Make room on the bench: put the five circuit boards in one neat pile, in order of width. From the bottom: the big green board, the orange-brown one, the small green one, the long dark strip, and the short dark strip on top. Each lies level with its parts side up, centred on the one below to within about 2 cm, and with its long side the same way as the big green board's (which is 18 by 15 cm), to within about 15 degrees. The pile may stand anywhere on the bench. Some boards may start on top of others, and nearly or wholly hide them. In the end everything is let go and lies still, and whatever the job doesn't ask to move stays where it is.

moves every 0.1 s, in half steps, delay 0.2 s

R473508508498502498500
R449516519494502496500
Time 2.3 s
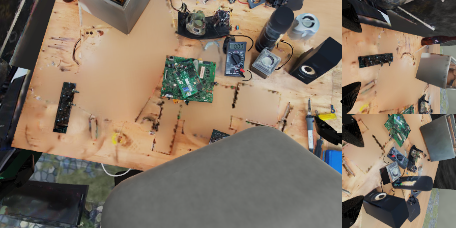C579 R608700297457557570587504550093e593641180 L393701268521559578597499475093e442645161

R428516521494500498500e512488493
R430512524496500498500e524484496
R427520515492500497500
R427520519494500498500
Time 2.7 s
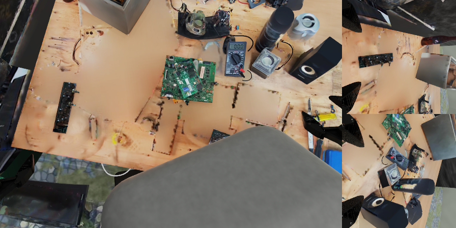C579 R601702301460560570588503547093e593641179 L393701268521559578597499475093e442645161

R426514525496500498500e517502513
R428514523494502498500e525500518
R427516519494498496500
R426516521494500498500
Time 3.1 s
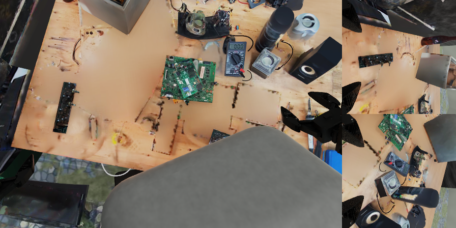C579 R588706305463564567589503546093e595641180 L393701268521559578597499475093e442645161

R428514525494500498500
R428510527496500498500e506520536
R428512527496500498500e505520540
R428514523494500496500
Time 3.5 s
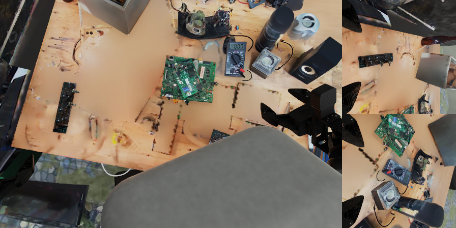C579 R573711309467569564590502544093e595645186 L393701268521559578597499475093e442645161

R426512525494502498500
R424510527496502498500
R428512527496500498500e483526549
R428514525496500498500e485524553
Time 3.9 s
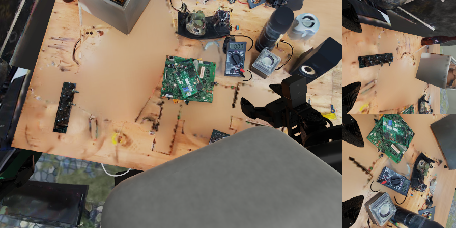C579 R560714314470573561591501542093e593650194 L393701268521559578597499475093e442645161

R430516525494500498500
R426516523494502498500
R428514527494502498500
R428514525494502500500e466518556
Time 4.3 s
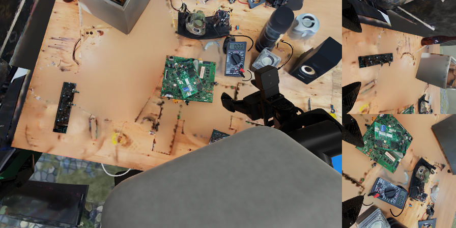C579 R547718318473576559591501541093e588655204 L393701268521559578597499475093e442645161

R430514527496502498500e468516556
R432516524494500498500
R428520521494500498500
R432518526494502498500
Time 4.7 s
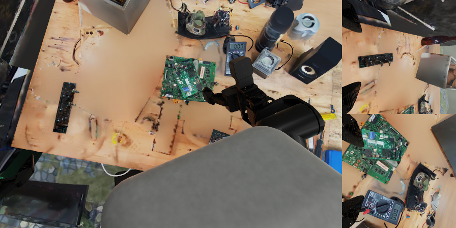C579 R534721323476579556592500539093e580659214 L393701268521559578597499475093e442645161

R434522522494502498500
R443520520496502498500e475502550
R457516513e495500542
R475518512496500498500
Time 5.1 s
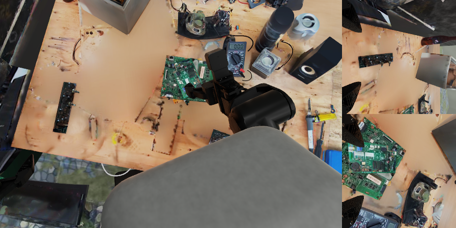C579 R522725327478582553593500538093e570660223 L393701268521559578597499475093e442645161

R481522509
R478520507
R484516505e510498525
R486512505498500498500e518496527
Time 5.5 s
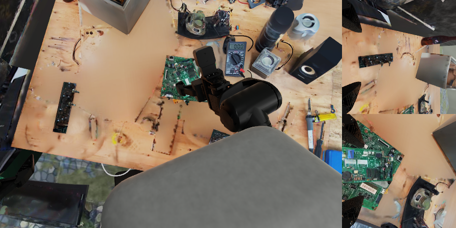C579 R516729329479583551593500537093e568660229 L393701268521559578597499475093e442645161

R494512506
R494506504
R498508500
R498510500e523496516
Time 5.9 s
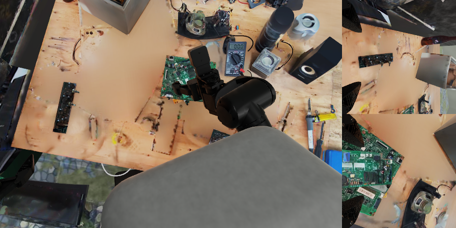C579 R514732330480584551593500537093e570660232 L393701268521559578597499475093e442645161

R498512498e529496518
R504512500
R500508500
hold
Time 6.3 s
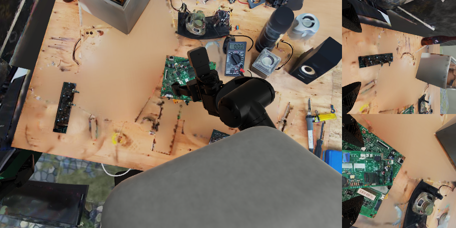C579 R513733330480584551593500537093e573659234 L393701268521559578597499475093e442645161

hold
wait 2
R498504502
R496510502
R496512502
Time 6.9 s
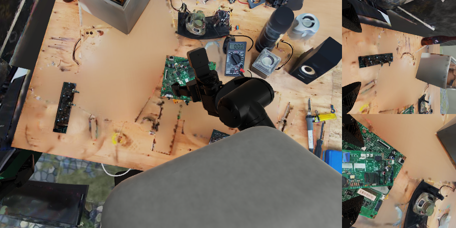C579 R513734330480584551593500537093e573659235 L393701268521559578597499475093e442645161

R494512502e513496517
R494510502e517494521
R500510504
R500506502
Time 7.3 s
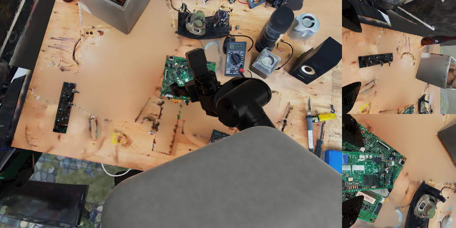C579 R512736330480584551593500537093e574659236 L393701268521559578597499475093e442645161

hold
hold
hold
R498500500500500500460
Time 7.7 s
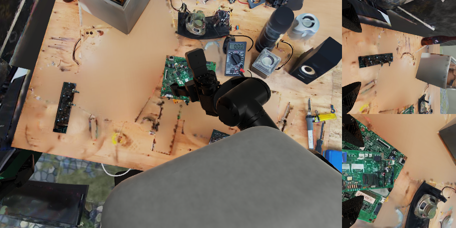C579 R512737331480584551593500537093e575659238 L393701268521559578597499475093e442645161

R498500500500500500460
R498500500500500500460
R500500500500500500460
R502502498500502500460
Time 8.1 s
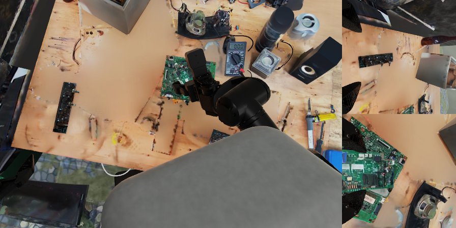C579 R512737331480584551593500537071e575659238 L393701268521559578597499475093e442645161

R502500498500502500460
R500500498500500500460
hold
hold
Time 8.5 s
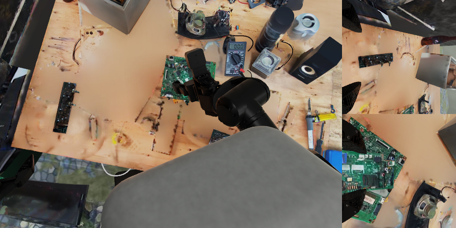C579 R512737331480584551593500537070e575659238 L393701268521559578597499475093e442645161

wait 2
R500498500
R500496500
R500480500
R500464500e519496511
R498448502500496502490e527494516
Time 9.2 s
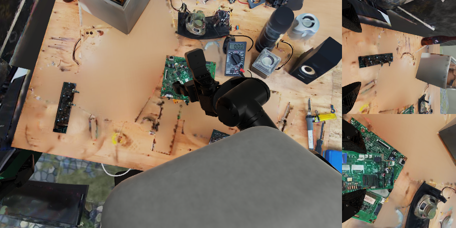C579 R512737330480584551593500537070e575659238 L393701268521559578597499475093e442645161

R500442500502492500490
R496458504
R498482504
hold
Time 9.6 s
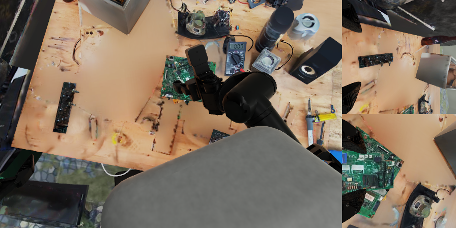C579 R512728329478584550592500540070e578658239 L393701268521559578597499475093e442645161

hold
R500498504
R500498504
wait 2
R495502480500484500490
R489506457500466500490
R490510445500460498490
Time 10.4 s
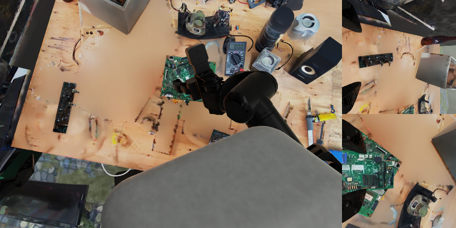C579 R512727329477584549591500542070e580657239 L393701268521559578597499475093e442645161

R489508447500460498490
R487508447500458500490
R489508449502460500490
R489510447502460498490
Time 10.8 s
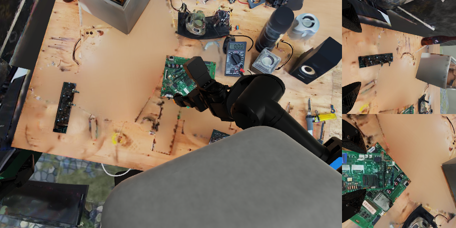C579 R509729318465584541576501564070e591654242 L393701268521559578597499475093e442645161

R488510443500458498490
R488508445500458500490
R489510447502460500490
R490512445502460498490
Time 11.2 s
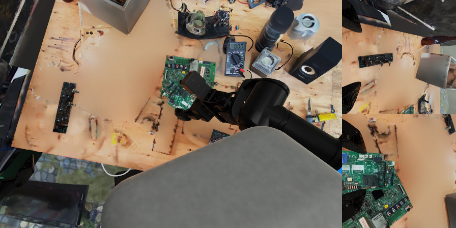C579 R507731308454584529555501584070e600649246 L393701268521559578597499475093e442645161

R488512443500460498490
R488510445500460500490
R489510447500458500490
R492514445500458498490
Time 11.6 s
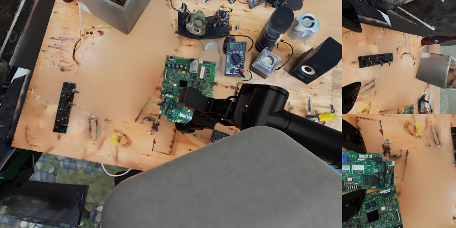C579 R504732297447584516529500596070e605644251 L393701268521559578597499475093e442645161

R491514447500460498490
R492516445500460498490
R493518447500460498490e491498511
R493522447500460498490e487502509
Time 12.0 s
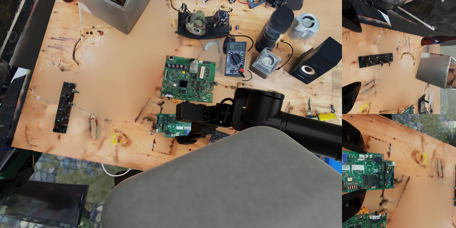C579 R501734286445583500500500600070e605641255 L393701268521559578597499475093e442645161

R489522449500464500490
R492516465500478500490
R497518478500484498490
R495522482500484500490
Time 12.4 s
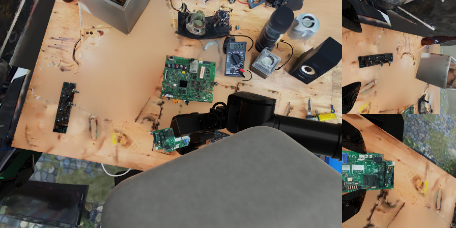C579 R499738276447584486475500597070e603641258 L393701268521559578597499475093e442645161

R495522482500486500490
R499520484500490498490
R499514486500492500490
R497510488500492500490
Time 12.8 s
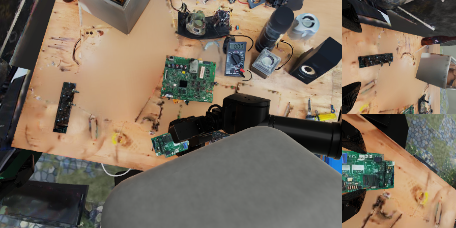C579 R499742272449584481466500594070e601642259 L393701268521559578597499475093e442645161

R500508494
R498508498
R500510498
R500514498
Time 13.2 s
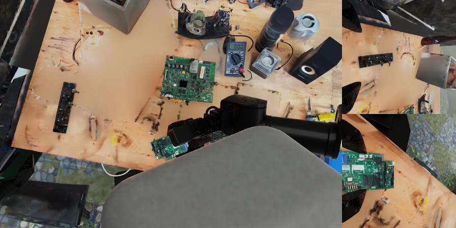C579 R498744271449584480462500593070e599643259 L393701268521559578597499475093e442645161

R498512496
R500508496
R500502496
hold
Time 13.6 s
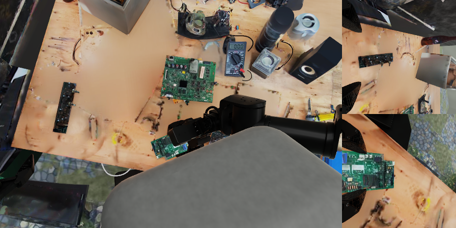C579 R498745271450584480462500593070e598643259 L393701268521559578597499475093e442645161

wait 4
R500500498500500500519 L523506516498510502460
R500500498500500500519 L546512531494520506460
R500498498500500500517 L563514542494526506460e448484499
R500496500500500500510 L565512546496526506460e442482500
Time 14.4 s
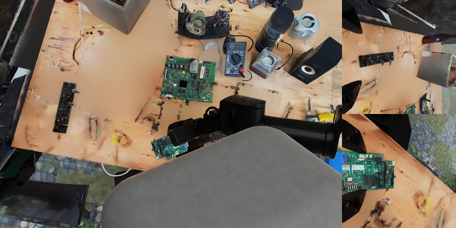C579 R498746271450584479462500592070e598643259 L394701268522560577596499473089e442645161

R500472500 L566518536491528507460
R502450502 L566518538491526507467
R503440510 L563512542495526508480
R507442518502504502500 L563512544495526508492
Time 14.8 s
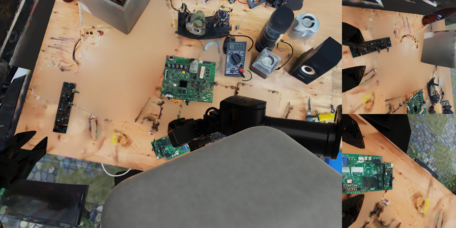C579 R499743270450584479462500592089e600642259 L407705277533566568589502455028e432643163

R516454529504508502500 L561512544495526508500
R520460533504508502500 L563510544497526508500
R527470542504510500500 L563512542497526508500
R529472546504510502500 L564516540495526508500
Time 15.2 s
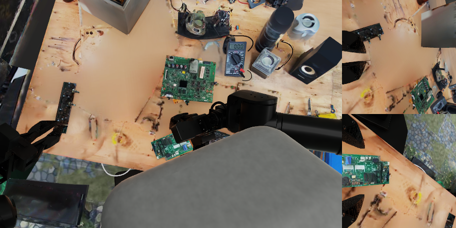C579 R500732273449584481464499593089e605638260 L418708285540570559580505440014e425644169

R533480548506512502500 L564516540495526510500
R535484548506512502500e527488484 L564516540497524510500
R533490544506512502500e523492481 L564514540497524508500
R533494544504514500500 L562516540497526508500
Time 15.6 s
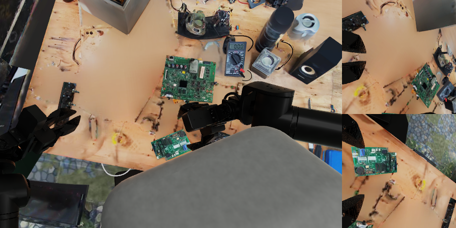C579 R506728282446584488471496596089e611635259 L430711293545574550568508427014e419646178

R535496546504514500500 L559516542497526510500
R535496548506512502500 L562516540497524510500
R539500549506512500500 L562514540499524508500
R539502549504514500500 L560514540499524508500
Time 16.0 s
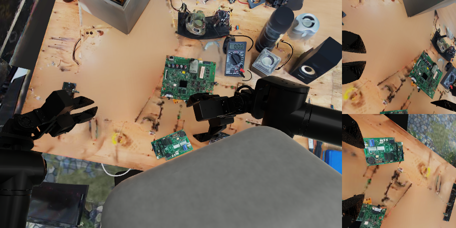C579 R512726290444583495480492598089e615633257 L442714301547578541554511417014e415648190

R535500548504514500500 L558516540499524510500
R537502549506512500500 L562516540499524510500
R537500547506512500500 L562516540501524510500
R539502547504514500500 L564514540501524508500
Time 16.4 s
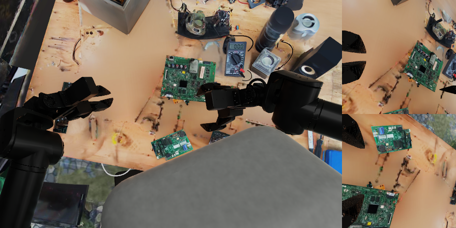C579 R519726300444583503488488599089e618630255 L453717309548581533539514409014e415650203

R537500549506512500500 L564514540501524508500
R537500549506512500500 L563514542501524508500
R539502549504514498500 L564516540501524508500
R539504549504514498500e503504490 L562516540501524510500
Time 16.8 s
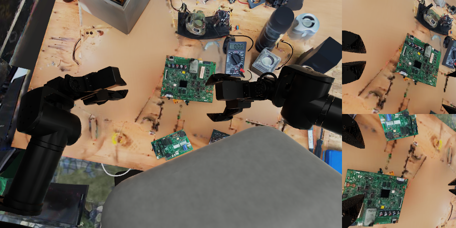C579 R525726308444582510495485599089e619629255 L463720316547584527525517405014e418652215

R537506549506512500500e501506488 L562518540503524510500
R535508544506512500500 L562518540503524508500
R533514540504512500500 L558522538504522506500
R528514536504510500500 L550520535504518506500
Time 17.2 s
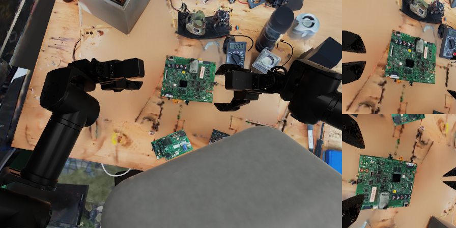C579 R532727317445582517503482598089e620629253 L475723324546587521507519402014e424652228

R520512527502508500500 L536516524502512506500
R513510519502506500500 L527518518502510504500
R509510515 L521520515502508502500
R509512513 L515520511500506502500
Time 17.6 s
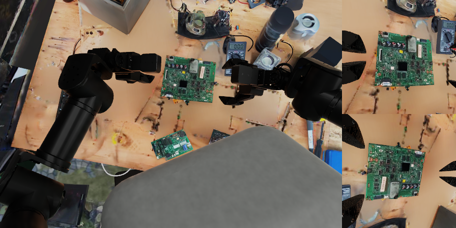C579 R538730324446581523510479597089e620630253 L485727331544588516493521403014e431650239

R507510511502504500500 L515516509500506502500
R505506508 L513512509502506502500
R504504506 L512510507
R504504506 L506506504e497490514
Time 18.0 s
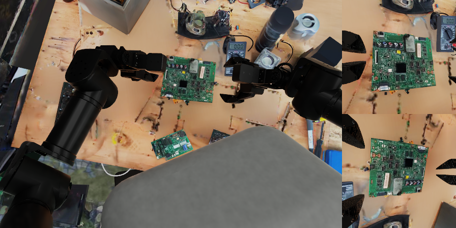C579 R539732326447581525512478597089e619631253 L488731333544589515489522403014e434649243

R502504504 L504508502e493490512
R500506502 L496512502
R500508502 L494514500
R502508502 L498512500
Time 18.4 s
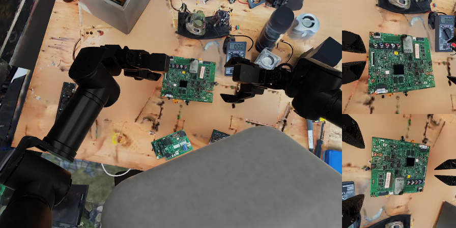C579 R540733327447581526513478597089e618631253 L490732334544589515488523403014e434647246

R502506502 L502506500
hold
hold
hold
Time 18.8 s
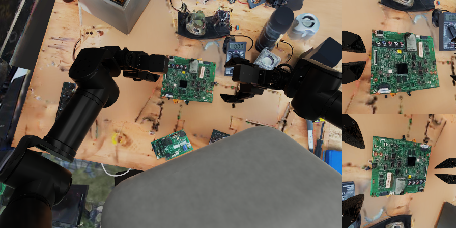C579 R540734327447581526513478597089e618632253 L489734333543589515488522403014e435647246

hold
hold
hold
hold
hold
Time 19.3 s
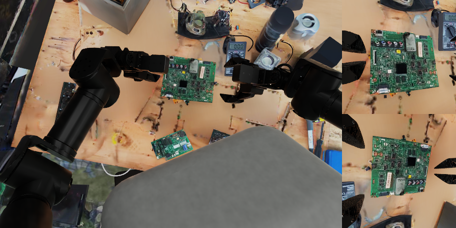C579 R540734327447581526513478597089e617632253 L489734333543589515488522403014e435647246

R490504499500502498460
R480508499500502498460
R478506499500500500460
R492506501500500500460
R502508502500500500461
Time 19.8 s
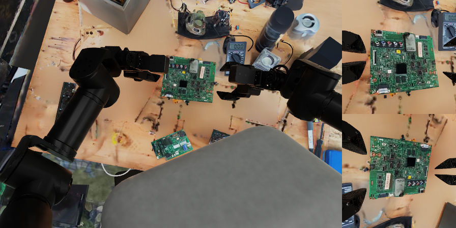C579 R538735327448581526514478597060e616633254 L489734333543589515487522403014e435647246

R502508500500500500471
R500506500500500500483 L502508498
R500506500500500500494 L506516498500502502500e501492512
R502506500 L504518496e501492512
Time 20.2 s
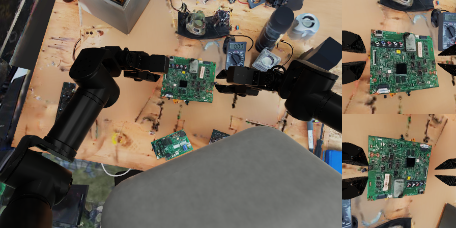C579 R537737327447581526513478597018e615634254 L489734334543589515488523403014e435647246

R502506500 L496516500
R494504502 L500512498
R488502503 L510508497
R484500503 L516502497
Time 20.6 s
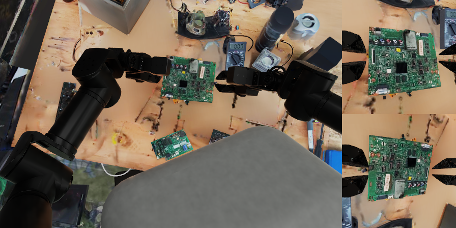C579 R537738327447581526513478597015e615635254 L490737333543589515486522403014e436646248

R488498503 L512502497
R488496501 L510500497
R488494501 L512500497
R488492501 L512498497e494494506
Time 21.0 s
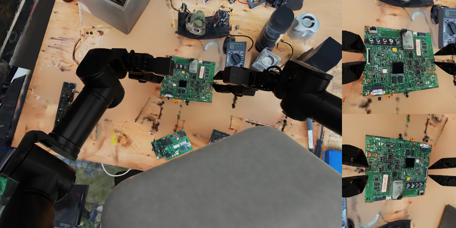C579 R535738327448581526514478597015e613636254 L492738333543589515487522403014e437646248

R486490499 L512496495e492494505
R486482499 L510486495
R486474501 L510478497
R484462501 L508468495
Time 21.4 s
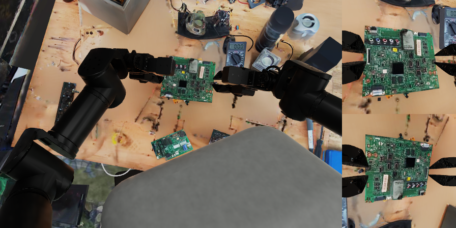C579 R535738327449582526514478597015e613636255 L492738333542590515487522403014e436646249

R480454501 L503462490
R474456498502494504500 L499464486500498496500
R470462496502492504500 L495470484
R478476499 L501482486
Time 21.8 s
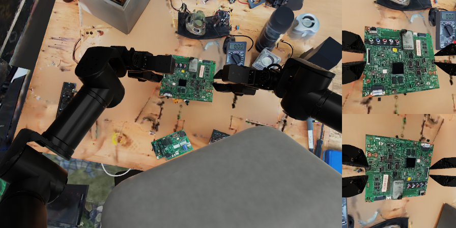C579 R534733326449582526513478597015e615633254 L492732333541590515487522403014e432646247

R482486501 L509490493
R488490501 L512494495
R488490501 L512496495
R488490501 L512496495
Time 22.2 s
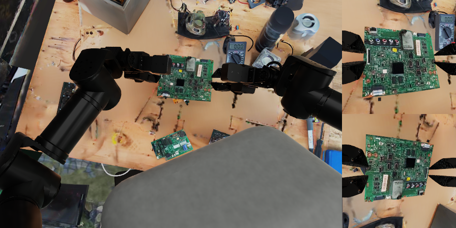C579 R533730326448582525511478597015e616633255 L490730331542590516489522403014e429646245

R488492501 L512496495
R488492499 L510496495
R488492499 L510496497
R488492499 L510498497
R488494499 L510498497
R488494499 L510498497
R488494499 L510498497
R488492499 L510498497
R488492499 L510498497
R488494499 L510498497
R488494499 L510498497
R478490497 L505496490500498498500
R470488494500496502500 L501492484500496498500
R457488489500490504500 L486492473500492498500
R447488486502488504500 L476494468500492498500
R437490480502486504500 L467496460500490498500
R433490476500484504500 L463494455500488498500
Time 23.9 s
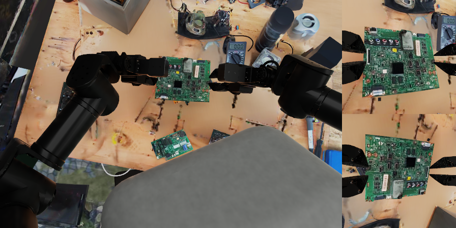C579 R529729325448582523508478597015e615633256 L486729328541590518494522403014e426647240

R431488475500482504500 L461496453500486498500
R429490475500482504500 L461496453500486498500
R429492475500482504500 L461496451500488498500
R430492473500482504500 L461494451500488498500
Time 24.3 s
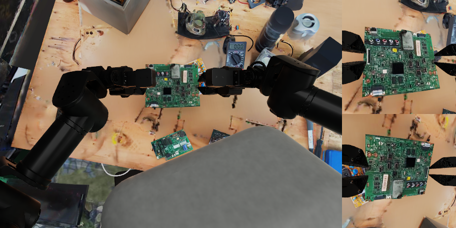C579 R520729321446582518498478597015e611635258 L477729320538590522503522403014e418648230

R430492473500482504500e465520508 L461496453500486496500
R430494473500484504500e464522506 L461496453500486496500
R426496471500484504500 L459500453500488498500
R428498469500482504500 L461500453502488498500
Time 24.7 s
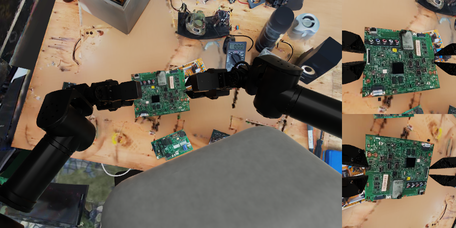C579 R509729317444582512487478597015e606637261 L466728311536590526514522404014e412647218

R428502469500482504500 L461504453502486498500e486494439
R428506469498482504500 L463508453500486498500e490492439
R430514469498482504500 L463516455500486498500
R432518471500484504500 L465520458500488498500
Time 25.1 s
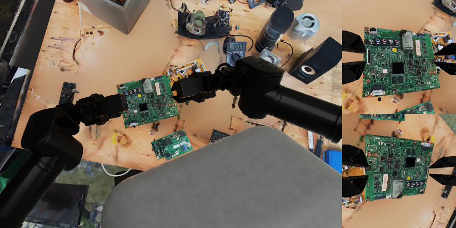C579 R498730313443582506477477595015e598640263 L456730302533590530524523406014e407645207

R442530472500486502500 L474532464500492498500
R450540475498488502500 L482538473500494498500
R465536480498492504500 L493536484
R477530484e471516490 L503530492
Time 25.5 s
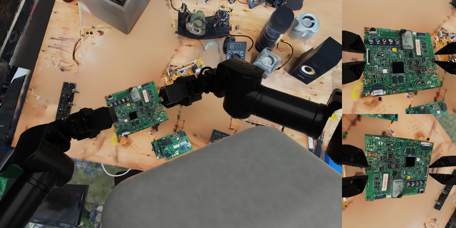C579 R488736310443582501468477592015e590643265 L448736295530590533532523408014e405643199

R487522489 L512520501
R489516487 L514516501
R489508491 L514508505
R487504491 L512506505
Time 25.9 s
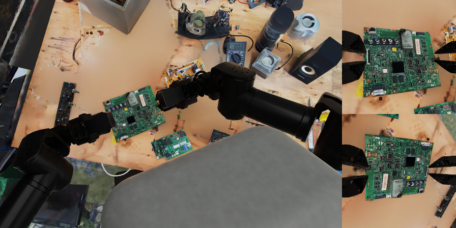C579 R486741309442582499466477591015e584645265 L446741292530590532534522408014e406644198

R496504496 L504504502
R504504498 L496504500
R512496501 L488496495
R520488503 L480488493
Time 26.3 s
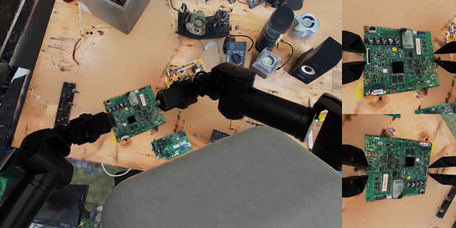C579 R486743309442581499466477591015e583645265 L446743293530590533534522408014e407644198

R529466510 L467466490
R539452515 L454448491
R527466514 L462464496
R514490507 L478488501e497494490
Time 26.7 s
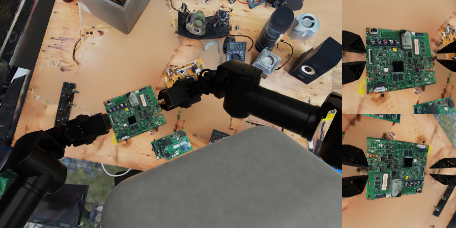C579 R489738309441580497466477591015e587644265 L444738291533589533533521408014e404642196

R508506501 L488502497e505502492
R510508501 L490502499
R510508501 L490502501
R510508501 L490502501
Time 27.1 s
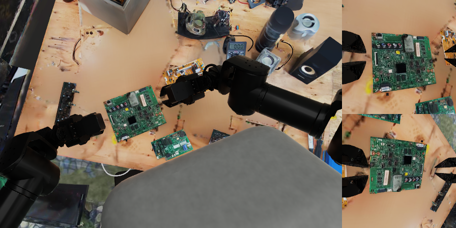C579 R490734310440580498466477591015e591643265 L442735291532589533533522408014e402639194

R510506501 L492502501
R506504500 L494500500
R504502500 L494500500
hold
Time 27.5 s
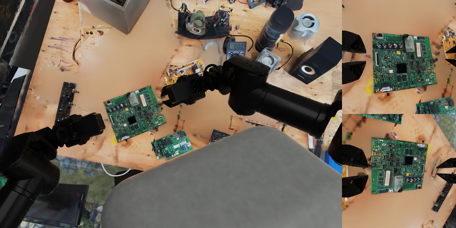C579 R491735311441581498466477591015e591643265 L441735291532589533533522408014e402639194

hold
hold
R516490505498510498536 L515484513500502500531
R532478508496522498536 L530468528500506500531
R539474511494526500529 L553466546502510498524
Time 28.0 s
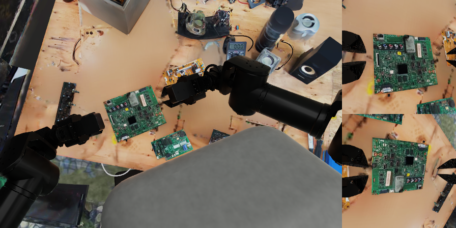C579 R491735310441581498466477591015e591643265 L441735291531589533533522408014e402639194

R539480511494526502512 L561478550500510498508
R543488513494528500500 L565488548498512498500
R543492511494530500500 L561492550500512498500
R541492511494530502500 L559496550500512498500
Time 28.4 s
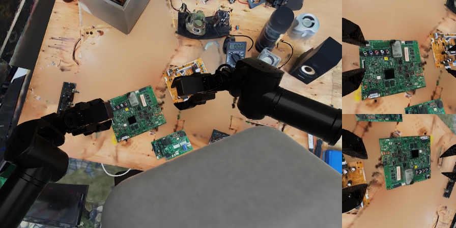C579 R499732313443582505482482597050e598642262 L448730297532590530528521407044e404642200

R543494511494528502500 L559498548498512498500
R545496513494528502500 L561498550500512498500
R545496515496530502500 L561498552500512500500
R545496513496530502500e516508463 L561498548498512500500
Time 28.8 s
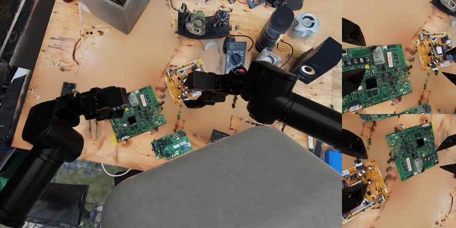C579 R509731315445582513503487599050e604641257 L458730306535590526521520404044e409647211

R545498511494530502500e512510463 L563496550498512498500
R545500513494530502500 L561498550500512498500
R545500515494530502500 L559500550500512500500
R547502515494530504500 L559502548498512500500
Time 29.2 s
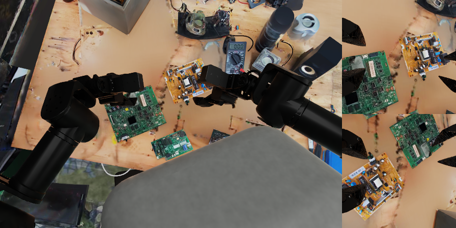C579 R519731318448583522527492596050e608643249 L471729317538590522513519403044e418649225

R547504513496530504500 L559502548498512500500
R545510511496528502500 L555504546500510500500e552498556
R538512508496522504500 L549506541500510500500e549496549
R525508510496516504500 L540506529498506498500
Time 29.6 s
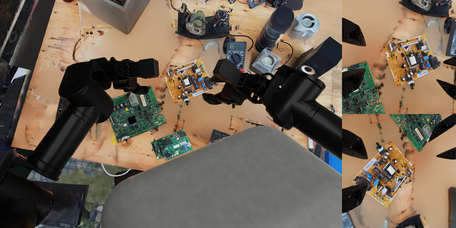C579 R529732320453583529547496588050e610643244 L481730327539590519505518402044e426649236

R520512507498512502500 L529510524500504500500
R512510507500510500500 L523516518500506500500
R510512503498508500500 L523516514
R508508503498506502500 L517510515
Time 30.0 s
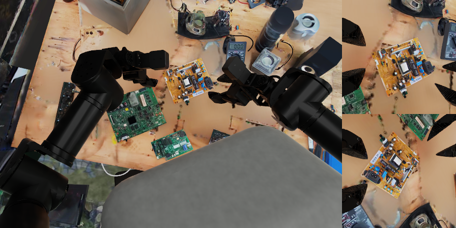C579 R534734322454583532555499583050e610644241 L487732332540590517502518402044e433648243

R508506505500506502500 L517508511500502500500
R506506504 L515506509
R502504502 L510504505e501490516
R500504502 L508506503e497490514
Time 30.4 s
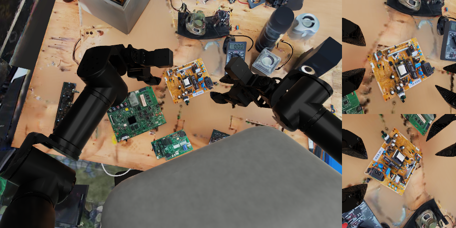C579 R536736322455583533559500581050e610645240 L490735335540590515499517401044e437647247

R498506502 L498510502
R498510502e488510493 L496512500
R498508500e490508493 L500510500
R498504500 L504506502
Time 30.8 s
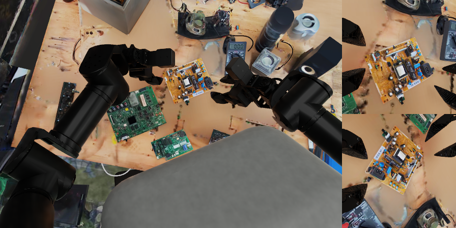C579 R537737322456583533560500580050e610645240 L491736335541590515499517402044e437646249

L506500502
L506498500
R498498504 L506498500
R498498504 L506498500
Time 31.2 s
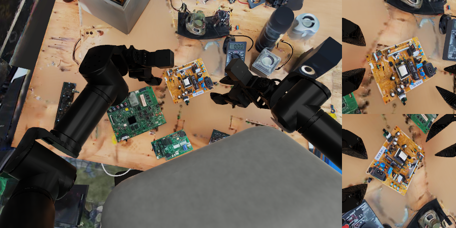C579 R536738322455583533560500580050e609646239 L491737335540590515499517401044e437646249

L506498500
L506498500
L504498500
hold
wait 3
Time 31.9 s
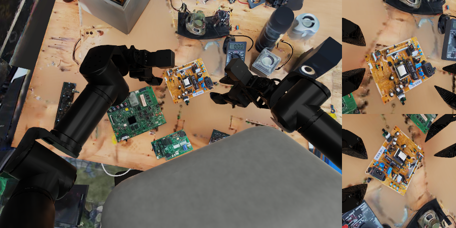C579 R536738322455583533560500580050e608646239 L491737335541590515499517402044e437646249

R486500503500502500500
R472500506
R476514504 L502518500500502500500
R492528499 L502532498
R504534494 L500536494
R502526494 L498528496
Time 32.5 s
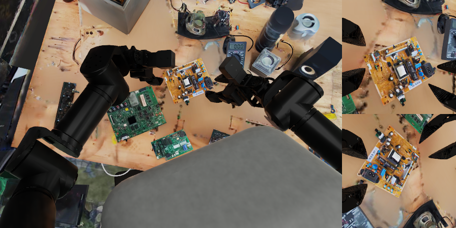C579 R532738324455583534560500580050e605648240 L492738335541590516498518402044e438646250

R494512500 L506514496
R488502503 L510504495e499494508
R486498505 L512500495e496494506
R490500503 L504500496
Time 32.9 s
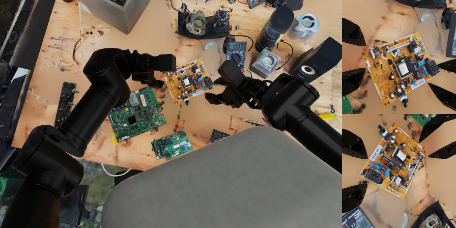C579 R532743323456583534561500580050e604649240 L493743334541590515498517402044e441645251

R490500501 L504502496
R488500503 L506500496
R488498503 L508500495
R490498499 L509500493
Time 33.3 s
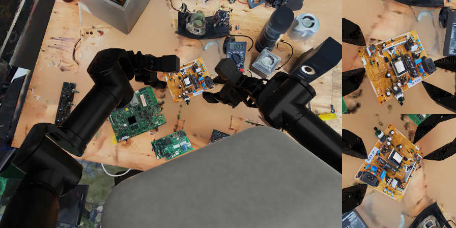C579 R530743324456583534561500580050e602649241 L495743334541590515498517402044e441645252

R492498499 L509502493
R492498499 L508502495
R492498499 L508502495
R492498499 L508500495
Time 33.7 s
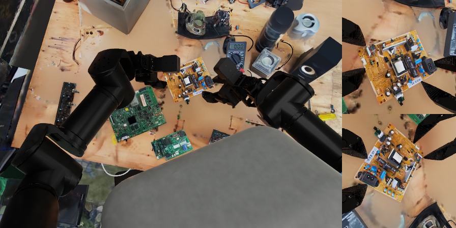C579 R530743325456583534561500579051e601649242 L495743334540590516499518402044e441645251

R492498499 L508500495
R492498499 L508500495
R492498499 L508500495
R492498499 L506500494
R492498499 L506500494
R492498499 L506500494
R494496500 L506500496
R494496500 L506500496
R492498499 L506500496
R494498500 L506500496
R494498500 L506500496
R494498500 L506500496
R490494499 L510500495
R486492501 L514498493
R486484501 L514488493
R486476501 L512480493
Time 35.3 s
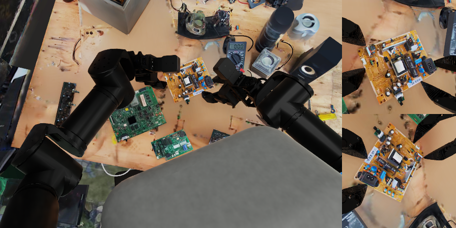C579 R530744325457584534561499579052e601649242 L495743334540590516499518402045e440645251

R482462501 L509468493
R478454501 L506460494
R474456500 L501462492e466494494
R470460498 L499468490e466494494
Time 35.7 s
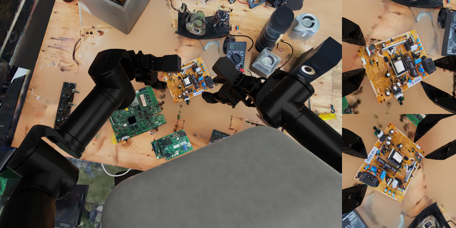C579 R530741323458585533561499579052e602649242 L495740333539591515499517402045e438646250

R474472498 L503480492
R480482501 L508490497
R484488501 L512494495
R484488501 L512494495
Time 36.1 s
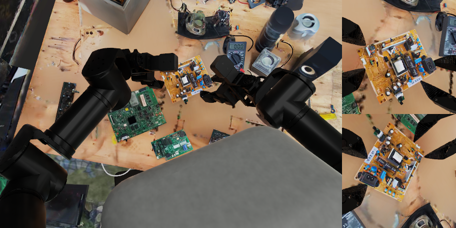C579 R528736323458584534561499579052e603649242 L493735332539591516499518402045e433645249

R484488501 L512494497
R486490501 L512496495
R486490501 L512496495
R486488501 L512496497
R486488501 L512496497
R484490501 L512496497
R484490503 L512496497
R486490503 L512496497
R486490501 L512496497
R478484499 L507490492
R470478494 L501484488
R457476485502500504500 L485484479498504498500
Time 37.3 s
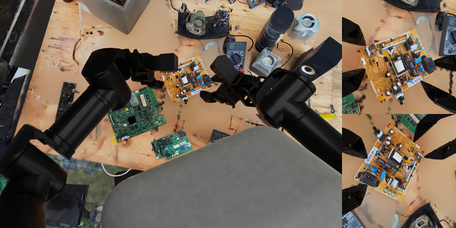C579 R528736323458584534561499579052e603649241 L493735332539591516499518402045e433645249

R445478478 L476486472
R434480472502500506500 L464488466
R430482469 L458490461
R426482465 L455492459
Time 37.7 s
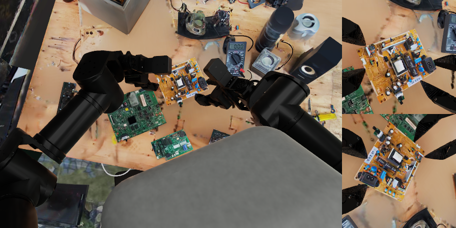C579 R523734320459585534562498579052e601650240 L488733329539591515498517402045e428645246

R426484465 L455494459
R424486465 L455494459500504496500
R424486465502500504500 L455494459
R426486465 L454496461
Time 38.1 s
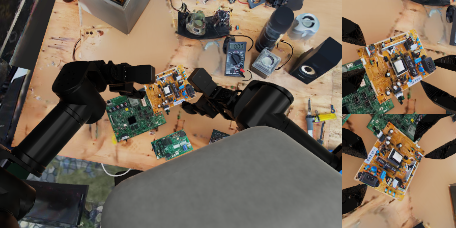C579 R511733312459584534562499578052e594654237 L476732321539591515498517402045e417644238

R426488465 L455496459
R428490465500500506500 L457498459
R428490465500500506500 L457500459
R428496465 L457504459
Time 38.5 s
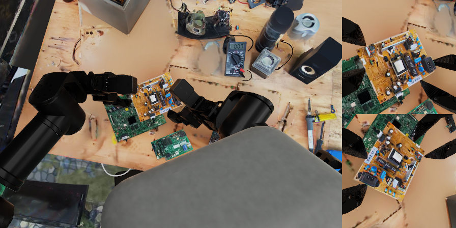C579 R500733305459584535562498578052e586657234 L465732314540591515497517402045e408641230

R428498465 L457506459500504498500e474490462
R432504467 L460512461e482494467
R436510470 L464516464
R451514479 L478522474
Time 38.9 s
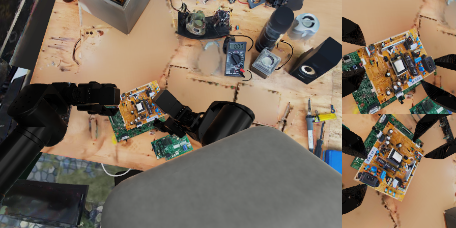C579 R489735298459585534563499578052e578659231 L454734307540591515496518402046e402638224

R465514488502500504500 L491524481
R478510497 L507518492
R486508499e505498512 L512516493
R490504501e511498519 L516510497
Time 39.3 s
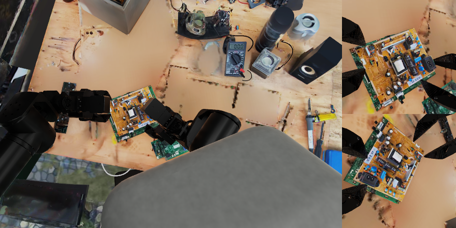C579 R483738294459584535563499578053e574660229 L448738304539591515496518402046e400637221

R490500505 L516506499
R496500502 L508502503
R504504496 L500500504
R513496491 L491492507
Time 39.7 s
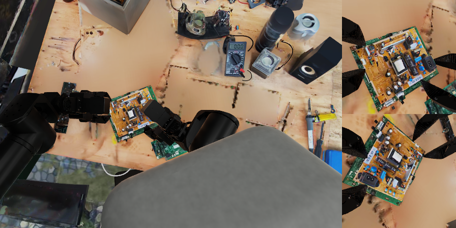C579 R482741294458584535563499578054e575660231 L447740303540591515496518402046e401638221

R519488487 L485486509
R527466488e538494498 L469462518
R535450486e544492497 L456442525
R530468494 L458454527
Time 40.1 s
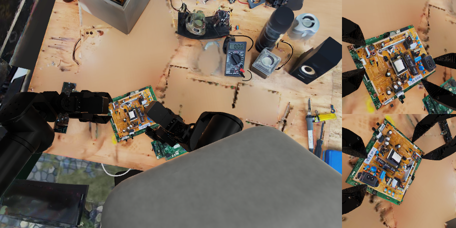C579 R483738292457583535563500578052e578659230 L448739303543590512494516401045e401638222

R516492499 L471480518
R512508497 L481496509
R512510499 L482498507
R512510499 L482498507
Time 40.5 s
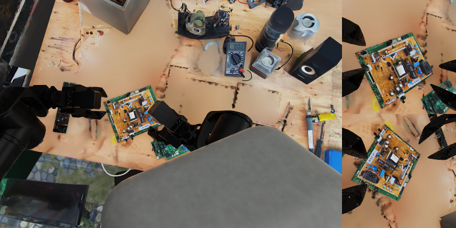C579 R485732292456582535562500578052e582659230 L445733305543589513494517402045e398635222

R512508499 L481498509
R510506499 L486498507
R506504500 L490498505
R504502500 L492498503
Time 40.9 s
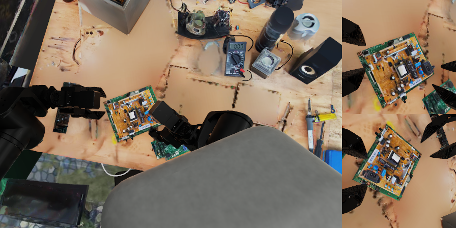C579 R486732291456583535562500578052e582659230 L444733305542590513495517402045e398635221

L496498504
hold
hold
hold
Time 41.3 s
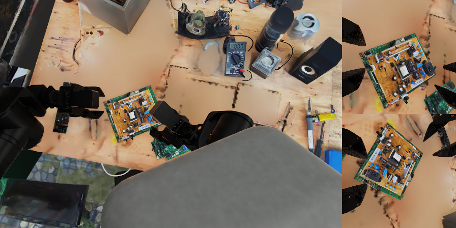C579 R487733291457583535563499578052e583658230 L443733305541590514495517402045e398634221

hold
R527502492500498502540 L519502489498498498540
R553506483502496502540 L539502479496494496540
R570510476502494502534 L554504467494492496540
R564506474500492502517 L556504466494492496522
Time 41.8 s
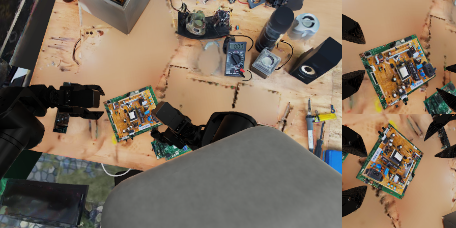C579 R490733291456583535562500578067e586658229 L444732305541590514497517401061e398635221

R566506478502494502505 L558502468496492494510
R563504480502494502500 L558502468496492494500
R568508474500492502500 L558502468494492494500
R568506476502494502500 L560502468496492494500
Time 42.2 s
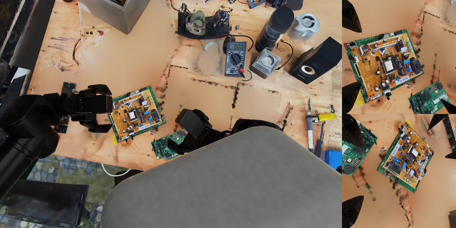C579 R502734287453581535559500581093e600653226 L452733300542590514503514401093e399636218

R570508476502494500500e558462476 L558502468496492494500
R566508474500492502500 L558504466494492494500
R566506476500494502500 L558502468496492494500
R570508476502494500500 L560502468496492494500
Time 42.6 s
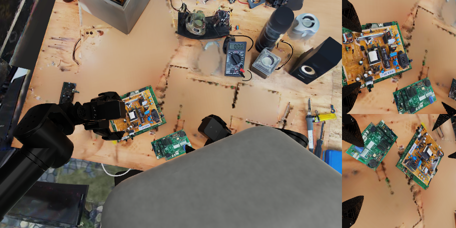C579 R516735282450580533554500584093e614644222 L462734294543589515511511401093e401639214

R568510474502494502500 L560502464494492494500e526526476
R570512475500494502500 L560502466494492494500e528526476
R572512475500494500500 L560502466497492492500
R570510476500492500500 L556502470496492494500
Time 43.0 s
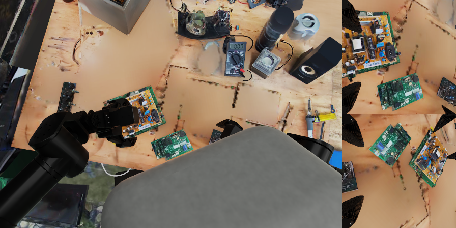C579 R529736278446578532551500586093e624635220 L472734289545588516518508402093e405643211

R570510475500492502500 L554504467496492494500
R572512477500494500500e525462488 L558502468496492494500
R572512475500494500500e521466487 L559506462494492494500
R570510475500494502500 L560504464497492492500
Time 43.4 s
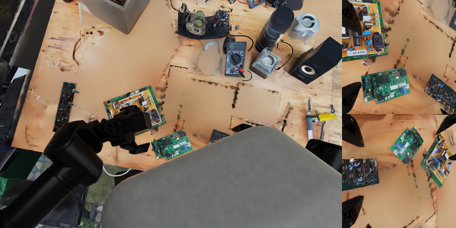C579 R542737274443577529546500589093e630626220 L481735284547587517525506403093e409647207

R574512477500494500500 L558508464496492494500
R572512477500494500500 L556510464496492494500
R568510476500494500500 L556512468496492494500
R564510478500494500500 L546516469496494494500
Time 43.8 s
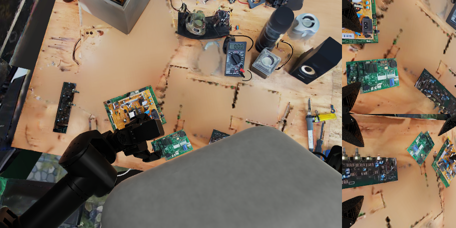C579 R554738270441576528543500590093e634620219 L490736279548586519531504405093e414650204

R545508483 L536514476496496496500
R537508486500496500500 L523516481
R529504488 L521514485498498498500
R531506490 L517514485
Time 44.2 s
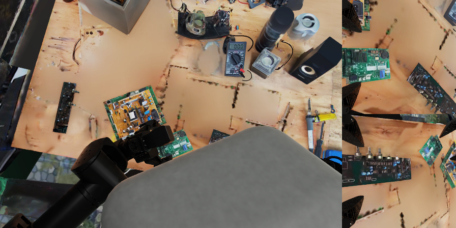C579 R566740266439575526539500592093e636616219 L498739275550584520536501407093e419652200

R523502491500498500500 L515512485
R518502493 L515510489498500498500
R516502495500498502500 L513508491
R510502497 L511504491
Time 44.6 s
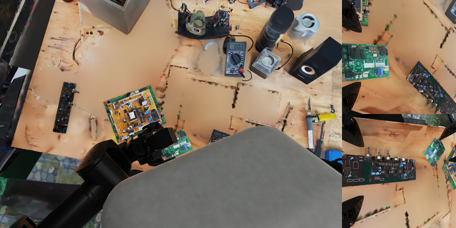C579 R570740264439575525538500593093e636615219 L500741274550584520537501407093e421653200

R504508498 L509506491e511504491
R498510500 L509510493e511504491
R498510502 L507512492
R498510500 L504510496
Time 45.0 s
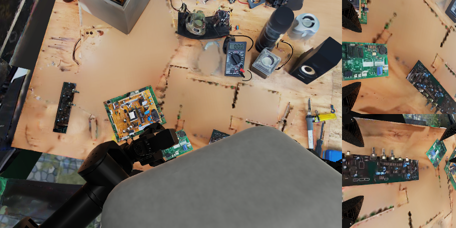C579 R573741264438575524537500593093e636616219 L501742273550584520536501407093e422654199

R496506500 L504506496
R496502500 L504502496
L504500496
L504500496
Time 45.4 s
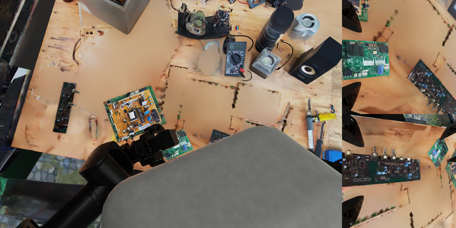C579 R573743264438574525537500593093e635618218 L501743273550584520536500407093e423654199

L504500496
L504500498
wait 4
L508508499500498498460
L516518497500498498460
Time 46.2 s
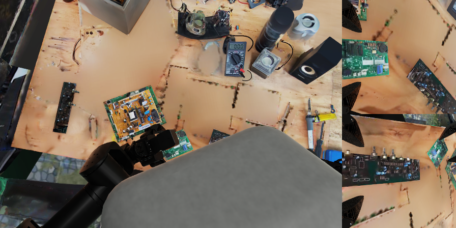C579 R573743264438574525537500593093e635618218 L501743273550584520536500407093e423654199

L510514497498498500460
L504506498498500500460
L500504496500500500460
L498504498500500500460
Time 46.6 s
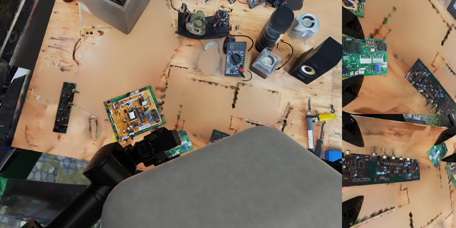C579 R573743264438574525537500593093e635618218 L504745273551583521538500407070e425655198

L498502498500500502460
L496500496
L496482498
L496466500
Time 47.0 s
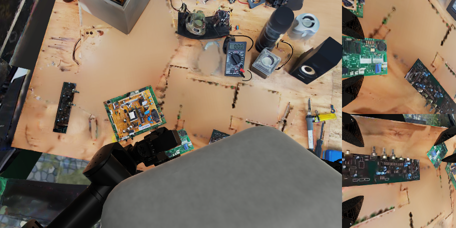C579 R573743264438574525537500593093e635618218 L504745273551583521538500407070e425655198

L493448510
L485440517
L487458517
L495480514
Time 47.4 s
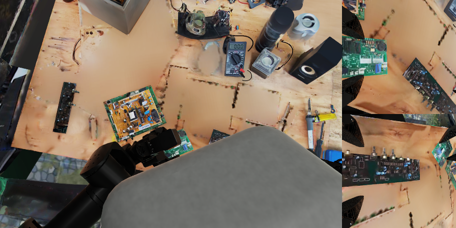C579 R573743264438574525537500593093e635618218 L502739272550584519538499407070e423654198

L500494506
L500496504
L500496504
L500496504
L500496504
L500496504
L500498504
hold
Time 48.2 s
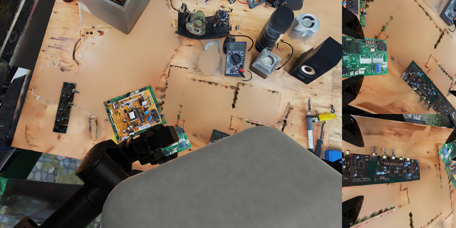C579 R573743264438574525537500593093e635618218 L501736274550584520538500407070e422654198

hold
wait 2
L487482511
L475466520
L457466537
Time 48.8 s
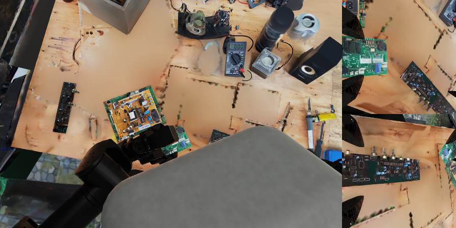C579 R573743264438574525537500593093e635618218 L501735274551584520537500407070e421653199

L453478543
L447490547500500500490
L447496545
L443502544
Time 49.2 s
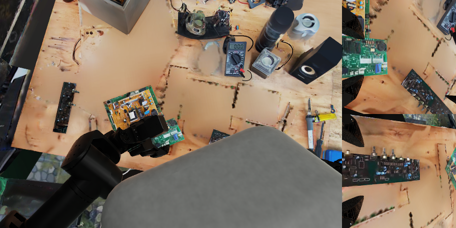C579 R573743264438574525537500593093e635618218 L495730280551584520537500407070e417652201

L445502545
L445504545
L445506545500500502490
L447510543
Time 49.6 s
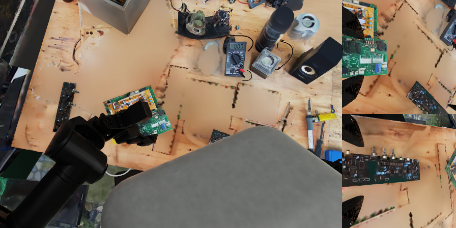C579 R573743264438574525537500593093e635618218 L485729288552583520537499407070e414650205

L451512537
L464512526
L475518516
L483520513
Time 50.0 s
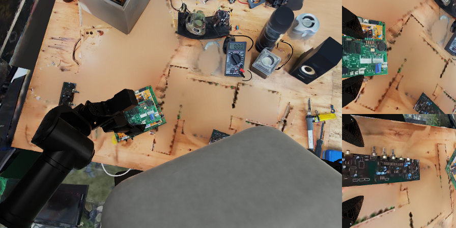C579 R573743264438574525537500593093e635618218 L475731297551584520536499407070e411648210

L485520509
L493516508
L496514506
L498512504
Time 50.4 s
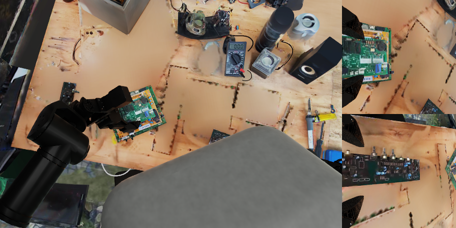C579 R573743264438574525537500593093e635618218 L471734299551584520537500407070e411648212

L502514500
L504514498
L504516496
L504512498
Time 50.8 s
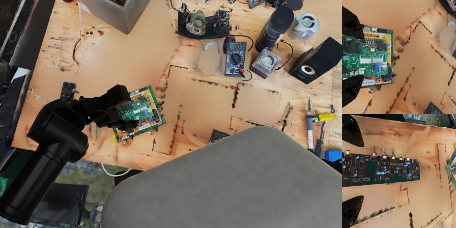C579 R573743264438574525537500593093e635618218 L470736300551584520537500407070e412648213

L504508498
L504506496
L504506496
L504506496
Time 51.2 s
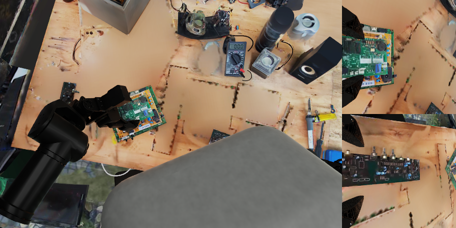C579 R573743264438574525537500593093e635618218 L470737301551584520537500407070e412648213

L504506496
L502506494
L500504494
L500504496
L500504496
L500504496
L500504496
L500504496
L500504496
L500504496
L500504496
L500504496
R494508500500500500460 L500504496500502500523
R488516499502500498460 L500502496500502500523
R490512499500500498460 L500500496500500500521
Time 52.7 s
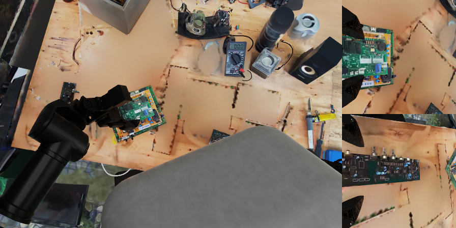C579 R573743264438574525537500593091e635618218 L470737301551584520537500407070e412648213

R498504500500500500460 L500492500500500500511
R502500502500500500460 L500484502
R500500500500500500460 L498478504
R500498500500500500460 L498470506
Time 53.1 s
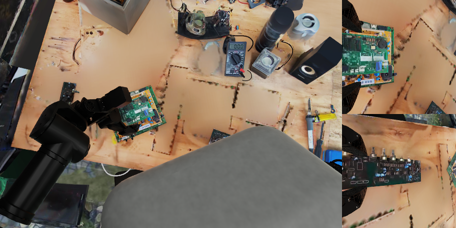C579 R571745264438575525537500593059e634620217 L470738300551584519536499407093e412648213

R500496500 L498466504
R500480500 L498462504
R498464502 L498462504
R494464504 L498472504
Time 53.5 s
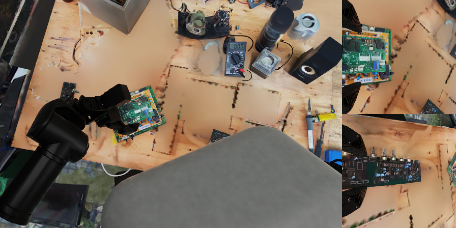C579 R571745264438575525537500593059e634620217 L471734300551584519536499407093e411648213

R490472501500498500490 L498482504
R490480499 L496488502
R494484504 L498488502
R494486504500498502490 L498490502
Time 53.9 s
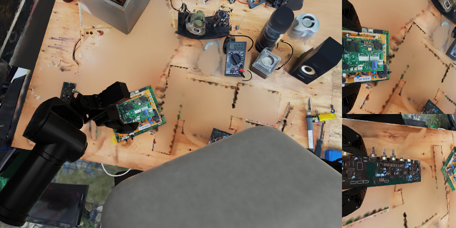C579 R570738264438575524536500593059e637613220 L471729300551584519536499407093e410647213

R496488504 L498492502
R496488502 L498492502
R494486502 L498490502
R496490502 L498492502
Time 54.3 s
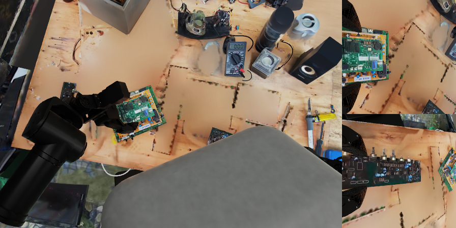C579 R569736264438575524535500594059e638612221 L470728300551584519536499407093e409646212

R498494502 L498496502
hold
hold
hold
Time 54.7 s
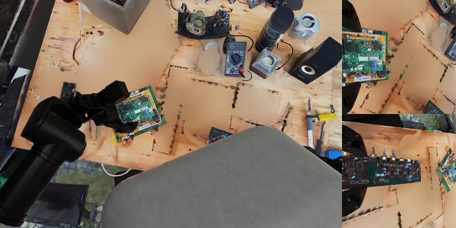C579 R569734265438574524535500594059e639610223 L470727300551584519536499407093e409646212

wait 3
R486478505500496500490 L498482500
R471456510500492500490 L496466500
R451456519502488500490 L492458503502498500500
R441470520502488500490 L492460501
R432478526500486502490 L488462501500496500500
R430482531502486502490 L484464503500494502500
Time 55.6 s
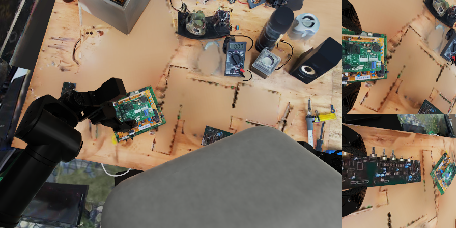C579 R563728267437575520530500595059e639607226 L469721301551584520537500407093e407645212

R430486535504488502490 L478466505500494502500
R430488531502488502490 L476468502500494500500
R430492529502486502490 L470472504500492502500
R428492531502486502490 L468474504500490502500
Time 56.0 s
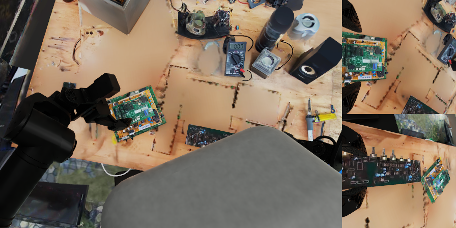C579 R550726271436575514521500598059e637613226 L466713301550584521540500408093e404643211

R428494529502488502490 L466476504500490502500
R428494529502488502490 L462482506500490502500
R428496529500486502490e457562509 L462486506500490502500
R428496529502486502490e455562515 L460488505498490502500
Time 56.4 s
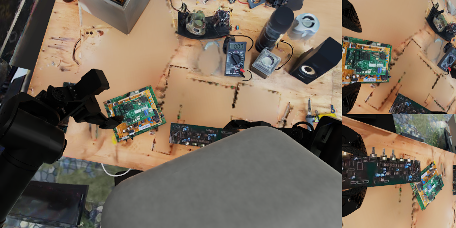C579 R537726276435575508512500599059e632624226 L459709302548585524546500411093e402641209

R430496531502488502490 L460490505498488502500
R432498528500486502490 L458492505500488502500
R432496530502486502490 L460496503500488502500
R432498530502486500490 L458498505500488502500
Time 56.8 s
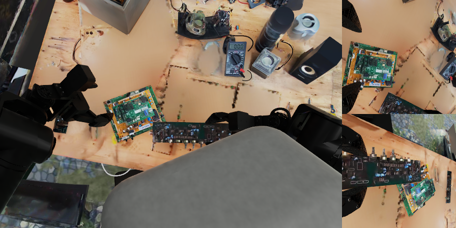C579 R523726281434575501502500600059e623635230 L452706303545585527552499415093e400639208

R432498528500486500490 L458498505500488502500
R432498528500488500490 L454500505498488502500
R432498530502488500490 L454502505498488502500
R432498528502486502490 L454502505498488502500
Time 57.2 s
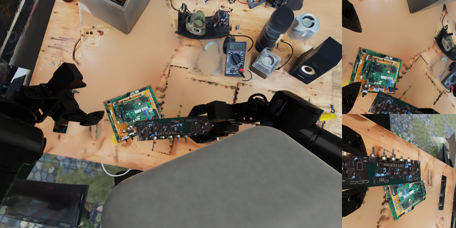C579 R510725286434575494492500600059e613643238 L444705304542586530558500419093e399638205

R432498528500486502490 L456504503498488502500
R434500528500486500490e433524540 L454504505498488502500e505504492
R432498528502486500490e431520540 L454504505498488502500e505506492
R430500525500486500490 L458502505498486502500
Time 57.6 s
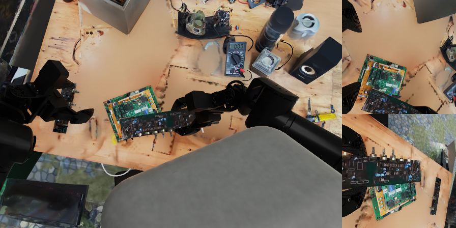C579 R498726291434574488483500598059e602648246 L435705305539586532564499423093e399637204

R434502526500486500490 L460502503498486502500
R432502528502486500490 L460502505500488500500
R436508526500486500490 L458504505500488500500
R438510524500488500490 L460504503498488502500
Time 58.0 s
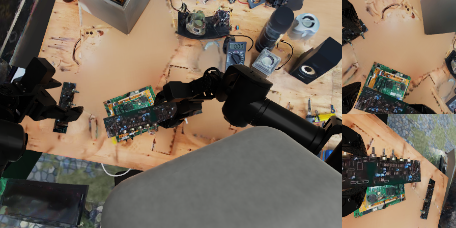C579 R484726295436574482473500596059e588650254 L427705306535587534570500429093e399638204

R463510518500494498490 L474504502498492502500
R473516512500494498490 L478502503500494500500
R477522511500494498490 L476500504500492500500
R477520509500494500490 L476502504500492500500
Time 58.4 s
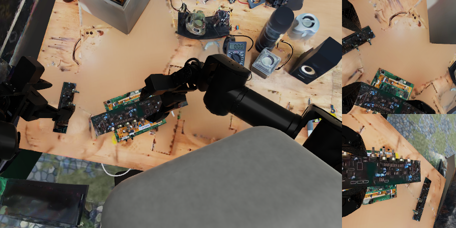C579 R474728299437574478467500594059e576650261 L421706306532588535574499433093e399637203

R480516507 L484504503
R490512505 L490502501
R494508504 L488502499498496500500
R498506502e499492514 L486504501498494502500
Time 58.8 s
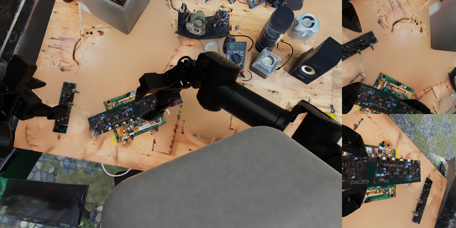C579 R471732301438574476464500593059e570649263 L417705307531588537577500436093e399637203

R498506500e501490514 L484502501
R502506502 L486500503500496500500
R502508502 L486502503
R500508500 L486502503500496500500
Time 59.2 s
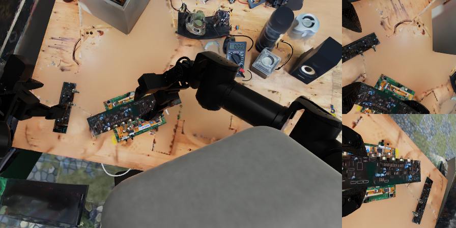C579 R470733301437574476464500593059e569648265 L415706307530588536578499438093e399637203

R500506500 L490502501
R500506500 L494500502
R500504500
R502504498
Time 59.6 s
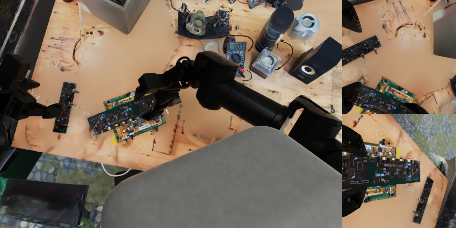C579 R470733301437574476464500593059e569647265 L413706307529588537579499439093e399637203

R502504498
R502504498
R502504498
R502504498
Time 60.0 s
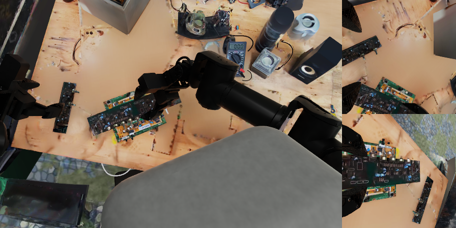C579 R470733301437574476464500593059e569647265 L412706307529588537579499439093e399637203

R502504498
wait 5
R502502498500500498535 L496514498500492500483
R502502498500500498535 L492530495502484500483
R500498498500498500532 L495540492502482498486
R500494500500500500518 L495542490500482496494
R500470502500500500506 L491540491500482498500
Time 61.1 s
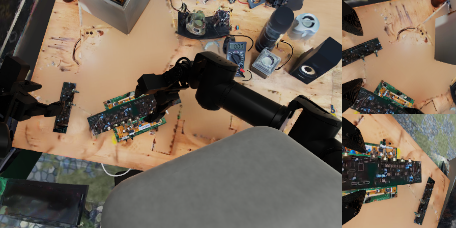C579 R470734301438575476464500593074e569647265 L411708307527588540583500444083e401639202

R498446502 L491540489502482498500
R496428502 L493540489502482498500
R498424502e539486513 L493540489502482498500
R504422504502504500500e541486511 L495538492502482498500
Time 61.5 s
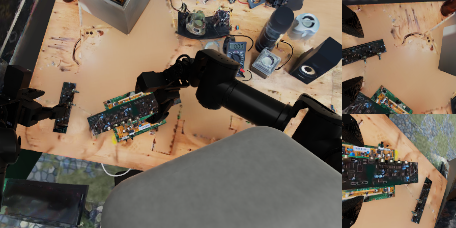C579 R471728301439575475464501593093e572647266 L410717306522587545590500456076e407645199

R512424507504506498500 L493540489502482498500
R518426503504510498500 L493540491502484498500
R526430502502514498500 L493540489502484498500
R538440502502520496500 L493540491502484500500
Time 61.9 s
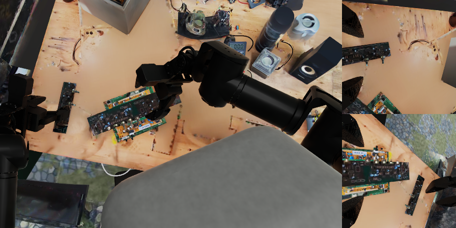C579 R472716301439576478466500594093e579645267 L408723305518585549594500466076e414649197

R546448505502524494500 L493540489500484500500
R554462504503528492500 L495540492500486498500
R558472504503530492500 L494540494502486498500
R564484504503530490500 L494540494502488500500
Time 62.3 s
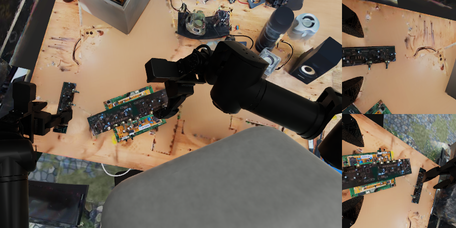C579 R482704303441580490483501599093e589644264 L406732304512585552598500478076e421653195

R566490506501532490500 L497540492500488500500
R538492502500518496500 L499526492500494500500
R532494502500516496500 L500516496
R540496505500520494500 L498510500
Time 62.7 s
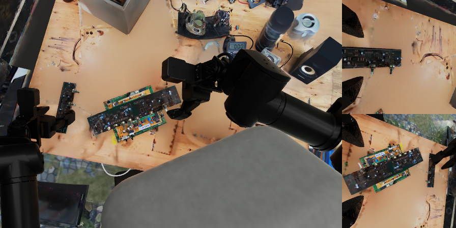C579 R494702304446584502503500600093e594645259 L405738303508584554599500486076e425655195

R540494505500520494500 L498512498500498500500
R522494501500512496500 L500506500
R516494503500508498500 L500504500
R518496503500510498500
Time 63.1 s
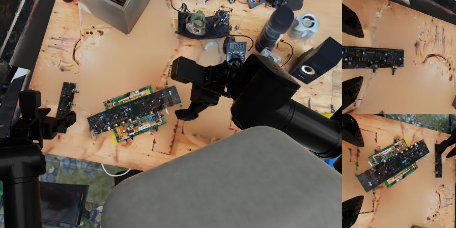C579 R501702304450586508516500599093e596647255 L405741302507584554599500487076e426655195

R520496503500510498500 L500502500
R516496501500508498500 L500502502
R514496503500508498500
R512496503500506498500 L500502502
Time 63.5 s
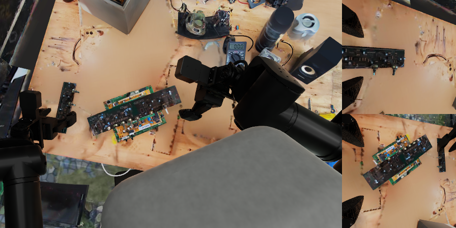C579 R506702305453588511523500597093e597647253 L405742302507584554599499488076e427655195

R508494503500506500500
R508494503500506500500 L500502500
R508496503 L500502500
R504496502
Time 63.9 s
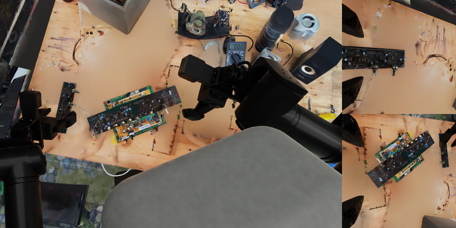C579 R508702305455588513528500596093e597648252 L405742302507584554599499488076e427655195

R502496500e494506496
R500496500e492506495
R494496498
R496496500
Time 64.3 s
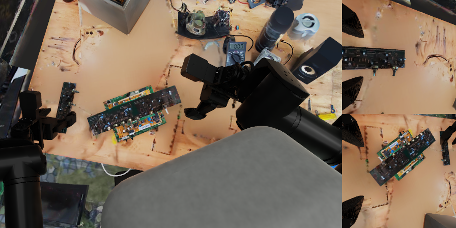C579 R510702306456589514529499596093e597648251 L405742302507584554599500488076e427655195

R498496500
R498496502
hold
hold
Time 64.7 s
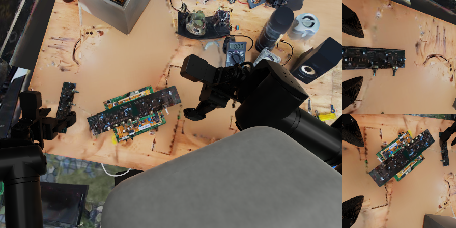C579 R509702305455588514529500596093e597648251 L405742302507584554599500488076e427655195

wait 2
L504510500498502500460
L506518500498504500460
L504512500500502500460
L500504498500500500460
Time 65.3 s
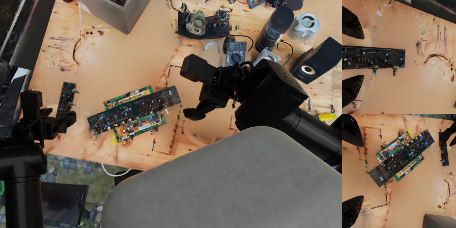C579 R509702305455588514529500596093e597649251 L406743303507584554599500487061e427655196

L498500500500500500461
L498500500500500500461
L498498498500500500461
L498496498
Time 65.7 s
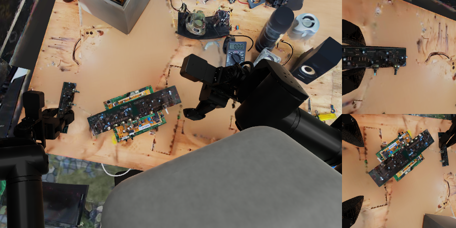C579 R509702305455588514529500596093e597649251 L406744303508584554599499486041e427656196

L500478500
L500462500
L504446502502504500490
L510440501500508500490
L506462500500506500490
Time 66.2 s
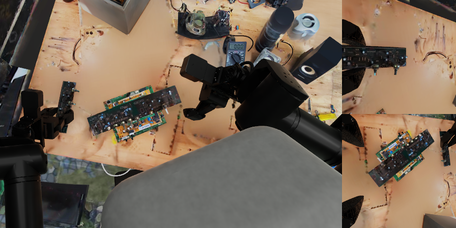C579 R509702305455588514529500596093e597649251 L407740303508584553599499486041e426655195

L500484502
hold
hold
hold
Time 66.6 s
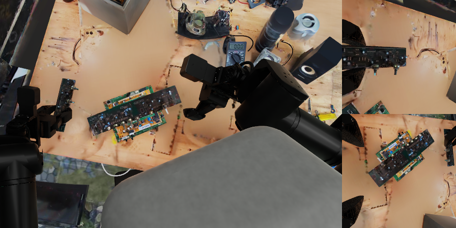C579 R509702305455588514529500596093e597649251 L408734303510584553599499483041e424654194

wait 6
L510474501500506500490
L520448499500512500490
L540444501502522502490
L556458498502530502490
L569476494500534500490
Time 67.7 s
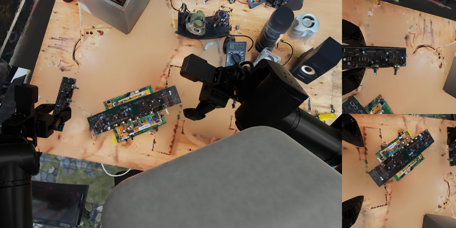C579 R509702305455588514529500596093e597649251 L410727303513584553597499477041e422653193

L571484495498536500490
L572492495498538500490
L574494497500538502490
L572498497500538502490
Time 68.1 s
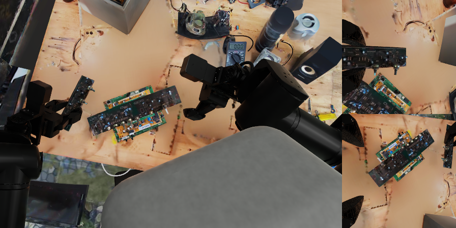C579 R509702305455588514529500596093e597649251 L422722302524584549591499458041e416649191

L576500497500538500490
L572502499500538500490
L570504497500538500490
L568506496500538502490
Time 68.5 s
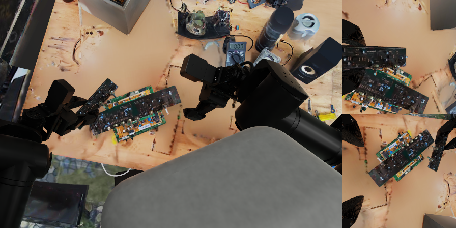C579 R509702305455588514529500596093e597649251 L439721301537584540574499433041e410646195

L570510497500536502490
L568512498500534500490
L560514498500530500490
L540512499500522502490
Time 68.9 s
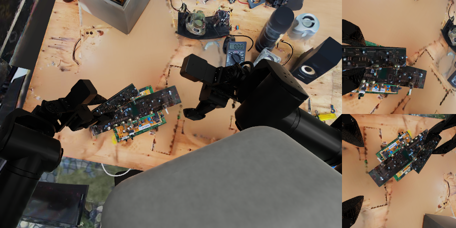C579 R509702305455588514529500596093e597649251 L451722301545584531557500418041e407645201

L530518500498518502490
L524522502498514502490
L522520501500510500490
L522516499500508498490
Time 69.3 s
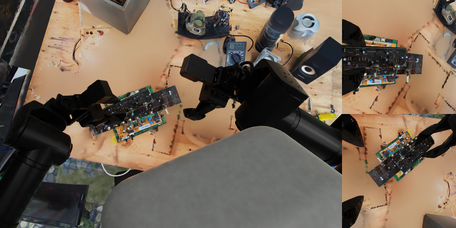C579 R509702305455588514529500596093e597649251 L461724300550584522541500409041e407645207

L514516499500506500490
L512512501500506500490
L510508501
L506510502
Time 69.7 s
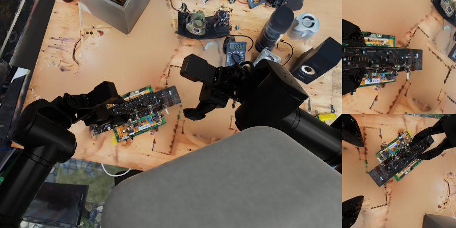C579 R509702305455588514529500596093e597649251 L464727300551584519536500407041e408646210

L504512500
L502514500
L502512502
L502508502
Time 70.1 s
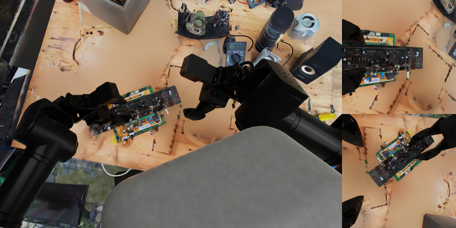C579 R509702305455588514529500596093e597649251 L465729300552584518534499406041e409646210

L504502502
hold
hold
hold
hold
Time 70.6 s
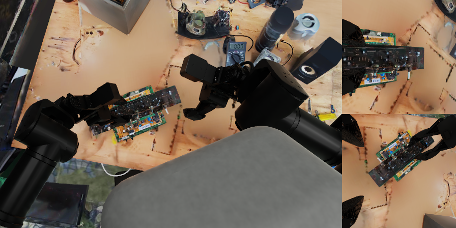C579 R509702305455588514529500596093e597649251 L465730300552584518534499406041e409647210

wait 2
L500500500500500500537
L500500500500500500537
L500498500500500500534
L500496500500500500518
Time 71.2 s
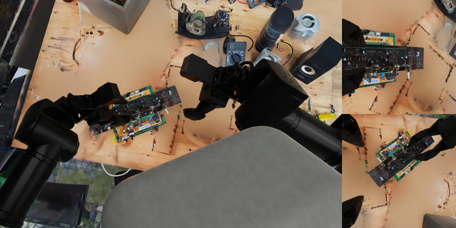C579 R509702305455588514529500596093e597649251 L465730300552584518534499406050e410647211

L500472500500500500505
L500448500
L476436494
L453440483
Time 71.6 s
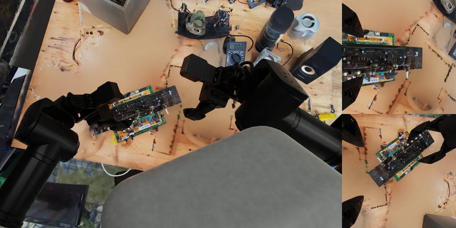C579 R509702305455588514529500596093e597649251 L465727300552584518535499406077e408646210

L435444478
L437442478
L439442480
L439442480
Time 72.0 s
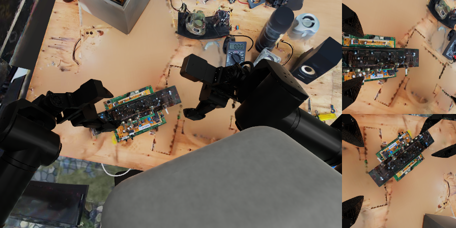C579 R509702305455588514529500596093e597649251 L457715297552583518534499406077e402640206

L461466487
L484488495
L502498496
L502498496
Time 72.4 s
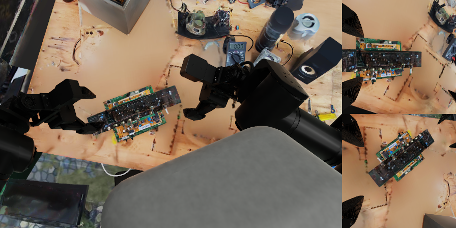C579 R509702305455588514529500596093e597649251 L448707295551584519535500406077e396634202

hold
hold
hold
hold
hold
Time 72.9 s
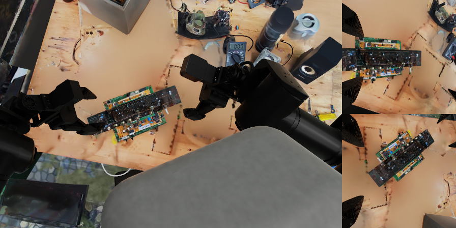C579 R509702305455588514529500596093e597649251 L448707294552584519535500406077e396634202

hold
hold
hold
hold
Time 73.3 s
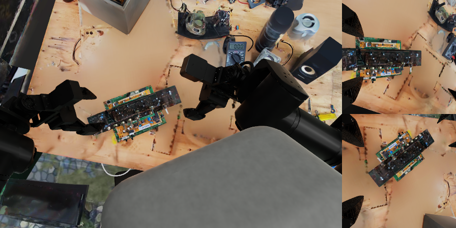C579 R509702305455588514529500596093e597649251 L448707294552584519534500406077e396633201

hold
hold
hold
hold
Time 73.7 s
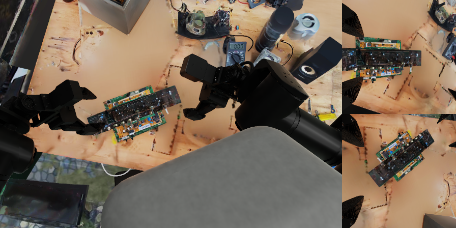C579 R509702305455588514529500596093e597649251 L448707294552584519534500406077e396633201

hold
hold
hold
hold
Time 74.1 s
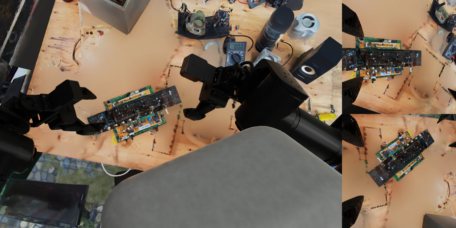C579 R509702305455588514529500596093e597649251 L448707294552584519534500406077e396633201

done
